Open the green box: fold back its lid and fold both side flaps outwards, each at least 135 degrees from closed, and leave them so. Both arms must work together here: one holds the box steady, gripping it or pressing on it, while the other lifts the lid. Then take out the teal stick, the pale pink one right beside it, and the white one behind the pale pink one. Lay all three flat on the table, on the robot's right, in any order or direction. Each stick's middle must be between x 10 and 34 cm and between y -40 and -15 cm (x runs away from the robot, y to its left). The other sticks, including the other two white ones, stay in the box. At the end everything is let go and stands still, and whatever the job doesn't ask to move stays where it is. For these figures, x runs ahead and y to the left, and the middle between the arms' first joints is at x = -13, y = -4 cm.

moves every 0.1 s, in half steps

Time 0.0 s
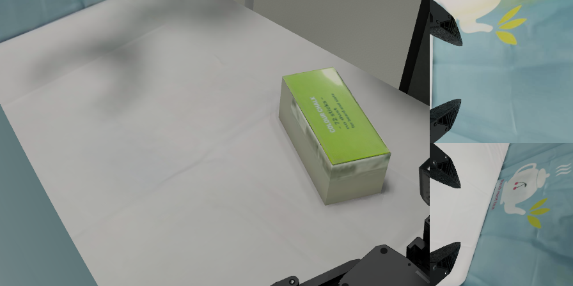C545 R444605421462559428412502547093e535595497 L503607284424529443440499580093e613599378

L497500504500502500500e500500500
L487498514500508502500e502500498
L475496526497516504500e507498495
L466500543495524503500e511498494
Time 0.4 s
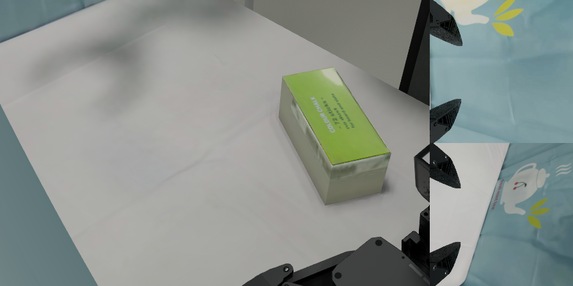C545 R444605421462559428412502547093e535595497 L499605288418526449446499584093e614599378

L461504560495532503500e516498493
L456506576495540503500e518496491
L458508590493546503500e520496489
L465512608493550503500e522496490
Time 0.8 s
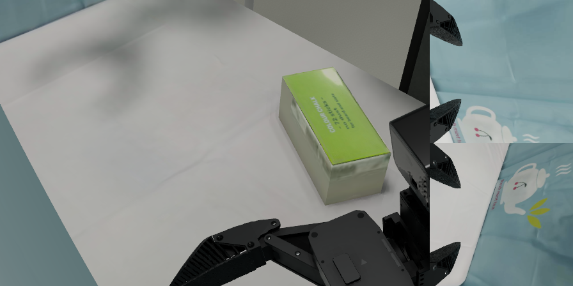C545 R444605421462559428412502547093e535595497 L490605304406522474474501597093e617598376

L474520623494554501500e524494490
L488526636494560499500e524494488
L505534643492564499500e527492486
L525542647492564497500e527492486
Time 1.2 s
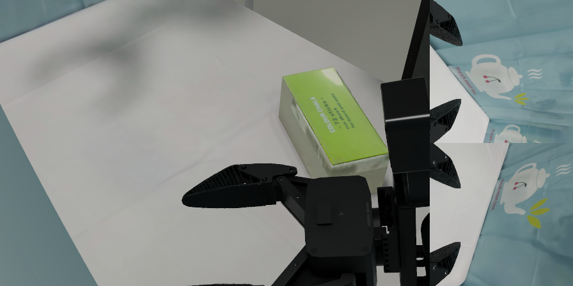C545 R444605421462559428412502547093e535595497 L489609333403520516518506598093e622597373

L545552648493564493500e527492486
L564554645494566491500e527490486
L584558637494566491500e525490484
L598560623494564489500e525490486
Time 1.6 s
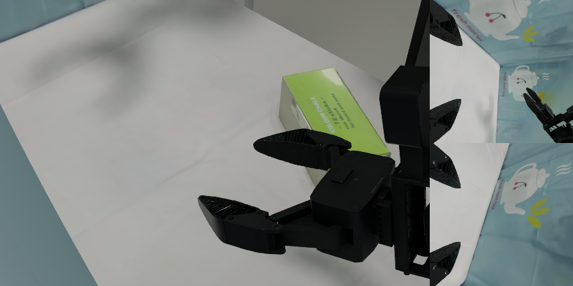C545 R444605421462559428412502547093e535595497 L500617359419526553557509582093e626595371

L611562609494560487500e522490488
L616556593494558487500e522490490
L616554577496554487500e518490489
L609546560496546487500e516492491
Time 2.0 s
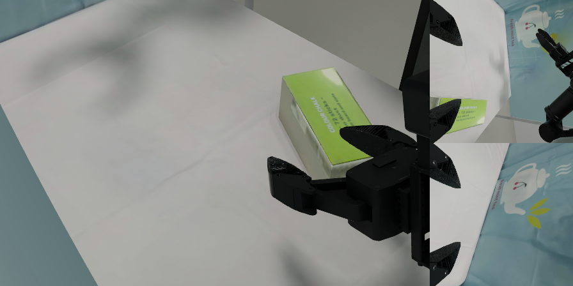C545 R444605421462559428412502547093e535595497 L526629380454535582588505547093e630593368

L600540544496538487500e516492493
L582530533497532491500e513494494
L561524521497524493500e507496493
L536514513499514496500e505496497
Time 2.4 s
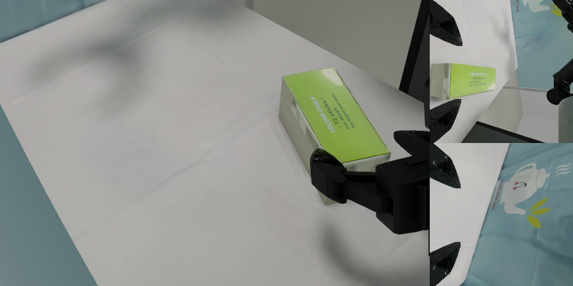C545 R444605421462559428412502547093e535595497 L541634386474539588596501528093e633592367

L515506505498506498500e502498498
L506504501
L504502501
hold
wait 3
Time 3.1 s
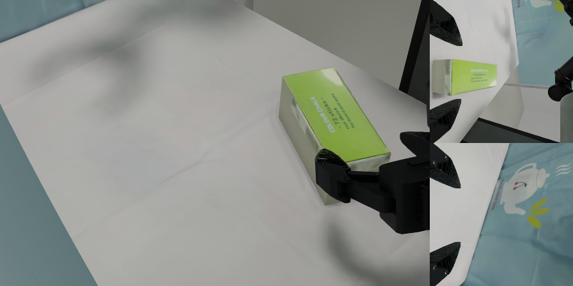C545 R444605421462559428412502547093e536594498 L542635386475539589596500527093e633592367

R528510505502494498460 L503514517504500501500
R557520512502488498460 L504528533506498501500
R572526517503484496460 L506538544508498499500e509494495
R548520517503490496460e535472545 L505524529506500499500e510488475
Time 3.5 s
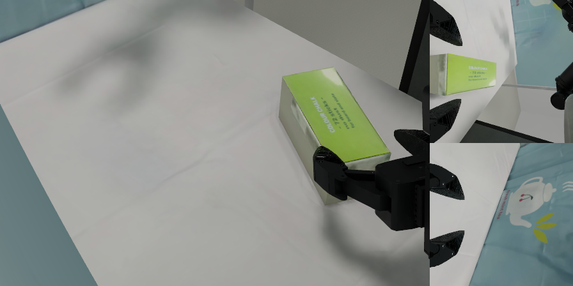C545 R453608423469560426408502540052e544591502 L543639392474536590596500527093e634592368

R546520514503492496460e529466552 L506526513
R558522518504488499460 L497530508
R571528521505484497466 L496536510
R548520515503490496480e527462543 L495522507e495494483
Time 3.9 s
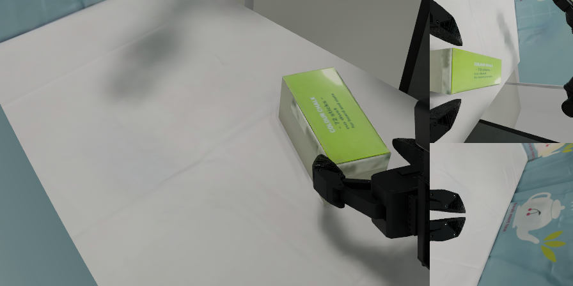C545 R464612425476561424405503532003e552584511 L543645394475535590596500527093e632592366

R546520514503492496494e520456550 L495522507e496494479
R558522516505486497500 L499530506
R571530521507484495500 L498538510
R549520513505490497500 L495524507
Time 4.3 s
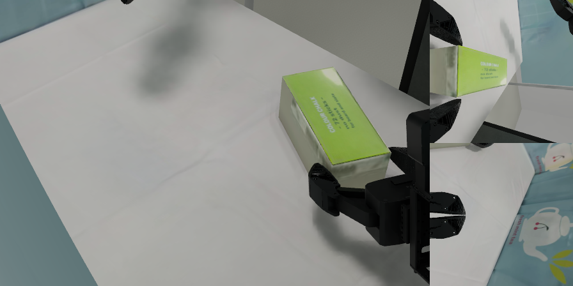C545 R475616428484563424403504524000e557575520 L543651396475535590596499526093e630592364

R551520513503490496500e510444548 L495522507
R561520513502486498500e508430560 L495528507e485502493
R575534523507484495500 L494536511e481504495
R550524515505490495500 L497522506
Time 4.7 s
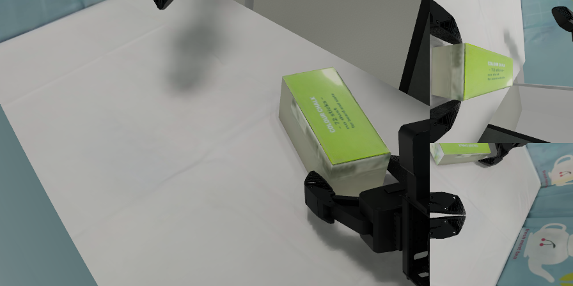C545 R486619430491565424401505516000e560563528 L542656398475535590596499527093e628593364

R550522515503490494500e493446539 L498508502500498500473
R560522515503486496500e488432547 L496500499500498500473
R577532522505484495500 L498500500500500500477
R550522515505490497500 L498500500500500500488
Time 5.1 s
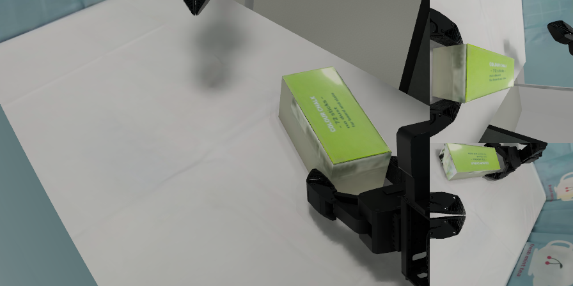C545 R497623432499566425400506507000e559553535 L542656398475535590596499527079e627593364

R550522515505490495500e483456527 L498500500500500500488
R560524515503486496500e476448532 L498500500500500500488
R578530520505484495500
R552522515505490495500
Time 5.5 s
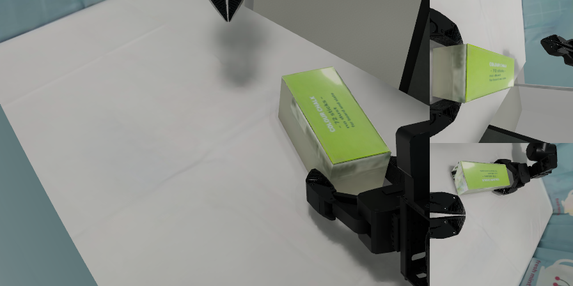C545 R507627434505567426400507499000e557545539 L542656398475535590596499527079e627593364

R551518511503490496500 L500504500498500500490
R560522515503486496500e483468515 L500506500494500499490
R574528519503486494500e481466515 L500508500492500499490e508494489
R548520515503490496500 L502508498
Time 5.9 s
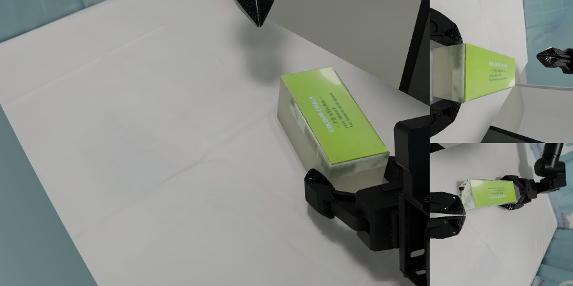C545 R517631436513568428401509491000e555540541 L542657398475538589596500527079e628592363

R551520513503490496500 L504508499
R561522513505486497500 L502506498
R570526516505486495500 L502506498
R545516510503490496500 L504506499
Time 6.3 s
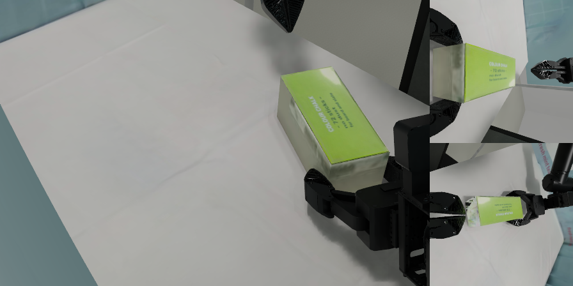C545 R529635439521569431402511482000e553538542 L542657398475538589596500527079e628592363

R536518500503492496500 L504506499
R534520490502490498500 L502506498
R533520487500492498500 L502506498
R520512491 L502506498
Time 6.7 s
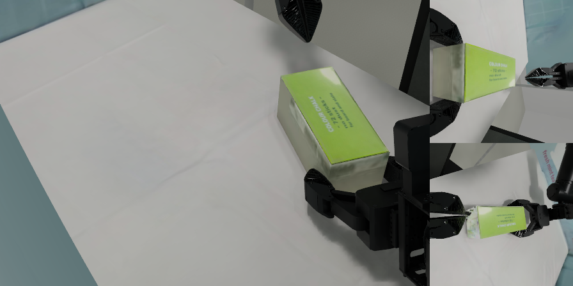C545 R535638438525570433404513477000e551540542 L542657398475538589596500527079e628592363

R512512490500496498500 L504506499
R509512485 L504506499
R505510485500496500500 L502506498
R506508489 L502506498
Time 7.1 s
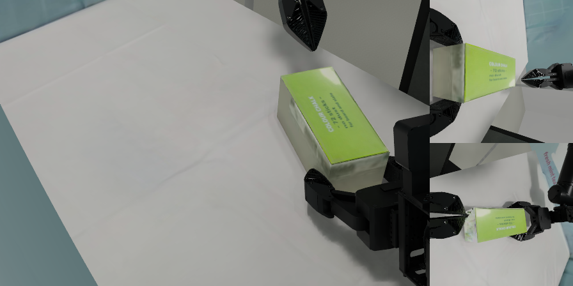C545 R537640435527570434404514475000e550544542 L542657398475538589596500527079e628592363

R504508490 L502506498
R505508493500498500500 L504506499
R503508492 L504506499
R503508492500498500500 L502506498
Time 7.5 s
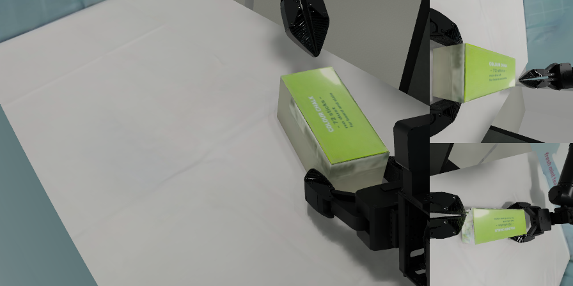C545 R538642434528570434404513474000e549546541 L542657398475538589596500527079e628592363

R503506492 L502506498
R503504496 L502506498
L504506499
L504506499
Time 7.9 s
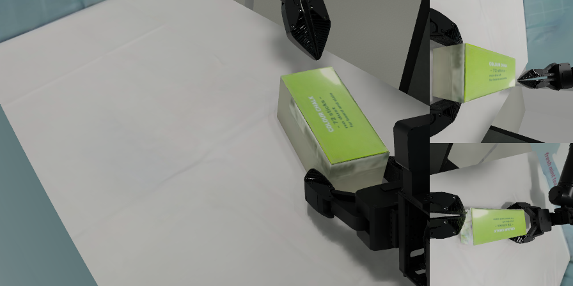C545 R538642433528570434405514473000e549547541 L542657398475538589596500527079e628592363

L502506498
L502506498
L502506498
L502506498
L504506499
L504506499
L502506498
L502506498
L502506498
L504506499
R506508491502498500500 L504506499
R511516482 L502506498
R510508475 L502506498
R508502479 L502506498
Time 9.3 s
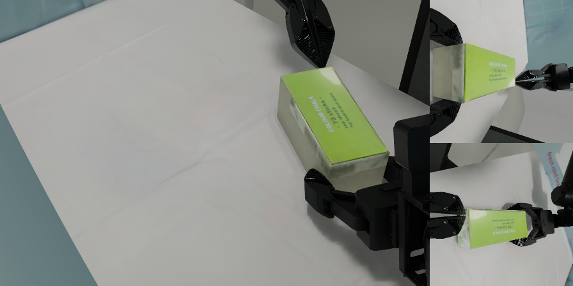C545 R540645430529571436405514472000e548551540 L542657398475538589596500527079e628592363

R502496486 L504506499
R501490492 L504506499
R499486494 L502506498
R501482494 L502506498
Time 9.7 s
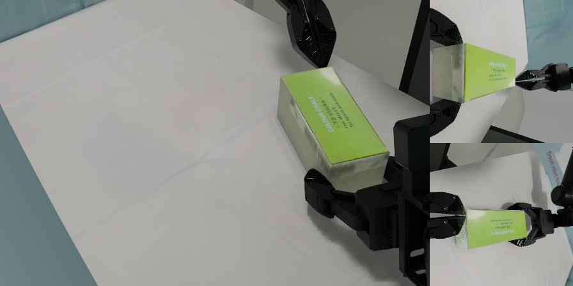C545 R540644430529571436405514473000e548551540 L542657398475538589596500527079e628592363

R499474494 L504506499
R499468494 L504506499
R495464491 L502506498
R492462490 L502506498
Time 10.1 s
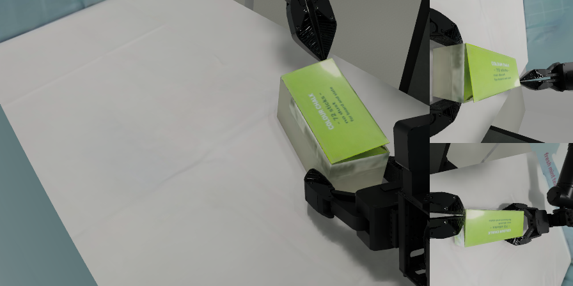C545 R539639430529571436405514473000e549549540 L542657398475538589596500527079e628592363

R488460488 L504506499
R486460487 L504506499
R490472488 L502506498
R495484491 L502506498
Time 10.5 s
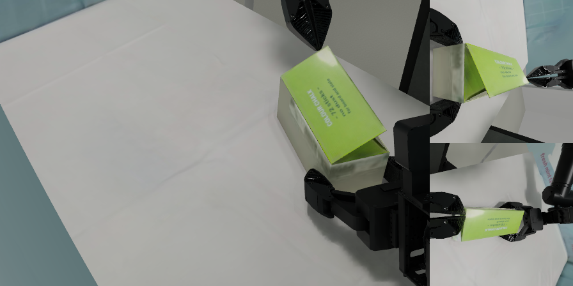C545 R537635429529571436405514473000e549548541 L542657398475538589596500527079e628592363

R499490492 L504506499
R501490492 L504506499
R501490492 L504506499
R501490492 L504506499
R501492494 L502506498
R501492494 L502506500
R501492494 L504506501
R501494494 L504506499
R501494494 L504506501
R501496494 L504506501
R501496496 L504506501
R501496496 L504506501
R501496496 L504508501
R501496496 L504508501
R501496496 L504506501
R501496496 L504506501
R501496496 L504506501
R501498496 L504508501
R501498496 L504508501
R501498496 L504506501
R501498496 L504506501
R498498510 L504508501
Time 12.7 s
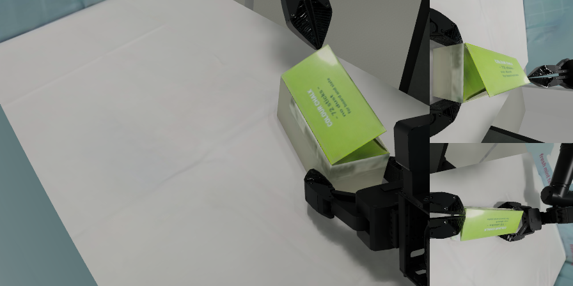C545 R537634428529571436405514473000e549548541 L541657398475538589596501527079e628592363

R494498523 L504508501
R507522528 L504506501
R517550527 L504506501
R523550510 L504506501
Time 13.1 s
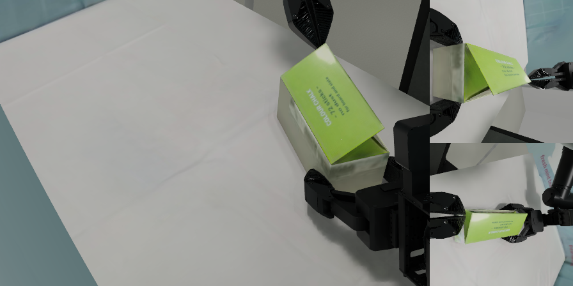C545 R539637431529570434405513472000e549546541 L541657398475538589596501527079e628592363

R521540498 L504506501
R514522478 L504506501
R511512470 L504506501
R486482467497498504500 L504506501
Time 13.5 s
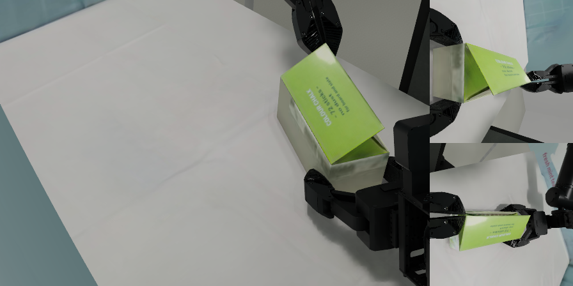C545 R541640426529570435405513472000e549552539 L541657398475538589596501527079e628592363

R464462473496498510500 L504506501
R442462473495500515500e501514494 L504506501
R436472472497500516500e500524490 L504506501
R456490486500502510500 L504506501
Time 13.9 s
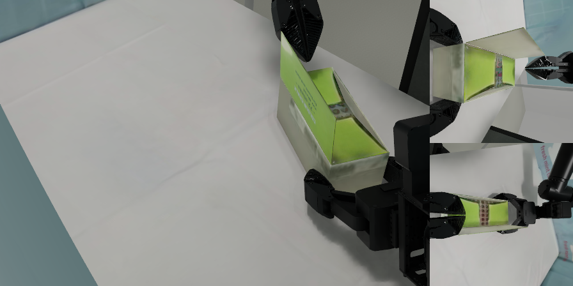C545 R532633421523570433404505471000e548556538 L541657398475538589596501527079e628592363

R455500480498502512500 L504506501
R443512476497500516500 L504506501
R449512479498500514500 L504506501
R461518479498500512500 L504506501
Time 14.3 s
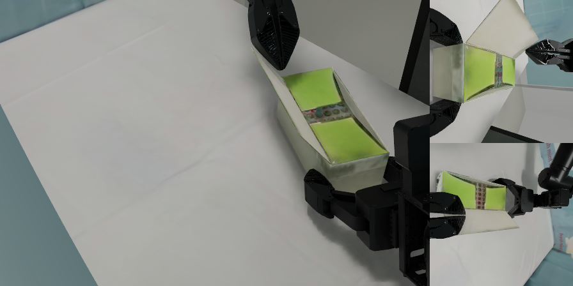C545 R524633416518570431404496472000e546561536 L541657398475538589596501527079e628592363

R466526476498500512500 L504506501
R468530472500500514500 L504506501
R471530470500500514500 L504506501
R490518454499498504500e492550464 L504506501
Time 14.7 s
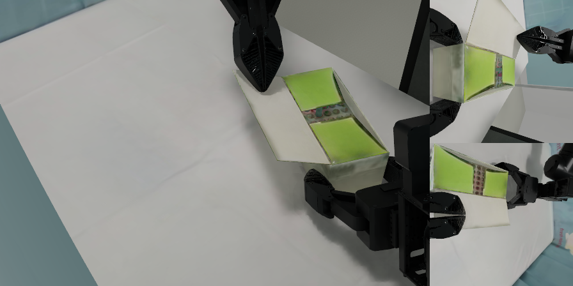C545 R517638409511570429405487471000e542569531 L541657398475538589596501527079e628592363

R505508440499498496500e490562452 L504506501
R510498431497498493500 L504506501
R510498431499496496500 L504506501
R511498427499496496500 L504506501
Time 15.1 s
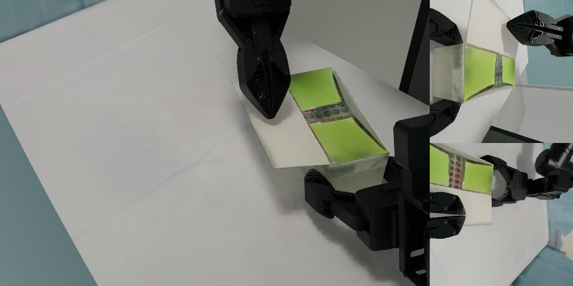C545 R519637398515569429405489470000e540579522 L541657398475538589596501527079e628592363

R513496429499496494500 L504506501
R513498429499496494500 L504506501
R511498427499496494500 L504506501
R510500431499496494500 L504506501
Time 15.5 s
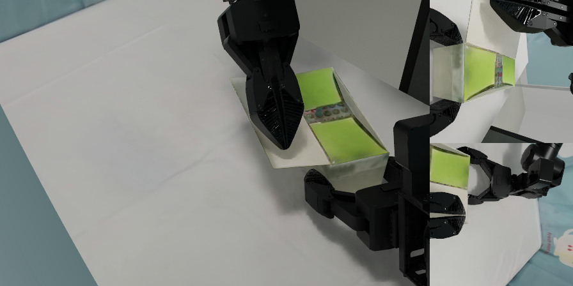C545 R522636383521567428406494467000e537589509 L541657398475538589596501527079e628592363

R508498430499496496500e463534435 L504506501
R508500430499496496500e459530434 L504506501
R509498435499494496500 L504506501
R505502460 L504506501
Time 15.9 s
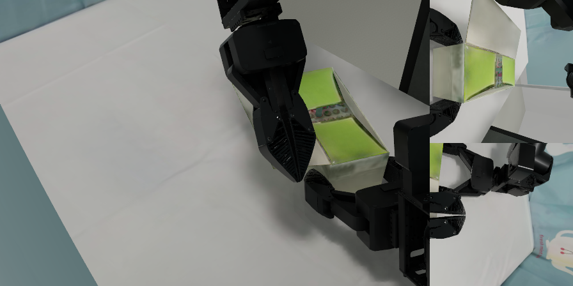C545 R525634368526564428407496464000e530596495 L541657398475538589596501527079e628592363

R504504468501498496500 L504506501
R505506470 L504506501
R503504470e469508470 L504506501
R502504476502500498500e463504477 L504506501
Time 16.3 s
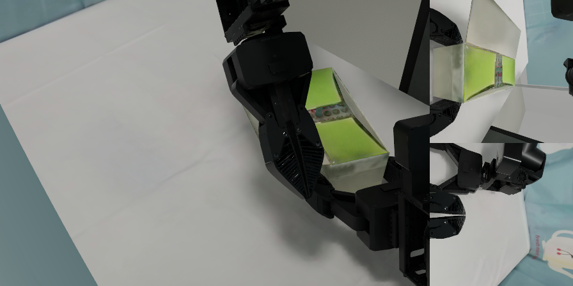C545 R526634362528563428407498463000e527597489 L541657398475538589596501527079e628592363

R499506484502498498500 L504506501
R498508486 L504506501
R500508490 L504506501
R501506492e479500492 L504506501
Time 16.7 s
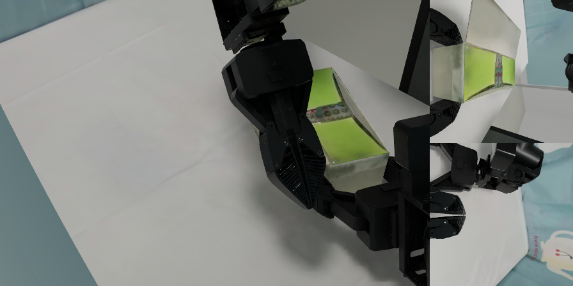C545 R527633359529563428407499462000e524598486 L541657398475538589596501527079e628592363

R499508492502500498500e475500494 L504506501
R497508493 L504506501
R497508493 L504506501
R498508498 L504506501
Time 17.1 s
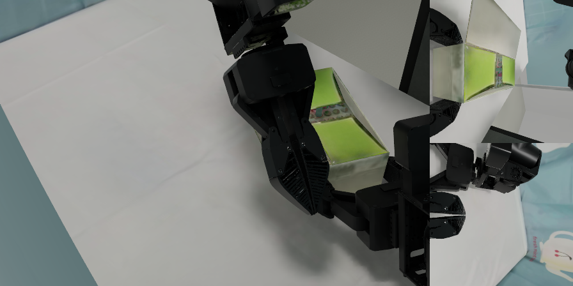C545 R527633357530563428408499462000e521598484 L541657398475538589596501527079e628592363

R496508499e486498500 L504506501
R496508501e486498502 L504506501
R495510505 L504506501
R497508506 L504506501
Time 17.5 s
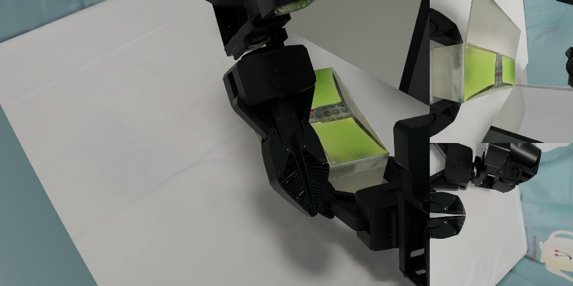C545 R527633356530563428408499462000e520598484 L541657398475538589596501527079e628592363

R497508506 L504506501
R497506504 L504506501
R498506502 L504506501
R498504502 L504506501
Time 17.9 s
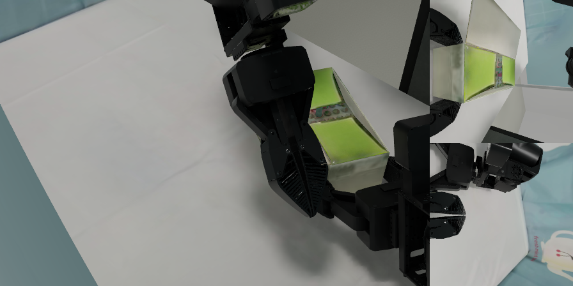C545 R527634357529563428408500462000e520598484 L541657398475538589596501527079e628592363

L504506501
L504506501
L504506501
L504506501
L504506501
L504506501
L504506501
L504506501
L504506501
L504506501
L504506501
L504506501
L504506501
L504506501
L504506501
L504506501
L504506501
L504506501
R503498496498498500500e494500501 L504506501
R508494491496496499500e480498500 L504506501
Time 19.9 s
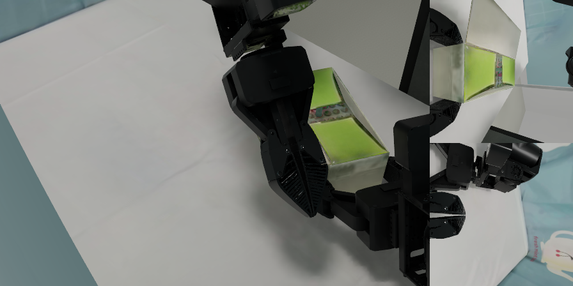C545 R527634356530563428408500461000e518598484 L541657398475538589596501527079e628592363

R513490484494494501500e462494497 L504506501
R518488481492494501500e444490494 L504506501
R519488483494492501500e432484494 L504506501
R516494491496494501500e424480493 L504506501
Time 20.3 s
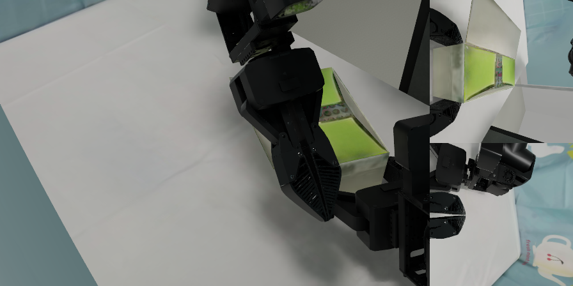C545 R530631353533559426409498458000e507595483 L541657398475538589596501527079e628592363

R509496495e420474494 L504506501
R501506506502498502500e420468494 L504506501
R490510510506500503500e424466495 L504506501
R483516515508504501500e434464496 L504506501
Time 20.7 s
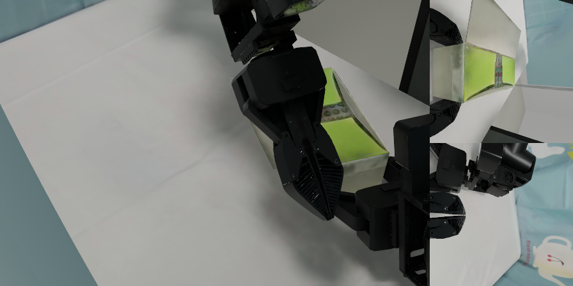C545 R530632354532560427409499459000e492589483 L541657398475538589596501527079e628592363

R479516517508506501500e445468500 L504506501
R481516517506504501500e459474503 L504506501
R488508510e475484502 L504506501
R495506505e490494500 L504506501
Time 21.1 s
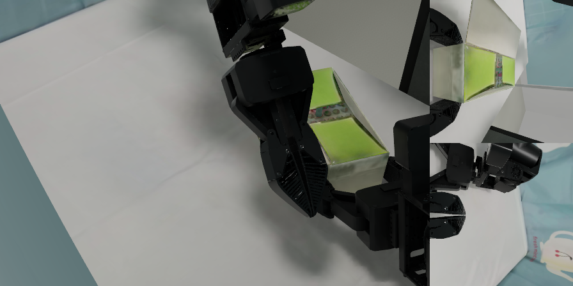C545 R527634357530562428408500461000e485584483 L541657398475538589596501527079e628592363

L504506501
L504506501
L504506501
L504506501
L504506501
L504506501
L504506501
L504506501
L504506501
L504506501
L504506501
L504506501
L504506501
Re477484492 L504506501
Re454466484 L504506501
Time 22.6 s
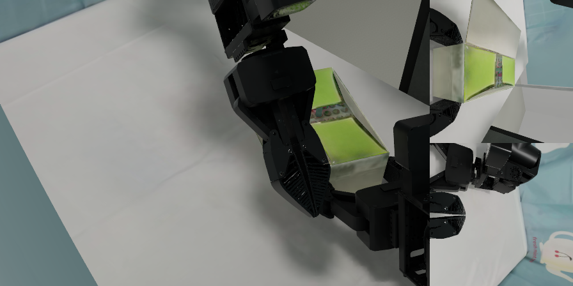C545 R528634357531562428408501461000e483583483 L541657398475538589596501527079e628592363

R494502501e443456478 L504506501
R496502501e443450476 L504506501
R495504503e442444472 L504506501
R493504505e441438467 L504506501
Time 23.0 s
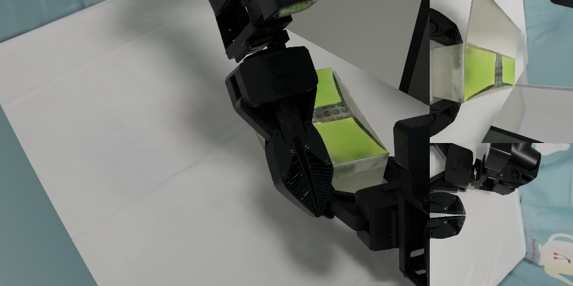C545 R529634356532562428408500460000e473575478 L541657398475538589596501527079e628592363

R487506504e441432463 L504506501
R485506503e444428460 L504506501
R483508505504506501500e446426458 L504506501
R483506505504506501500e451424455 L504506501
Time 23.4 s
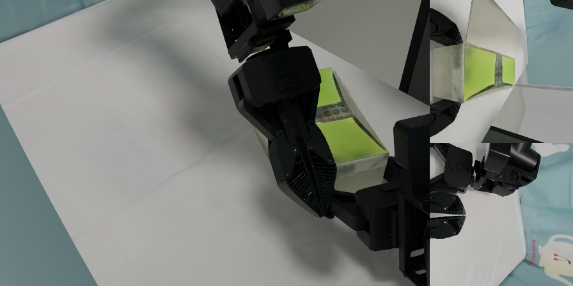C545 R529634356532562428408500460000e465565472 L541657398475538589596501527079e628592363

R481506505e456420452 L504506501
R481508505e461420446 L504506501
R481508505e466418441 L504506501
R479506502e470416438 L504506501
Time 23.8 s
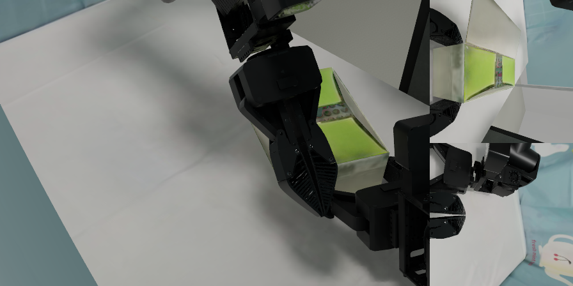C545 R530634356532562428408501460000e460555464 L541657398475538589596501527079e628592363

R477506502e477414435 L504506501
R477506504e484416432 L504506501
R477508504e490416429 L504506501
R477506504e496420428 L504506501
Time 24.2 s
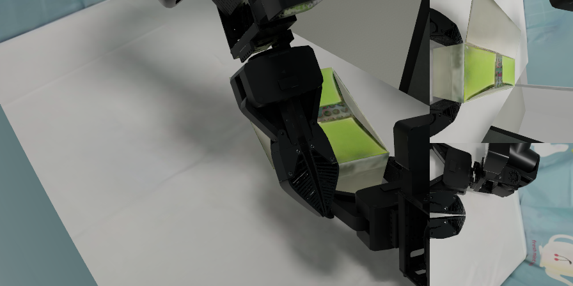C545 R530634357532562428408501460000e458544454 L541657398475538589596501527079e628592363

R475506502e505422428 L504506501
R475504502e506436440 L504506501
R475504502 L504506501
R480502500 L504506501
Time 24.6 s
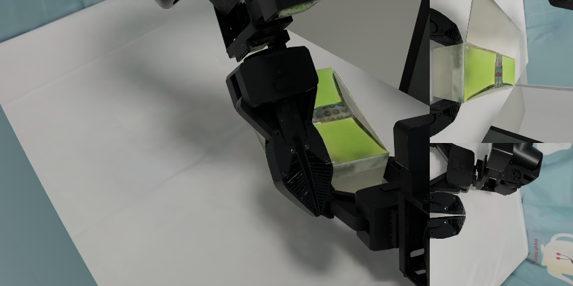C545 R529634357531563429408501460000e458537447 L541657398475538589596501527079e628592363

R488500498 L504506501
R492500499 L504506501
R494500499 L504506501
L504506501
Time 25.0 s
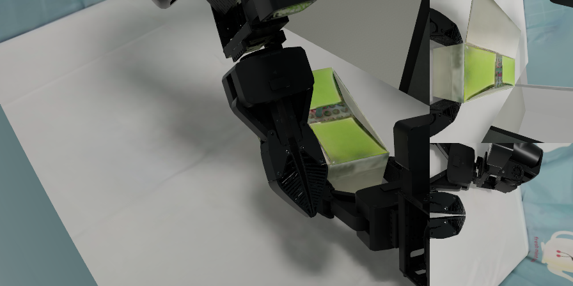C545 R527635357530563428408500461000e459535445 L541657398475538589596501527079e628592363

L504506501
L504506501
L504506501
L504506501
L504506501
L504506501
L504506501
R509502530508500499500 L504506501
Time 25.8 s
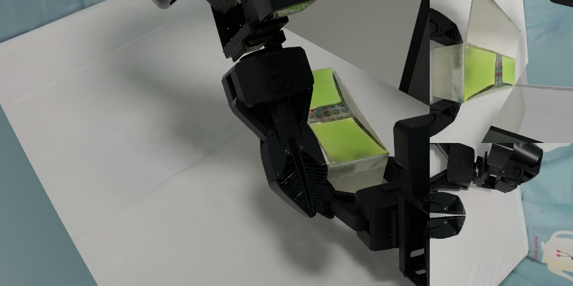C545 R527635358530564429408501462000e459534445 L541657398475538589596501527079e628592363

R516504558516502499500 L504506501
R523504575521500498500 L504506501
R516502548513500498500 L504506501
R514502547513500498500 L504506501
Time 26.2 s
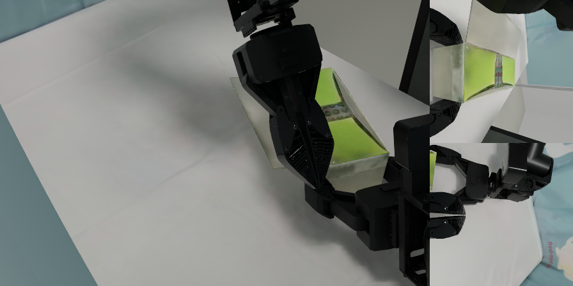C545 R530636369530571436407506463000e457531447 L541657398475538589596501527079e628592363

R517504562517502497500 L504506501
R523504575521502496500 L504506501
R516502548513500498500 L504506501
R514500547513500498500 L504506501
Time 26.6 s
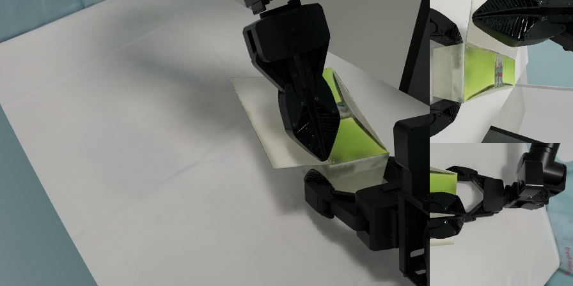C545 R533637379530577443407511465000e457529448 L541657398475538589596501527079e628592363

R517502562517502497500 L504506501
R523504575519502497500 L504506501
R516502549513500498500 L504506501
R516502546513500498500 L504506501
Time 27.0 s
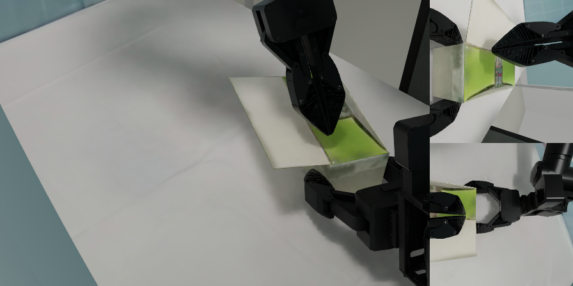C545 R536638391531582452407516468000e456528450 L541657398475538589596501527079e628592363

R518504548515500497500 L504506501
R521504552515500497500 L504506501
R515504541513500498500 L504506501
R516504533511500498500 L504506501
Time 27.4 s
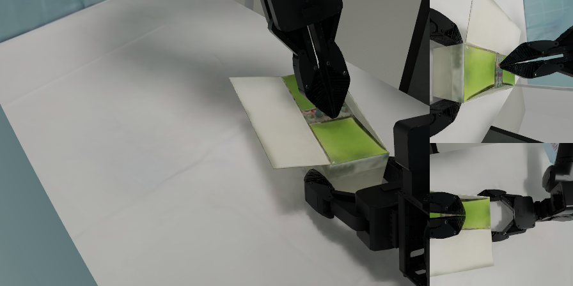C545 R539639400532586460407520470000e456527450 L541657398475538589596501527079e628592363

R516504525509500497500 L504506501
R516504523508500499500 L504506501
R513504521506500499500 L504506501
R514500515505500497500 L504506501
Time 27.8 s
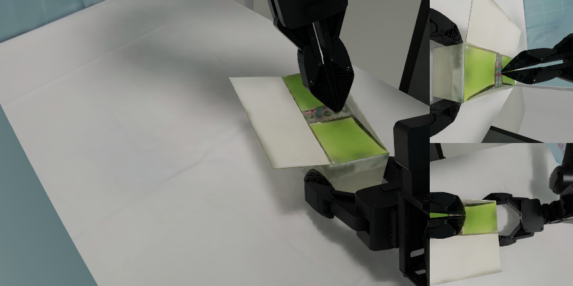C545 R541640403531588464407522472000e456528449 L541657398475538589596501527079e628592363

R512502514 L504506501
R512502514504500499500 L504506501
R510502514 L504506501
R510500512504498499500 L504506501
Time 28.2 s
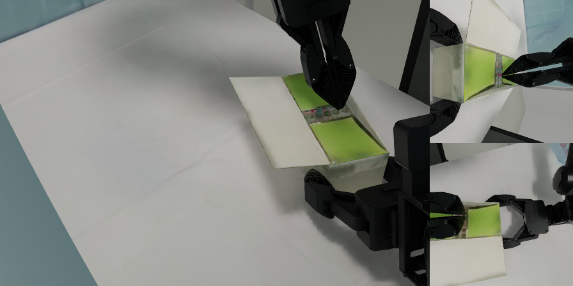C545 R542640406532589466407523473000e457528449 L541657398475538589596501527079e628592363

R510500510 L504506501
R508498503 L504506501
R506498501 L504506501
R506498501 L504506501
R504498503 L504506501
R504498503 L504506501
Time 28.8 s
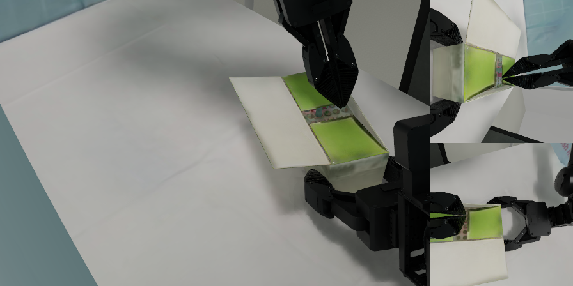C545 R543640406532589467407523472000e457528448 L541657398475538589596501527079e628592363

R504500503 L504506501
L504506501
L504506501
L504506501
L504506501
L504506501
L504506501
L504506501
R500512498 L504506501
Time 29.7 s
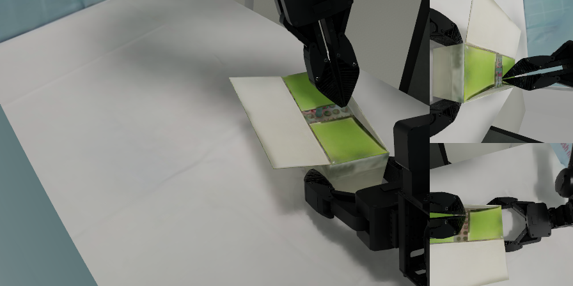C545 R543641406533589467407524472000e457529448 L541657398475538589596501527079e628592363

R500524498 L504506501
R500530498 L504506501
R500530500 L504506501
R501518494 L504506501
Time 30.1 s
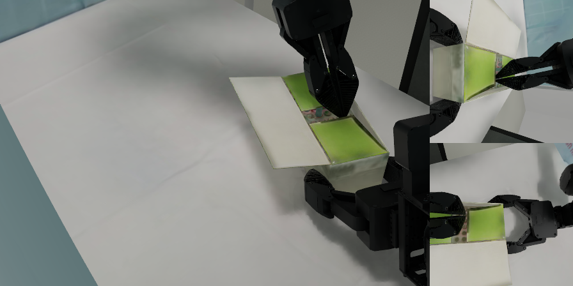C545 R544645406533589467407524472000e457532447 L541657398475538589596501527079e628592363

R502508488 L504506501
R502492488 L504506501
R499484492 L504506501
R500472490 L504506501
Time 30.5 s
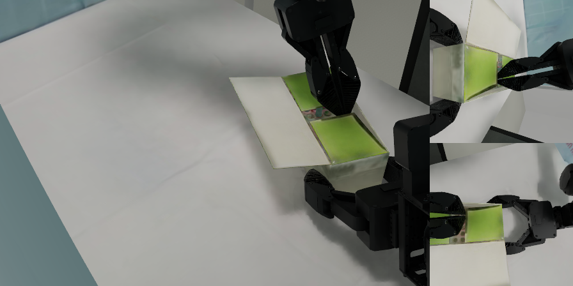C545 R544644405533589468407524472000e458531446 L541657398475538589596501527079e628592363

R500468488 L504506501
R501466482 L504506501
R502464480 L504506501
R501464474 L504506501
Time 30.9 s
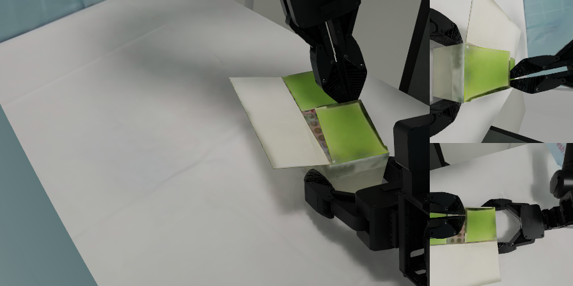C545 R545638403533589468407524473000e458527446 L541657398475538589596501527079e628592363

R502466476 L504506501
R503480484 L504506501
R501492492 L504506501
L504506501
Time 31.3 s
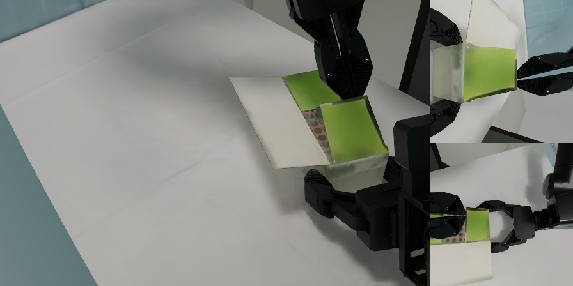C545 R545634401533589467407524472000e458524444 L541657398475538589596501527079e628592363

L504506501
L504506501
L504506501
L504506501
L504506501
L504506501
L504506501
L504506501
L504506501
L504506501
R504486487496502499500 L504506501
R509472471492502497500 L504506501
R517476448485504493500 L504506501
R520492432479506494500 L504506501
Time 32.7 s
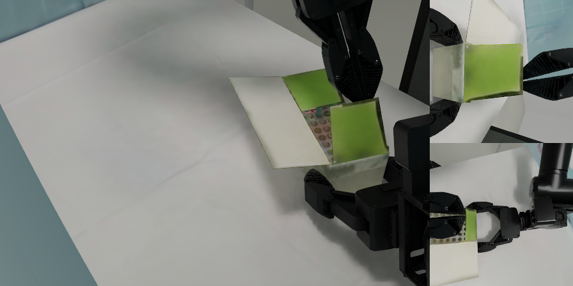C545 R547630392534585459407524472000e458525444 L541657398475538589596501527079e628592363

R518504444483506495500 L504506501
R517512450479506492500 L504506501
R514516444473506491500 L504506501
R512534455475508492500 L504506501
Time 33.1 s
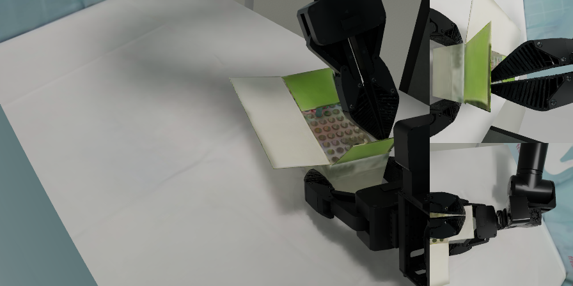C545 R550632380535574443407523472000e459534443 L541657398475538589596501527079e628592363

R513542462477508492500 L504506501
R502532513504500499500 L504506501
R490514555527494507500 L504506501
R483490560530492511500 L504506501
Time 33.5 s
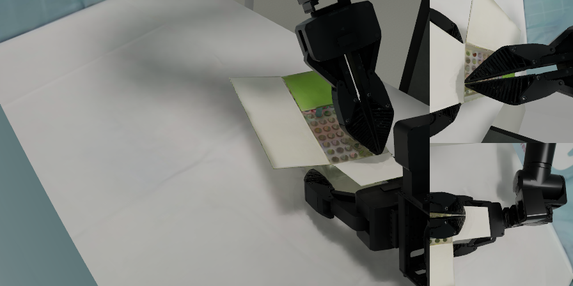C545 R549637384534578448407523473000e460537443 L541657398475538589596501527079e628592363

R484488556528492513500 L504506501
R486498554530492513500 L504506501
R487506552530492513500 L504506501
R487514549530490511500 L504506501
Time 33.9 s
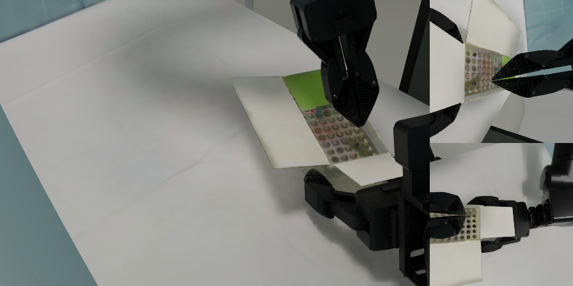C545 R546638395529590467406521474000e461527438 L541657398475538589596501527079e628592363

R488518547530490511500 L504506501
R487522540528492513500 L504506501
R489524539525494510500 L504506501
R492530525513496506500e505526493 L504506501
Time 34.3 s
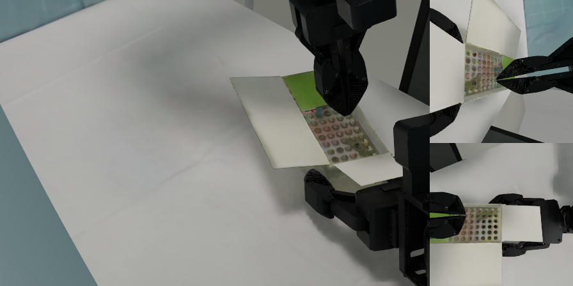C545 R544643405522597489406519472000e465524430 L541657398475538589596501527079e628592363

R493536515e494542511 L504506501
R499524518 L504506501
R496510524 L504506501
R497494516 L504506501
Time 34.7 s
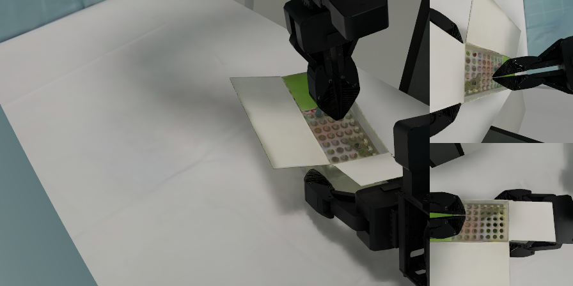C545 R542646407522597489406518472000e464528432 L541657398475538589596501527079e628592363

R500486510 L504506501
R500478512e489498518 L504506501
R500474514e488498520 L504506501
R501472516 L504506501
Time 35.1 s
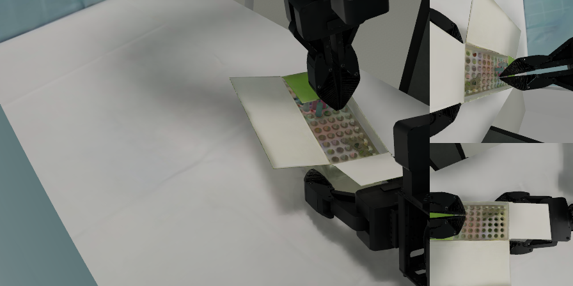C545 R542642408522597489406518472000e462527435 L541657398475538589596501527079e628592363

R501470518 L504506501
R498470524 L504506499
R497470526 L504506499
R498482522 L504506501
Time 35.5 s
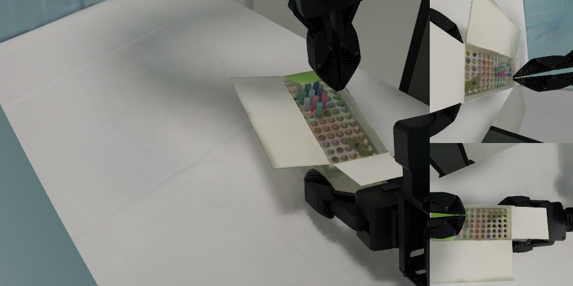C545 R542637410522597489406518472000e461523438 L541657398475538589596501527079e628592363

R499494516 L504506501
R500502512 L504506499
R500502510 L504506499
R500502510 L504506501
R500502510 L504506501
R500502510 L504506499
R500502510 L504506499
R500502510 L504506501
R500502510 L504506501
R500502510 L504506499
R500502510 L504506499
R501502508 L504506501
R498490520505500497500 L504506501
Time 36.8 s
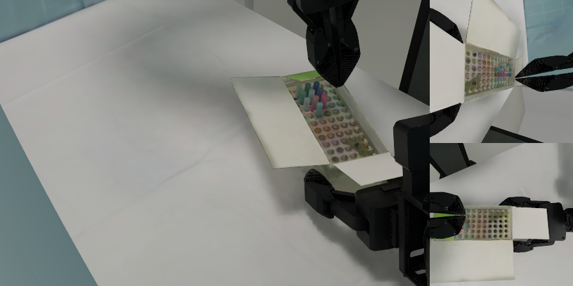C545 R541635411522597489406519472000e460522439 L541657398475538589596501527079e628592363

R497476530505500493500 L504506499
R493472539509498495500 L504506499
R490474545510498500500 L504506499
R483490560520494503500 L504506499
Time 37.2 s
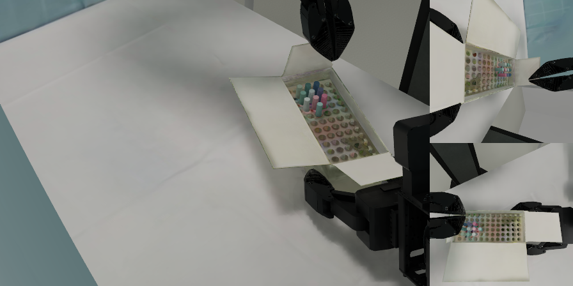C545 R540631418525597495407523472000e459518444 L541657398475538589596501527079e628592363

R479502559524494504500 L504506499
R483506540518496503500 L504506499
R479512539519496505500 L504506499
R473518550525494506500 L504506499
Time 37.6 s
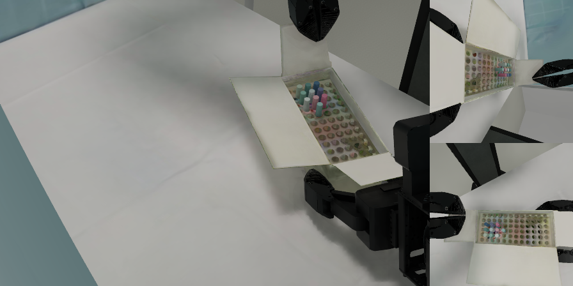C545 R536632432522597514407525472000e460516440 L541657398475538589596501527079e628592363

R479516537519496505500 L504506499
R485528528517496505500 L504506499
R488542534524494504500 L504506501
R495526491512500510521 L504506499
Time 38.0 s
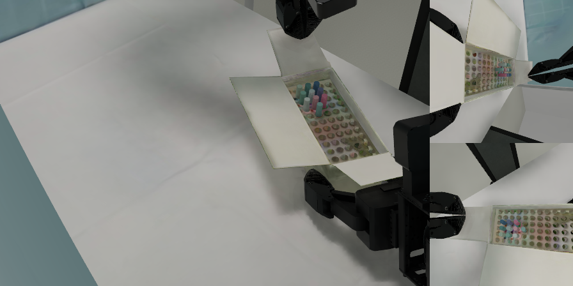C545 R533637439517594530407525473001e464518433 L541657398475538589596501527079e628592363

R502502441497506518521 L504506499
R507492428491506517518 L504506499
R509500426491506517507e519522473 L504506499
R509508426491506517500e516538476 L504506499
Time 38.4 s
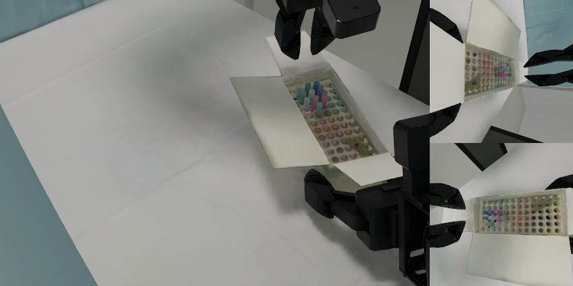C545 R533637429506596527404513476020e468518426 L541657398475538589596501527079e628592363

R520510434492506511500 L504506499
R513506460495504505500 L504506501
R508508467495502505500e503536496 L504506499
R506510465495502507500e500548500 L504506499
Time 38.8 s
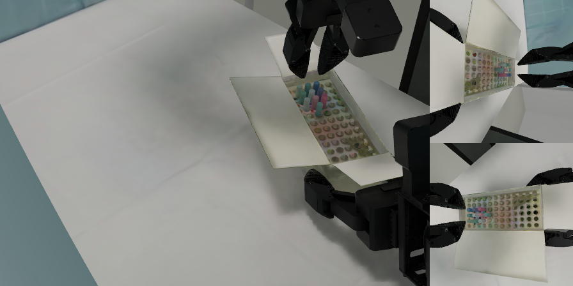C545 R534638420500597523403505477020e471524423 L541657398475538589596501527079e628592363

R516510466497504504500 L504506499
R511508471498504502500 L504506499
R506508475497502504500e502534502 L504506501
R504506476e496542510 L504506501
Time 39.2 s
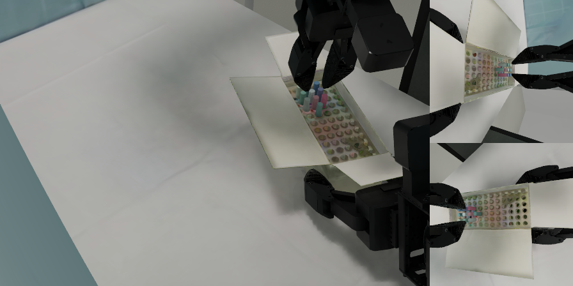C545 R535640415496597522402501478020e472530422 L541657398475538589596501527079e628592363

R511506482498504500500 L504506499
R507504483 L504506499
R505504485498502502500 L504506499
R505504483497502504500e498534510 L504506501
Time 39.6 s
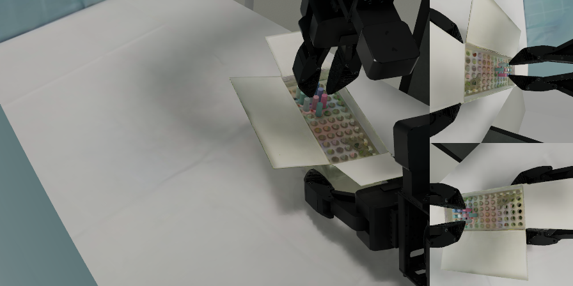C545 R536641413495598521402500479020e472534422 L541657398475538589596501527079e628592363

R505504483e495542515 L504506501
R508504491 L504506499
R504502490 L504506499
R499500492 L504506499
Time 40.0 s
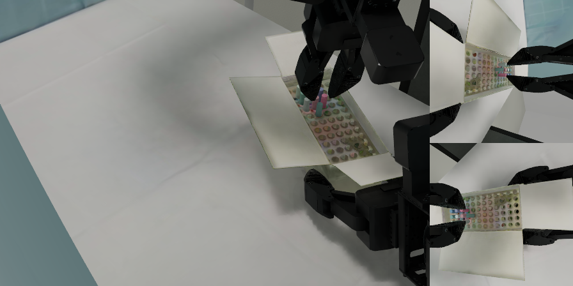C545 R537641412495598521402500479020e472539424 L541657398475538589596501527079e628592363

R501500492 L504506499
R501500494 L504506499
R501500494 L504506501
R501500496 L504506501
L504506499
L504506499
L504506499
L504506501
L504506499
L504506499
R498506500500500500495 L504506499
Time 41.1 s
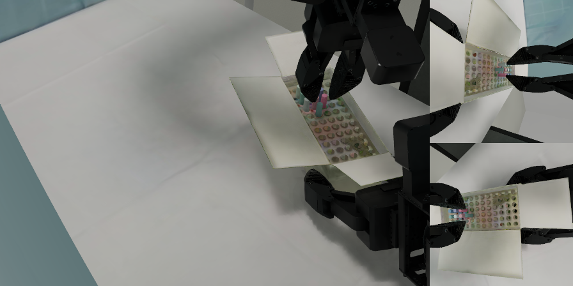C545 R537641411495598521402500480020e472539424 L541657398475538589596501527079e628592363

R498514500500500500495 L504506499
R500520502 L504506499
R499524504e500536514 L504506501
R502518502e499538516 L504506499
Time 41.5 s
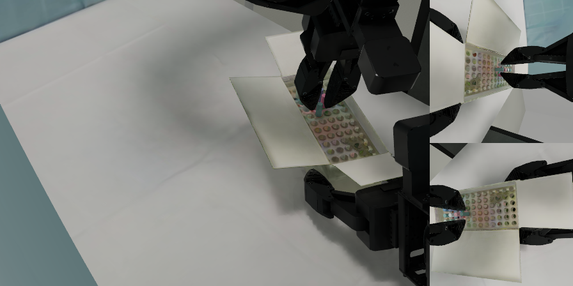C545 R536645411495598520402499480016e472543425 L541657398475538589596501527079e628592363

R504514503 L504506499
R502506500 L504506501
L504506501
R500502500500500500491 L504506499
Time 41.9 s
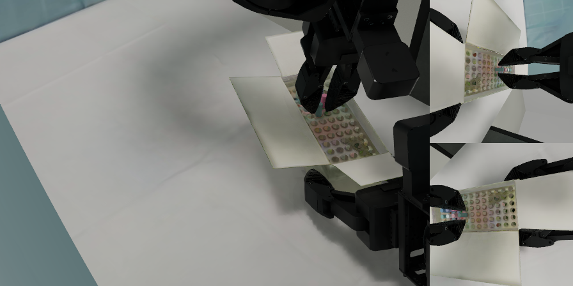C545 R537646411495598521402500480015e472545426 L541657398475538589596501527079e628592363

R500502500500500500491 L504506499
R500502500500500500494 L504506499
Re499508506 L504506499
R500496500e497506508 L504506501
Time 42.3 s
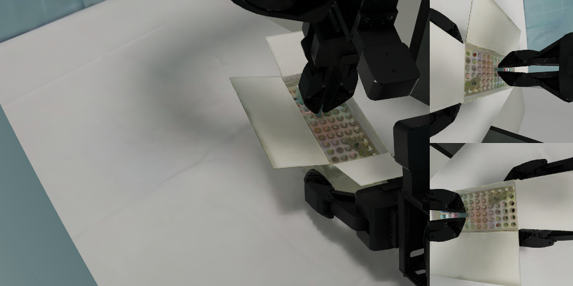C545 R537646411495598520402500480007e472546426 L541657398475538589596501527079e628592363

R500490500 L504506501
R500482500 L504506499
R500476500 L504506499
R500476500 L504506499
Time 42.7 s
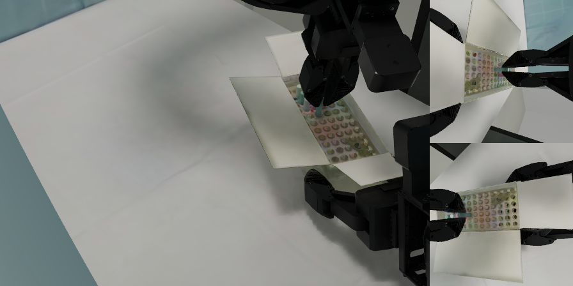C545 R537644411495598521402500480007e472545427 L541657398475538589596501527079e628592363

R500476498 L504506499
R500484498 L504506499
R500492498 L504506501
L504506499
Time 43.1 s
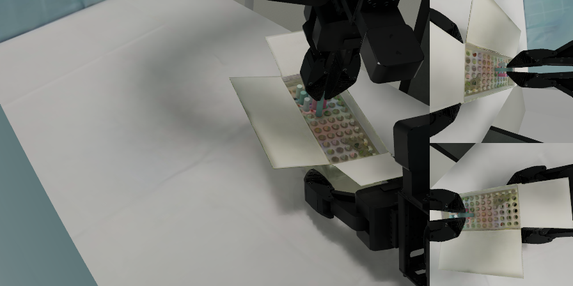C545 R537641411495598521402500480007e471543427 L541657398475538589596501527079e628592363

L504506499
L504506499
L504506499
L504506499
L504506499
L504506499
L504506499
L504506499
L504506499
L504506499
R500484500 L504506501
R500468500 L504506501
R498462498 L504506499
R498462498 L504506499
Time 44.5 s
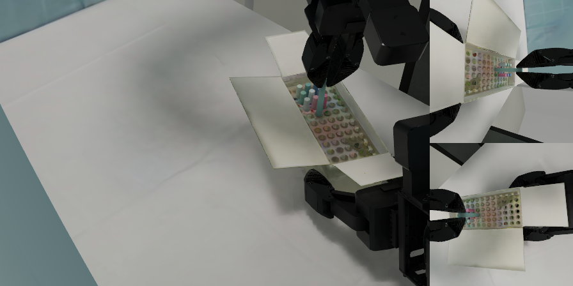C545 R537635411495598521402500480007e470539427 L541657398475538589596501527079e628592363

R498444498e493446493 L504506499
R500424498e491426492 L504506499
R479438490493508505500 L504506499
R464462487486518508500 L504506499
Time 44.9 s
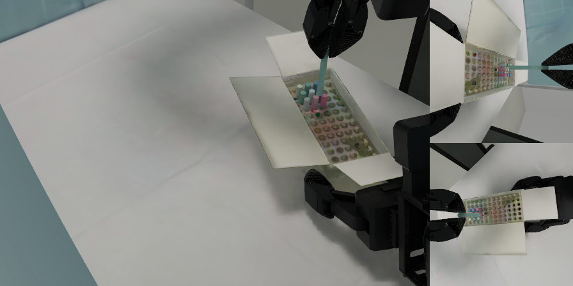C545 R535623411495598518401498485007e467529428 L541657398475538589596501527079e628592363

R449484489484526509500 L504506501
R445492490482530509500e469458551 L504506501
R441498492482532509500e471454550 L504506499
R437496491481530513500 L504506499
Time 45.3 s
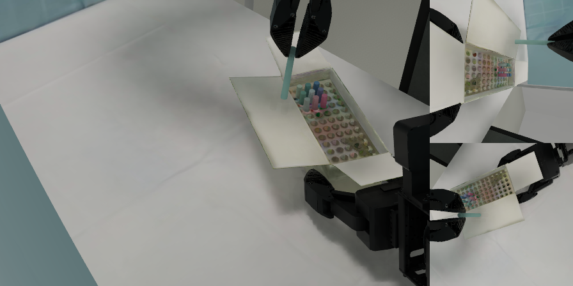C545 R525621408492599508400491505007e461523438 L541657398475538589596501527079e628592363

R441498492484530511500 L504506499
R442498494484530509500 L504506499
R440500494482532511500e484476546 L504506499
R442498494482532511500e489472539 L504506499
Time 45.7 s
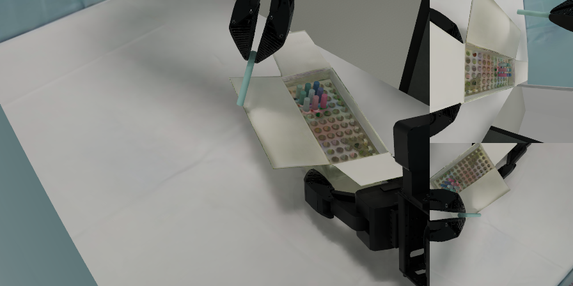C545 R511621405484599497406486532007e456520449 L541657398475538589596501527079e628592363

R440498494484530511500 L504506499
R440498494484532511500 L504506499
R444502494484532509500 L504506499
R446504497484530509500e495494526 L504506499
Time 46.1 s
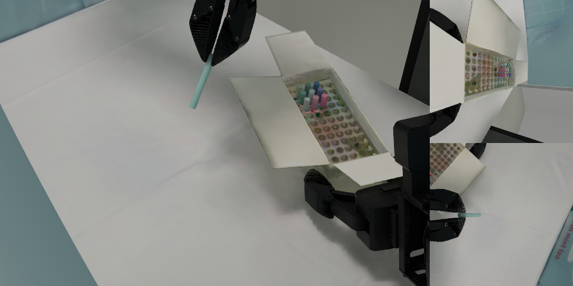C545 R500620402475596489416484552007e454520457 L541657398475538589596501527079e628592363

R441518500484532509500e497498518 L504506499
R438526503484530511500 L504506499
R441542510486528510500 L504506499
R449552515488526508500 L504506501
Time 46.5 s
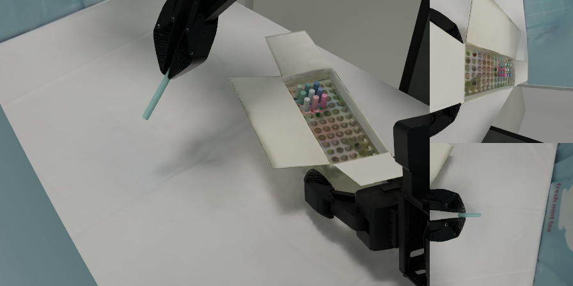C545 R487625401464592483433487573007e454523461 L541657398475538589596501527079e628592363

R459546515491522505500e501522496 L504506501
R459548515491520505500e502520490 L504506499
R450548509490522508500 L504506499
R457548513493520507500 L504506499
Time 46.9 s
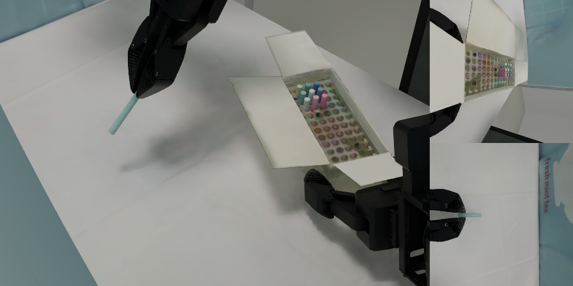C545 R477633402457589482446491584007e454528461 L541657398475538589596501527079e628592363

R459550511491520506500 L504506499
R454554510488522508500 L504506499
R459550513491520506500e506538487 L504506499
R459550513491520506500e509538485 L504506499
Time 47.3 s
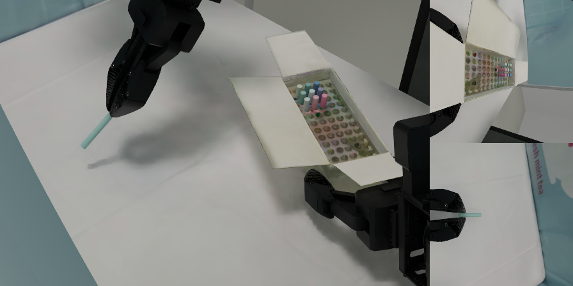C545 R468642404450585481460497592007e455537460 L541657398475538589596501527079e628592363

R452552510488522508500 L504506499
R457550511493518507500 L504506499
R494546511497508504500 L504506499
R521546508 L504506501
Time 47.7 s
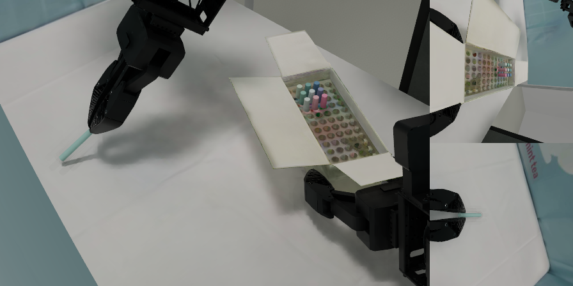C545 R462649405445582483470500595007e457544459 L541657398475538589596501527079e628592363

R531548509 L504506499
R525542510 L504506499
R517536509e514524478 L504506499
R513532508e514520480 L504506499
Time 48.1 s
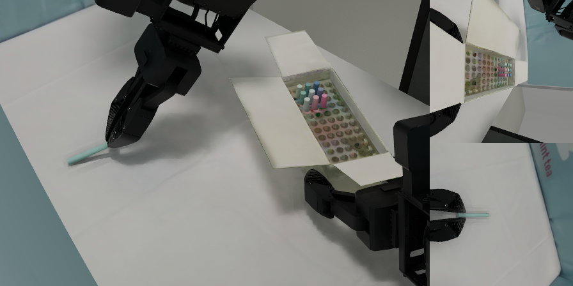C545 R467657406445582482470501595007e460551455 L541657398475538589596501527079e628592363

R509526508 L504506499
R507520505 L504506499
R505512505502500500514 L504506499
R504508503500500500514 L504506499
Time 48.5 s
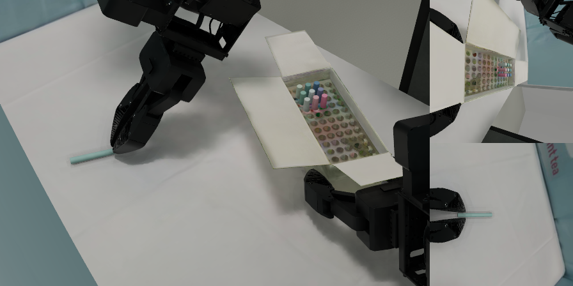C545 R468660407445582483470500595009e461553454 L541657398475538589596501527079e628592363

R500498500500500500511 L504506499
R500490500500498500505 L504506501
R500464500 L504506499
R500444502 L504506499
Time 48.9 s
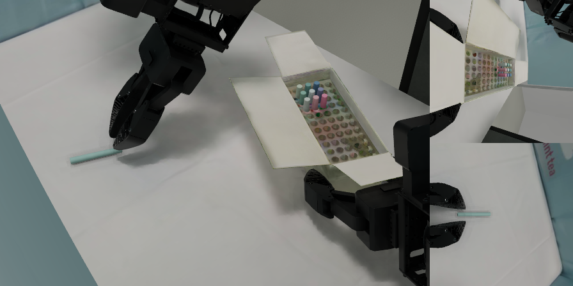C545 R468656407445582483470500595021e460550454 L541657398475538589596501527079e628592363

R500432498e484444487 L504506499
R500432498e486442485 L504506499
R501458496 L504506499
R498486498 L504506499
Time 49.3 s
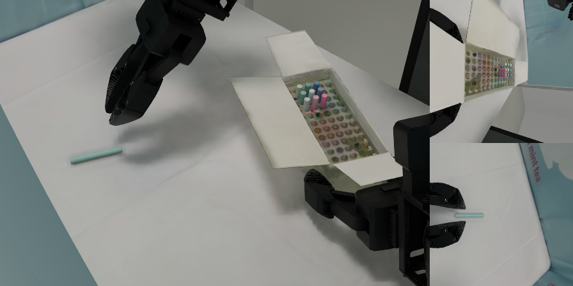C545 R468645407445582482470500595021e458542452 L541657398475538589596501527079e628592363

L504506499
L504506499
L504506499
L504506501
L504506499
L504506499
L504506499
L504506499
L504506499
L504506499
L504506499
R528486501505492493500 L504506499
R554472503511484486500 L504506499
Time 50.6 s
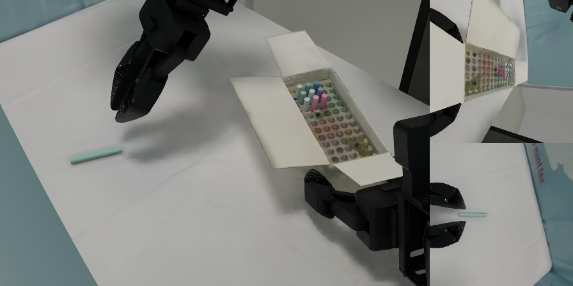C545 R472644408449584483465498594021e457540452 L541657398475538589596501527079e628592363

R553466501509486485500 L504506499
R551464499508486487500e495454491 L504506499
R561464501511482486500e496448489 L504506499
R555466500510482488500 L504506499
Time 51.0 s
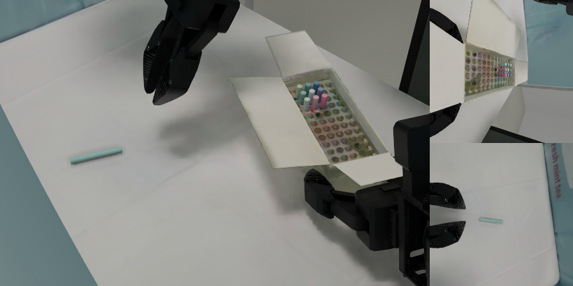C545 R483638409459590485454494589021e456531452 L541657398475538589596501527079e628592363

R553466499511484486500 L504506499
R559466500511482484500 L504506499
R552468495506484487500 L504506501
R555476498509484485500 L504506499
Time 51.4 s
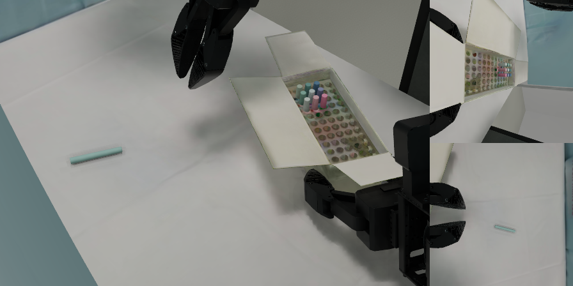C545 R493633410469594487444493583021e455525453 L541657398475538589596501527079e628592363

R567480502511482484500 L504506499
R549482497506486487500 L504506499
R553496499508484487500 L504506499
R563504501513482484500e506498477 L504506499
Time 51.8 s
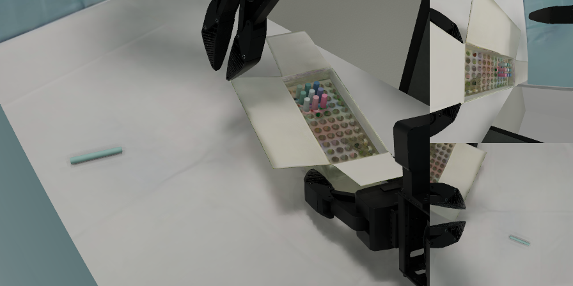C545 R507632412483598493433493574021e455523452 L541657398475538589596501527079e628592363

R551504497508484487500 L504506499
R549510497508486487500 L504506499
R562518505513482484500 L504506499
R553516499508484487500 L504506499
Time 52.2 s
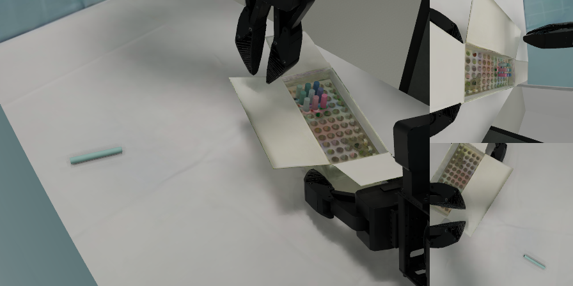C545 R517634412492600499425495566021e457524447 L541657398475538589596501527079e628592363

R545514498508486489500 L504506499
R546514502510488488500 L504506499
R543512499508488489500 L504506501
R533510500505490493500 L504506499
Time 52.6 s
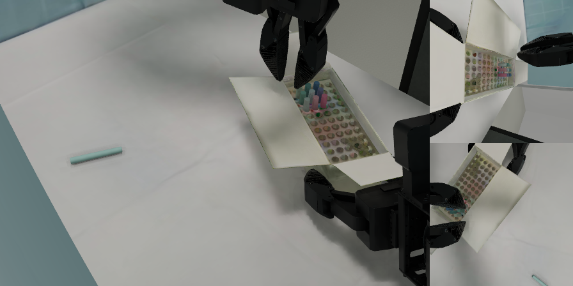C545 R527636413500600505418497557021e459527442 L541657398475538589596501527079e628592363

R520506500503494494500 L504506499
R514510498 L504506499
R513514498503498496500 L504506499
R512514500e502522498 L504506499
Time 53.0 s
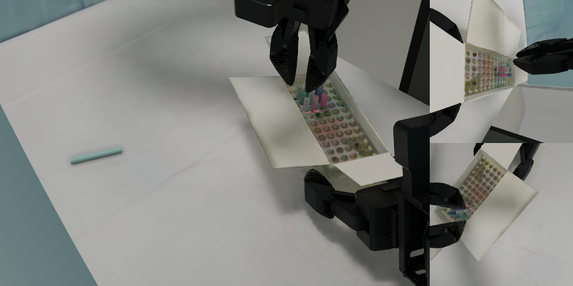C545 R530638413503600507416499555021e460529440 L541657398475538589596501527079e628592363

R508512499502498498500e502522502 L504506499
R510510500 L504506499
R507508497502498498500 L504506499
R509508497 L504506499
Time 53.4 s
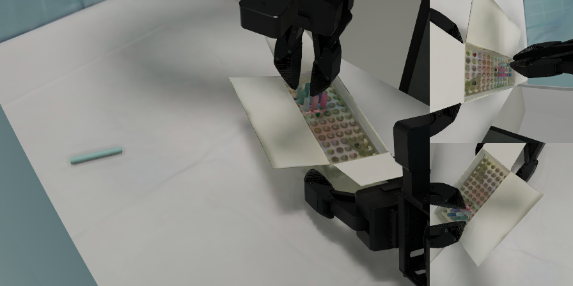C545 R531640413504600508415499553021e460532440 L541657398475538589596501527079e628592363

R507508497500498498500 L504506501
R506506499 L504506499
R502504498 L504506499
L504506499
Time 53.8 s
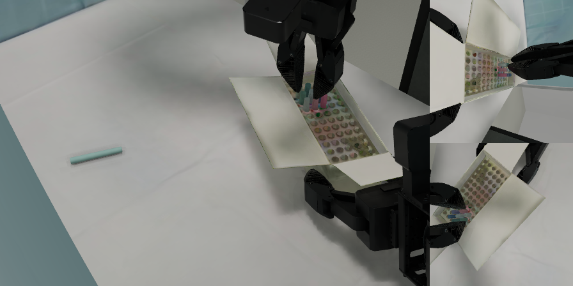C545 R532641413505599509415500552021e461533439 L541657398475538589596501527079e628592363

L504506499
L504506499
L504506499
L504506499
L504506499
L504506499
L504506499
L504506499
L504506499
L504506499
L504506499
R498506500500500500492 L504506499
R498512500500500500492 L504506499
R500518502502500498494 L504506499
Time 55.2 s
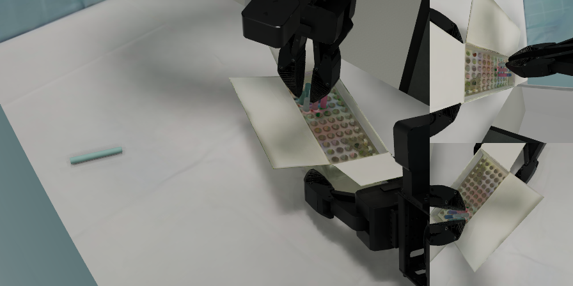C545 R532642413505600508415500553016e461533439 L541657398475538589596501527079e628592363

R502520502 L504506499
R500516502 L504506499
R499512504 L504506499
R498508502 L504506499
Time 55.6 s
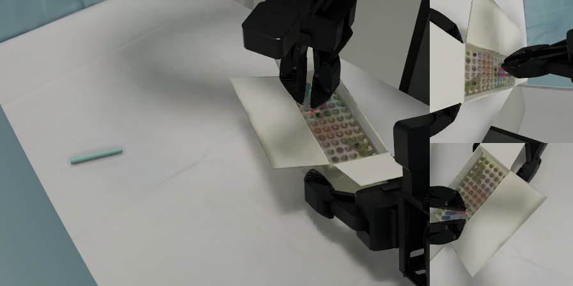C545 R533645413506599509415500552014e462535438 L541657398475538589596501527079e628592363

R496506501 L504506499
R496504501500500502493 L504506499
R494506501500500502493 L504506499
R496504501500500502495 L504506499
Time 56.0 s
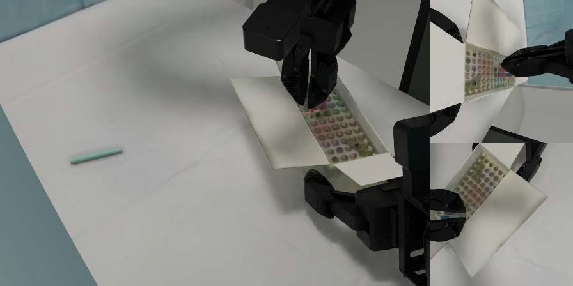C545 R533646413505599509415500552007e462535438 L541657398475538589596501527079e628592363

L504506501
R498498500 L504506499
R498492502 L504506499
R498484502 L504504499
R498476500 L504504499
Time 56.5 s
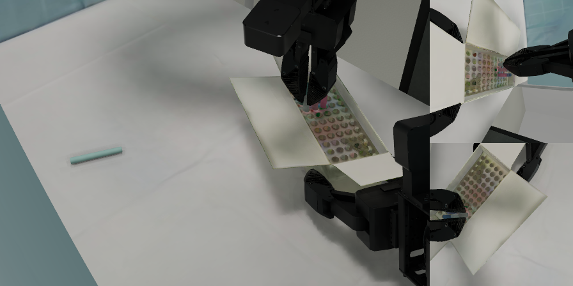C545 R532644413505599509415499552007e461534438 L541657398475538589596501527079e628592363

R498474498 L504506501
R500474498 L504506499
R500484500e494500513 L504506499
R500494500e496504511 L504506499
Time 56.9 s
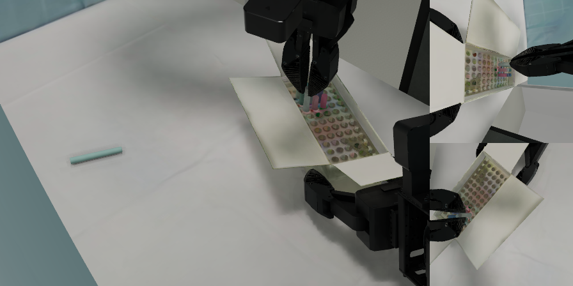C545 R532640413505599509415499552007e461533439 L541657398475538589596501527079e628592363

L504506499
L504506499
L504506499
L504506499
L504506501
L504506501
L504506499
L504506499
L504506499
L504506499
L504506499
R500484500 L504506499
R500468500 L504506499
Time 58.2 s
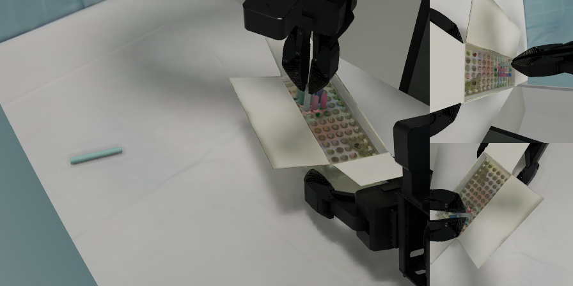C545 R532639413505599509415499552007e460532441 L541657398475538589596501527079e628592363

R500460500 L504506499
R498460500 L504506501
R498440498e488482524 L504506499
R498420498e487478530 L504506499
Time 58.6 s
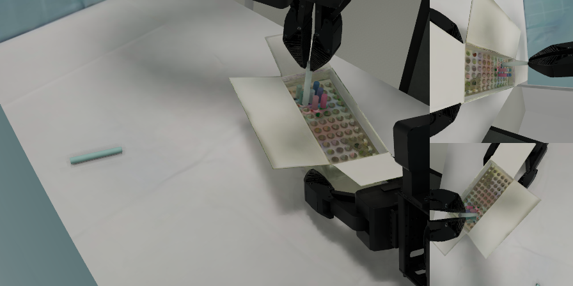C545 R532628414505599510415499552007e458528444 L541657398475538589596501527079e628592363

R474436485493508505500 L504506499
R446460474487516514500 L504504499
R458482483490512510500 L504506499
R460492487490512510500 L504506499
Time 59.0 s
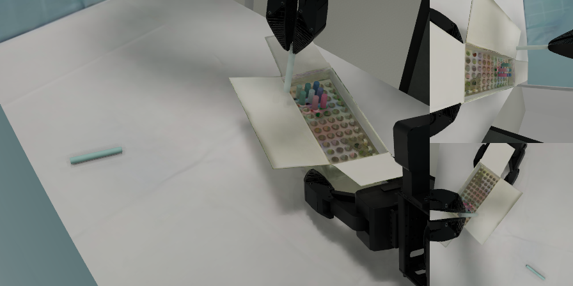C545 R525621410500600504419498558007e456524449 L541657398475538589596501527079e628592363

R440498481489516514500 L504506501
R440498481491516515500 L504504501
R438498481489518514500 L504506499
R432498480487520516500 L504506499
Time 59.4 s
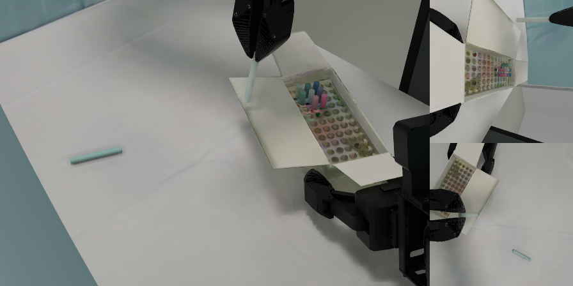C545 R512621405489599495428495569007e455522454 L541657398475538589596501527079e628592363

R440498483489518516500e499476504 L504506499
R442498484491516517500e503472494 L504506499
R434496480489516518500 L504504499
R438498483489516514500 L504504499
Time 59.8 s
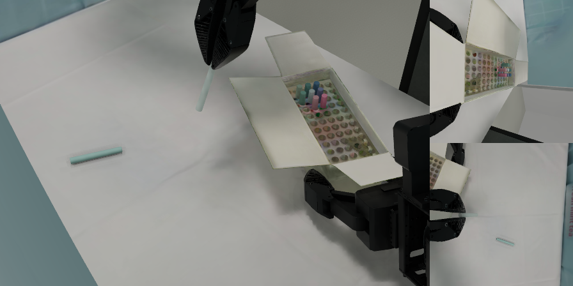C545 R500620401477597489438494578007e455519454 L541657398475538589596501527079e628592363

R440512485489518514500 L504506499
R432522484489520516500e505496485 L504506499
R444526494494516513500e506494479 L504504501
R446532497494512513500 L504504499
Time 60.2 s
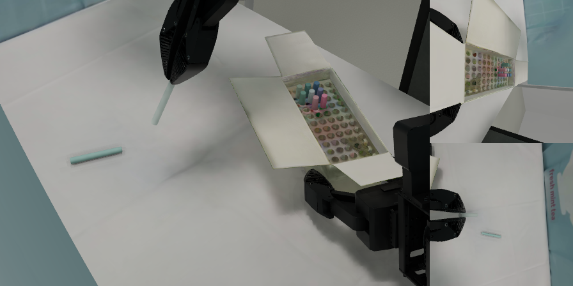C545 R488624398466593485448495585007e455520452 L541657398475538589596501527079e628592363

R446544497492514513500 L504506499
R445556502492514513500 L504506499
R469536505497508508500 L504506499
R468536507499508506500 L504504499
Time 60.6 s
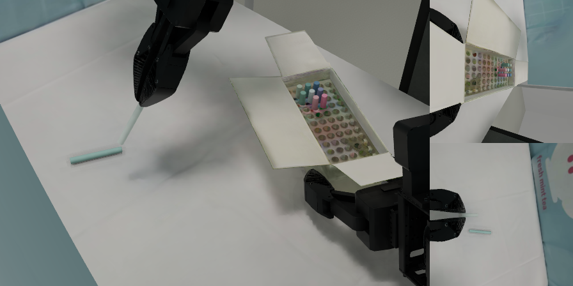C545 R479631397458589483456496589007e456525450 L541657398475538589596501527079e628592363

R456544498494512509500e508528477 L504504499
R445556500492514513500e510540475 L504506499
R467538502496508510500 L504506499
R467540504497508508500 L504504499
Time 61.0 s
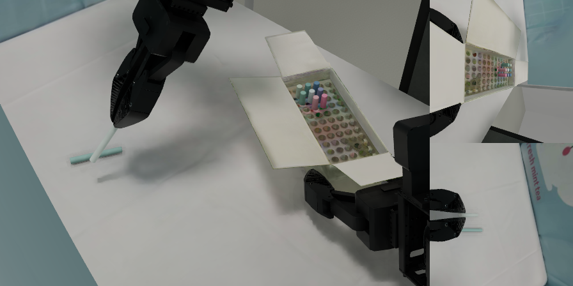C545 R471640396451586482463498593007e457531447 L541657398475538589596501527079e628592363

R456546498492512509500 L504504499
R447556503492514511500 L504506499
R469538503497508508500 L504506501
R505536509 L504504499
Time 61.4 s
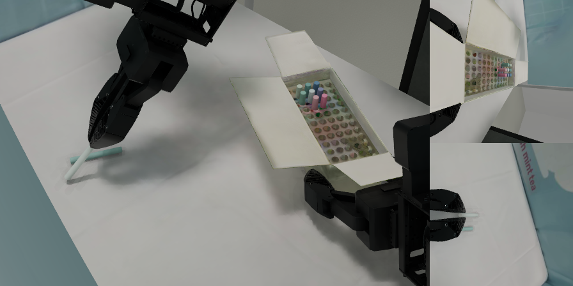C545 R463647396446582483469500595007e459538446 L541657398475538589596501527079e628592363

R527540509 L504504499
R534548514 L504506499
R526546515 L504506499
R518540511 L504504499
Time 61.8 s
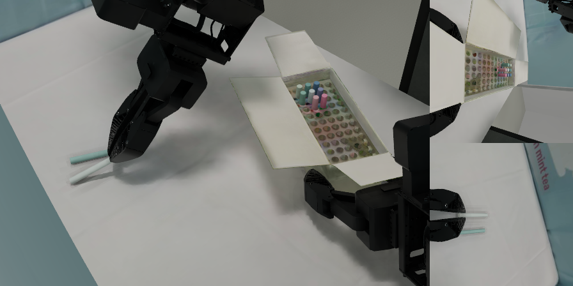C545 R469656397445582482470500595007e463547442 L541657398475538589596501527079e628592363

R515536509 L504504499
R509526508 L504506501
R505518505 L504506499
R502510502500500500514e502516511 L504504499
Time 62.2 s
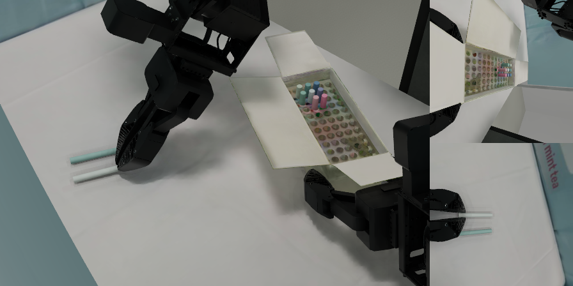C545 R470660398446582482469500595008e464551442 L541657398475538589596501527079e628592363

R502506502500500500514e500514512 L504504499
R499496504500502500512 L504506499
R500488500500500500505 L504506501
R498462498 L504504499
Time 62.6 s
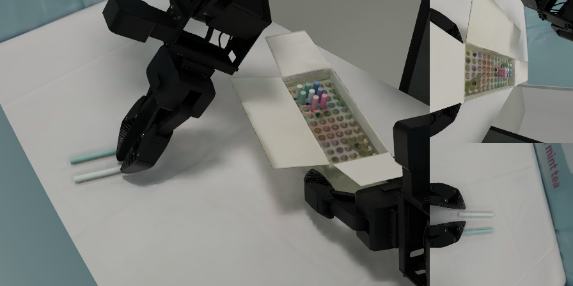C545 R471659399446582483469500595020e464550443 L541657398475538589596501527079e628592363

R496440499 L504504499
R496430497 L504506499
R498430498 L504506499
R498456498 L504504501
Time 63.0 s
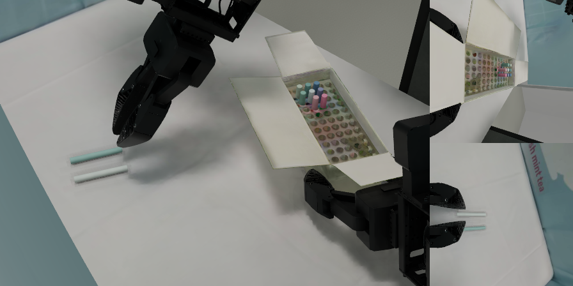C545 R471647399446582482469500595020e461542443 L541657398475538589596501527079e628592363

R496482497 L504504499
R498498502 L504506499
L504506499
L504504499
L504504499
L504506499
L504506499
L504504499
L504504501
L504506499
L504506499
L504504499
R525486506505494495500 L504504499
R552472513510486488500 L504506499
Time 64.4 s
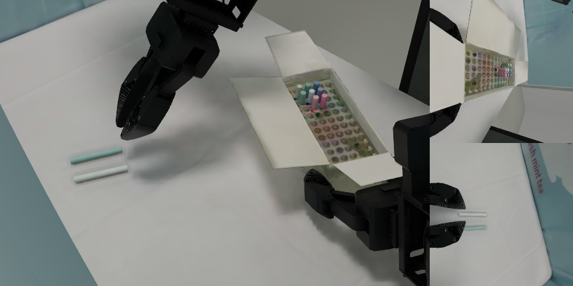C545 R474644400448584483466498594021e460539443 L541657398475538589596501527079e628592363

R555470512511484486500 L504506499
R554468507511484486500 L504504499
R559464508511482484500e491452505 L504504499
R554466505509484485500e494454501 L504506499
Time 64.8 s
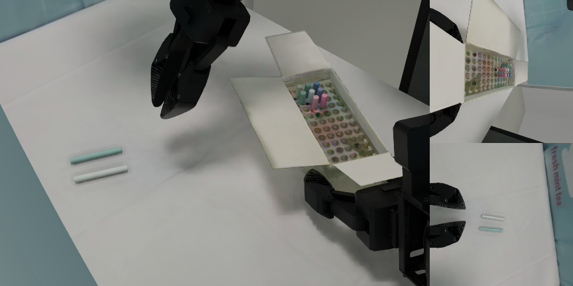C545 R486638403460590485455494589021e458531445 L541657398475538589596501527079e628592363

R552466507509484485500 L504506499
R559466508509484483500 L504504499
R554468505509486485500 L504504499
R556476506509484485500 L504506499
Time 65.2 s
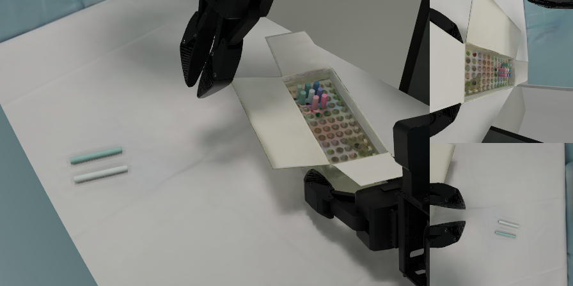C545 R497633406471595489444492583021e457525447 L541657398475538589596501527079e628592363

R564482507511480484500 L504506499
R554486505509484485500 L504504499
R554494503507486485500 L504504499
R563504511511482484500 L504506499
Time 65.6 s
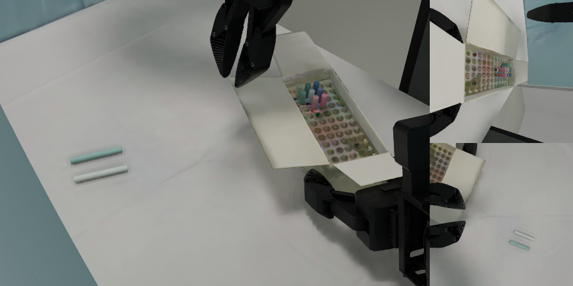C545 R509631408483598494434493575021e457524447 L541657398475538589596501527079e628592363

R553506509509484485500 L504506499
R552512505509486485500 L504504499
R561518511511484484500 L504504499
R554516507509486485500 L504506499
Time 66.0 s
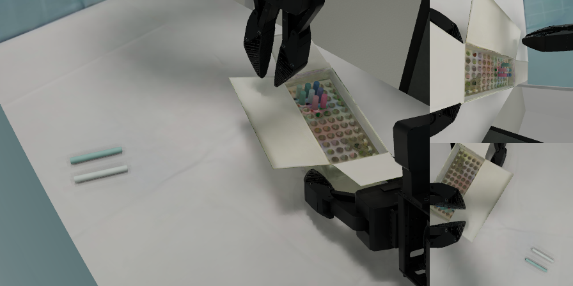C545 R521634411494600500425495566021e458526444 L541657398475538589596501527079e628592363

R547514508508486487500 L504506499
R546514506510488488500 L504504499
R544514506508488489500 L504504499
R534512502506490491500 L504506499
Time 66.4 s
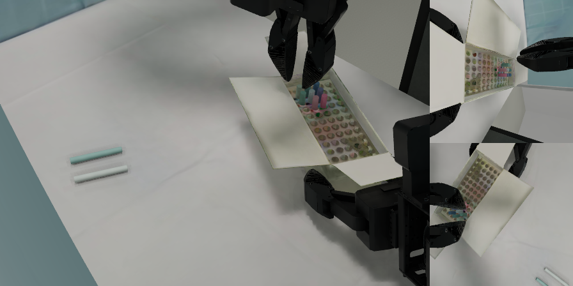C545 R528636413501600506420497559021e460528440 L541657398475538589596501527079e628592363

R522506504503494494500 L504506499
R514510498503498496500e502524502 L504504499
R514514500503498496500e501528504 L504504499
R514516500503498496500 L504506499
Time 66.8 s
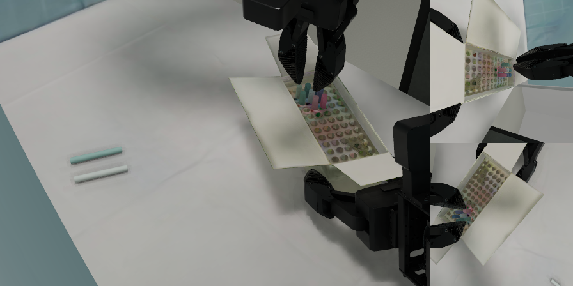C545 R533638414504600509417498556021e461532439 L541657398475538589596501527079e628592363

R510512500501498496500 L504506499
R511510498 L504504499
R506508499500498498500 L504504499
R508510501502498498500 L504506499
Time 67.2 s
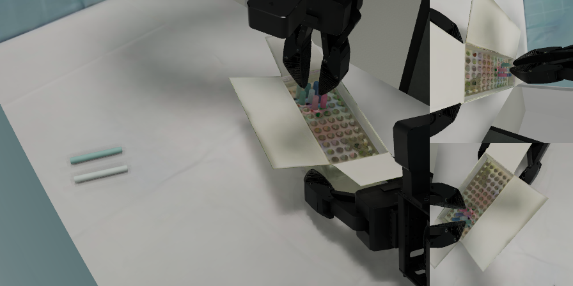C545 R534640414505599509416499555021e461534439 L541657398475538589596501527079e628592363

R508510501502498498500e501518504 L504506499
R508508501e499518506 L504504499
R504504499 L504504499
L504506499
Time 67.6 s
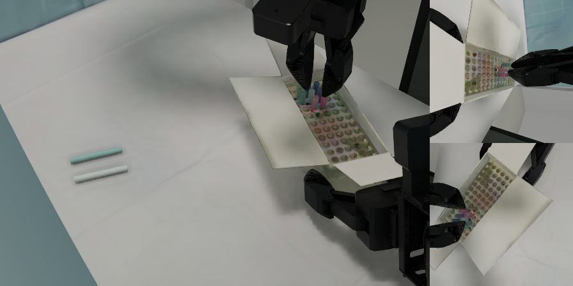C545 R535641414506599511416499554021e461536439 L541657398475538589596501527079e628592363

R499502496 L504506499
R499502496 L504504499
L504504499
L504506499
L504506499
L504504499
L504504499
L504504499
L504506499
L504506499
L504504499
R500504502500500498491 L504504499
R502510502500500498491 L504506499
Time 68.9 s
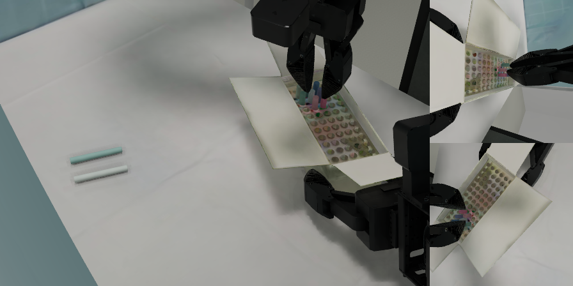C545 R535642414507599510416500554017e461536439 L541657398475538589596501527079e628592363

R500516502500500500493 L504504499
R499516504 L504504499
R499514504 L504504499
R500512502 L504504499
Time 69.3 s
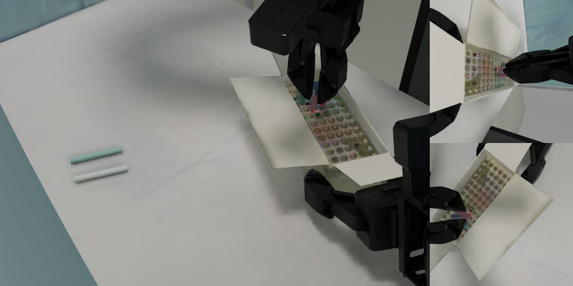C545 R535645414507599510416500554012e462538439 L541657398475538589596501527079e628592363

R502506502 L504506499
L504506499
R500502502500500500494 L504504499
R500504502500500500494 L504504499
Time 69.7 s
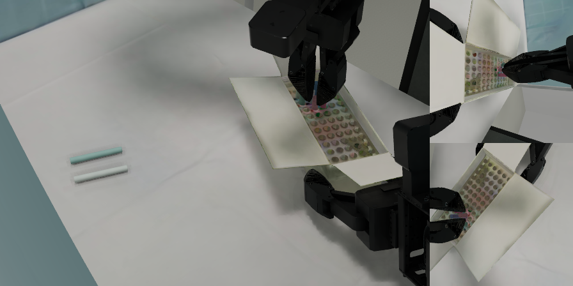C545 R535645414507599510416500554009e462538439 L541657398475538589596501527079e628592363

R502502502 L504504499
L504504499
R500496502 L504504499
R500492502 L504504499
R500482502 L504506499
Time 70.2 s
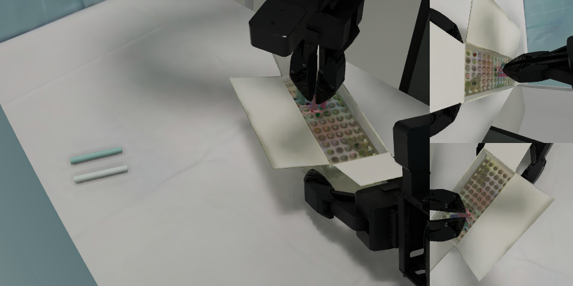C545 R535645414507599510416500554007e462538439 L541657398475538589596501527079e628592363

R500476500 L504504499
R500476500 L504504499
R500476500 L504504499
R500484500 L504506499
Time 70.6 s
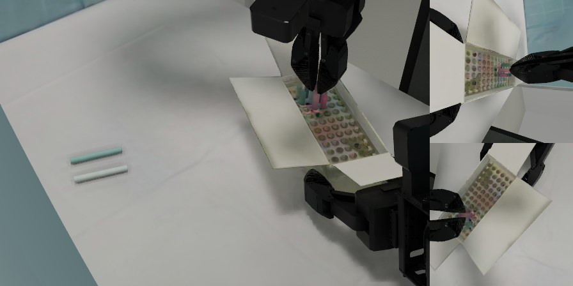C545 R535640414507599510416500554007e461536440 L541657398475538589596501527079e628592363

R500492500 L504506499
L504504499
L504504499
L504504499
L504504499
L504506499
L504506499
L504504499
L504504499
L504504499
L504504499
L504506499
R500486500 L504506499
R500470500 L504504499
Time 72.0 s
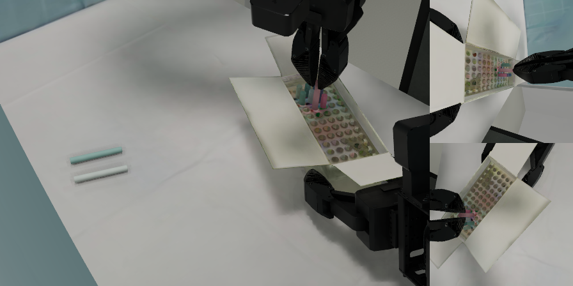C545 R535638415507599510416500554007e460534440 L541657398475538589596501527079e628592363

R500460500 L504504499
R500460498 L504504499
R500446498 L504504499
R501432496e490486523 L504504499
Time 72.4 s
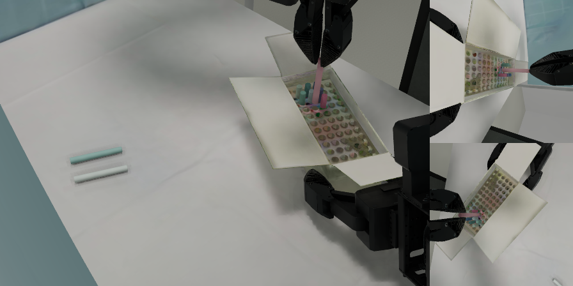C545 R535628415506599511416499554007e459530443 L541657398475538589596501527079e628592363

R499446494e490494521 L504504499
R477468482493506505500 L504504499
R452478475490514512500 L504504499
R457484478492512511500 L504504499
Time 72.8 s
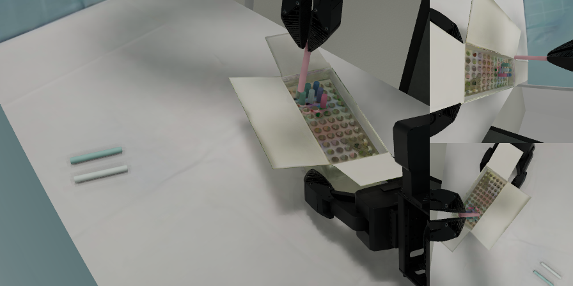C545 R529621411502600506419498559007e457527447 L541657398475538589596501527079e628592363

R457492478492510511500 L504502499
R444498472489514514500 L504500499
R438500471489518516500 L504498499
R438500473489518516500 L504498499500500498515
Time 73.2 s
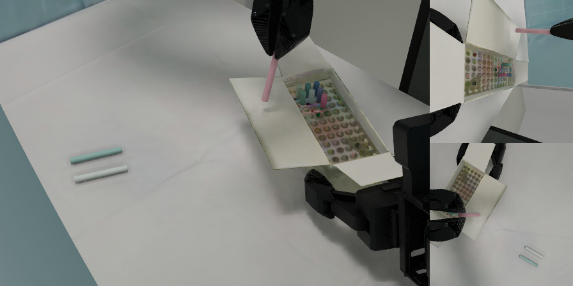C545 R518620405492600499427495568007e456524450 L542657398475539589596500527079e628592363

R436500472487516516500 L502498500500500500515
R437500475489516514500e500470500 L502496500500500500513
R437500475489516516500e503468492 L498494502502500502507
R433498468489516518500 L496494501
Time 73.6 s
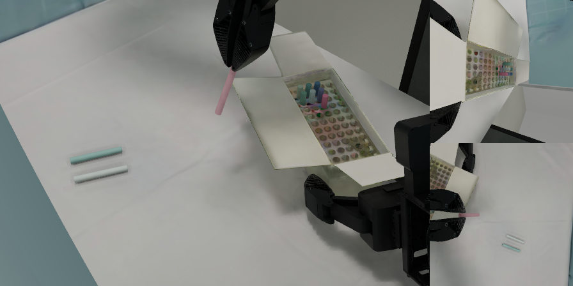C545 R507620400482598492435494576007e456520451 L543657398476539589596499527092e629592363

R438502473489516516500 L496494501
R437512475489518516500 L496494499
R437524479489516516500e508492477 L496496499
R444528482492514513500e508492475
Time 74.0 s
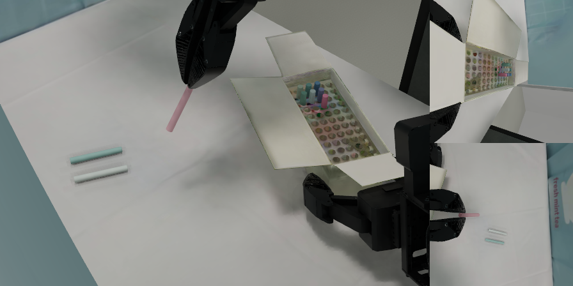C545 R493622394469594487447494585007e457520448 L542657398475539589596500527093e628592363

R446536486494512513500 L501498492
R445546488492514513500 L507500481
R446556493492514513500 L509502473
R470538499497508508500 L505504483
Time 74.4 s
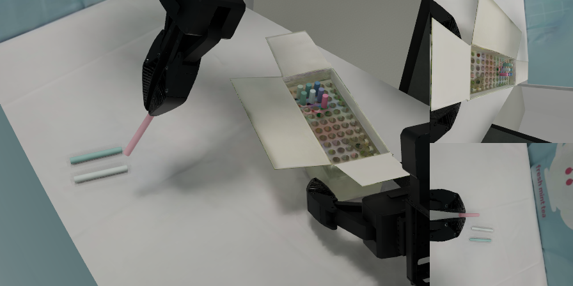C545 R483629391460590484455496589007e458523445 L543656395475538589596500527093e628592362

R470540499497506508500 L505502485502500500500
R459546491492510511500e510530475 L505502481
R450560495494512511500e513540474 L506504475
R470540499497506508500 L503502484
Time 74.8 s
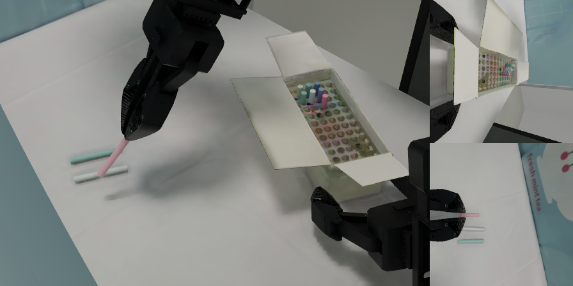C545 R476637389454587483461498592007e460529441 L544657392475537589596500527093e627591361

R466540498496508510500 L505502485502500500500
R459548491492510511500 L508500479
R450558493492512511500 L506502475502498498500e491492480
R468540498497508508500 L503502482e495492481
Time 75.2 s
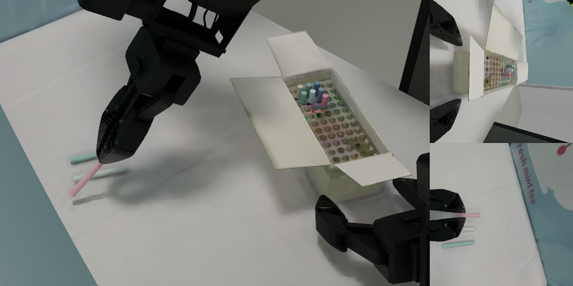C545 R466646388446582482469500595007e462538439 L545656388474535590596500527093e626591359

R503538505 L505506493
R531544508
R536550514
R528546513
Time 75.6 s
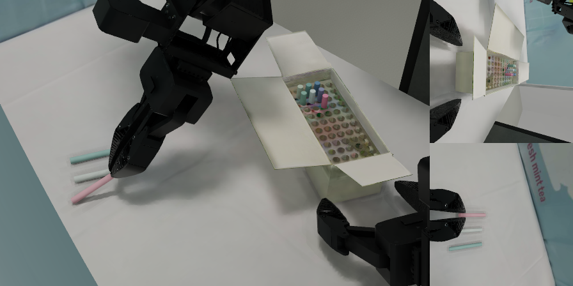C545 R470653389445582482470500595007e465544436 L545657387475536590596499527093e626590358

R519540509e513544506
R517538509e510542512
R511530508 Le498494487
R507520505 Le498494487
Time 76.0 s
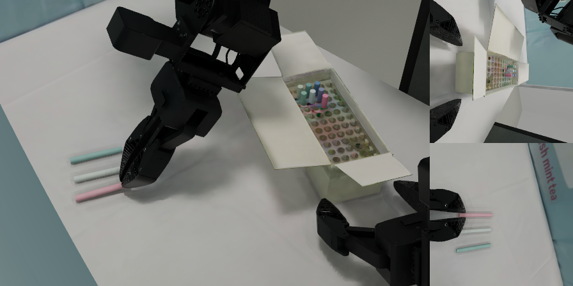C545 R473659390445582483470500595007e467551437 L545657387474536590596499528093e626590357

R506512501500500500514
R504508501500500500514
R502498500500498500512
R500488498500498500505e492496511
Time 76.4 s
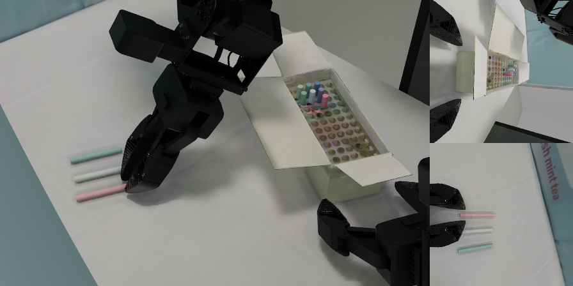C545 R473660390445582483470500595019e468552437 L545657387475536590596499527093e626590356

R500468498e486482510
R500458500
R503458496
R500476498
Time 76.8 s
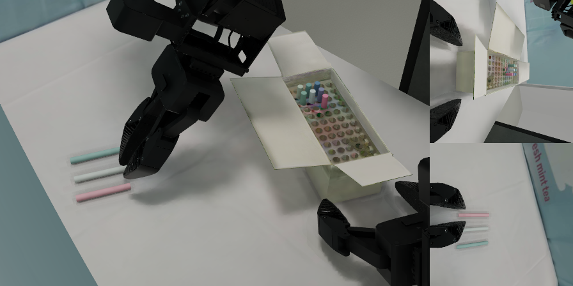C545 R473653390445582483470500595020e465547438 L545657387475536590596499527093e626589356

R500482498
R498480500
R498478500
R500482500 Le498496489
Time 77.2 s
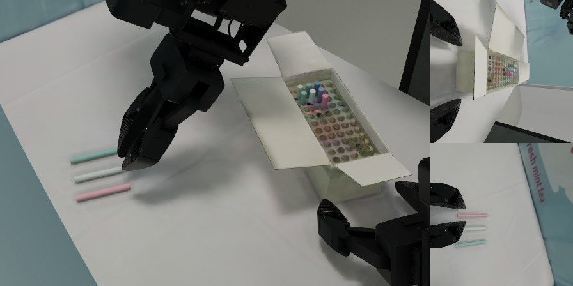C545 R473649390445582483470500595020e464545438 L545657387474536590596499528093e626589356

R500488500 Le498494489
R500490500
R500490500
R500488500
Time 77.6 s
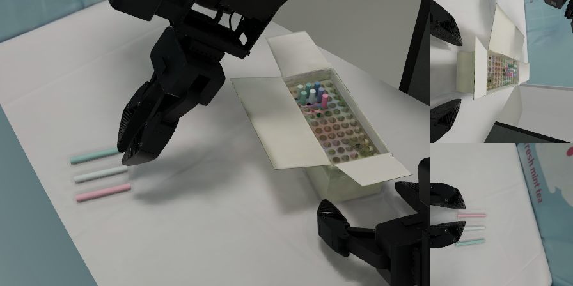C545 R473647390445582483470500595020e464543438 L545657387475536590596499527093e626589355

R498488500
R498494500e502486490
Re504490490
hold
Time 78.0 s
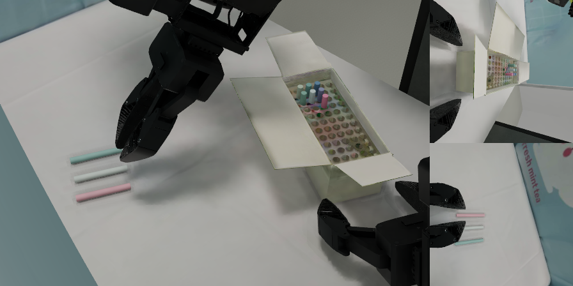C545 R473645390445582483470500595020e464541437 L545657387475536590596499527093e626589355

hold
hold
hold
hold
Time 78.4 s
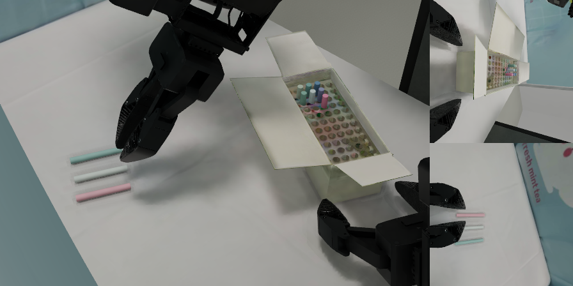C545 R473646390445582483470500595020e464541437 L545657387475536590596499527093e626589355

hold
hold
hold
hold
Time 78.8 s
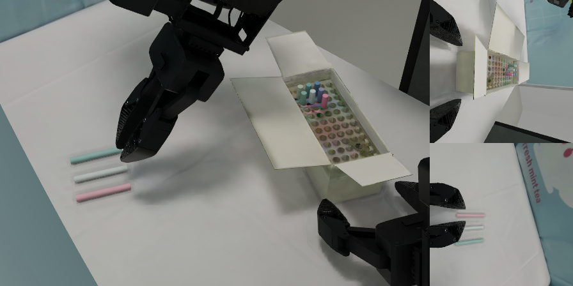C545 R473646390445582483469500595020e464541437 L545657387475536590596499527093e626589355

hold
hold
hold
hold
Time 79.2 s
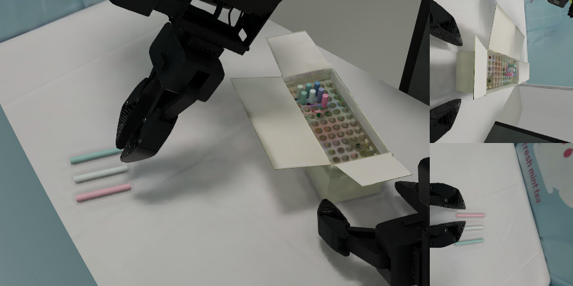C545 R473646390445582483469500595020e464541437 L545657387475536590596499527093e626589355

done
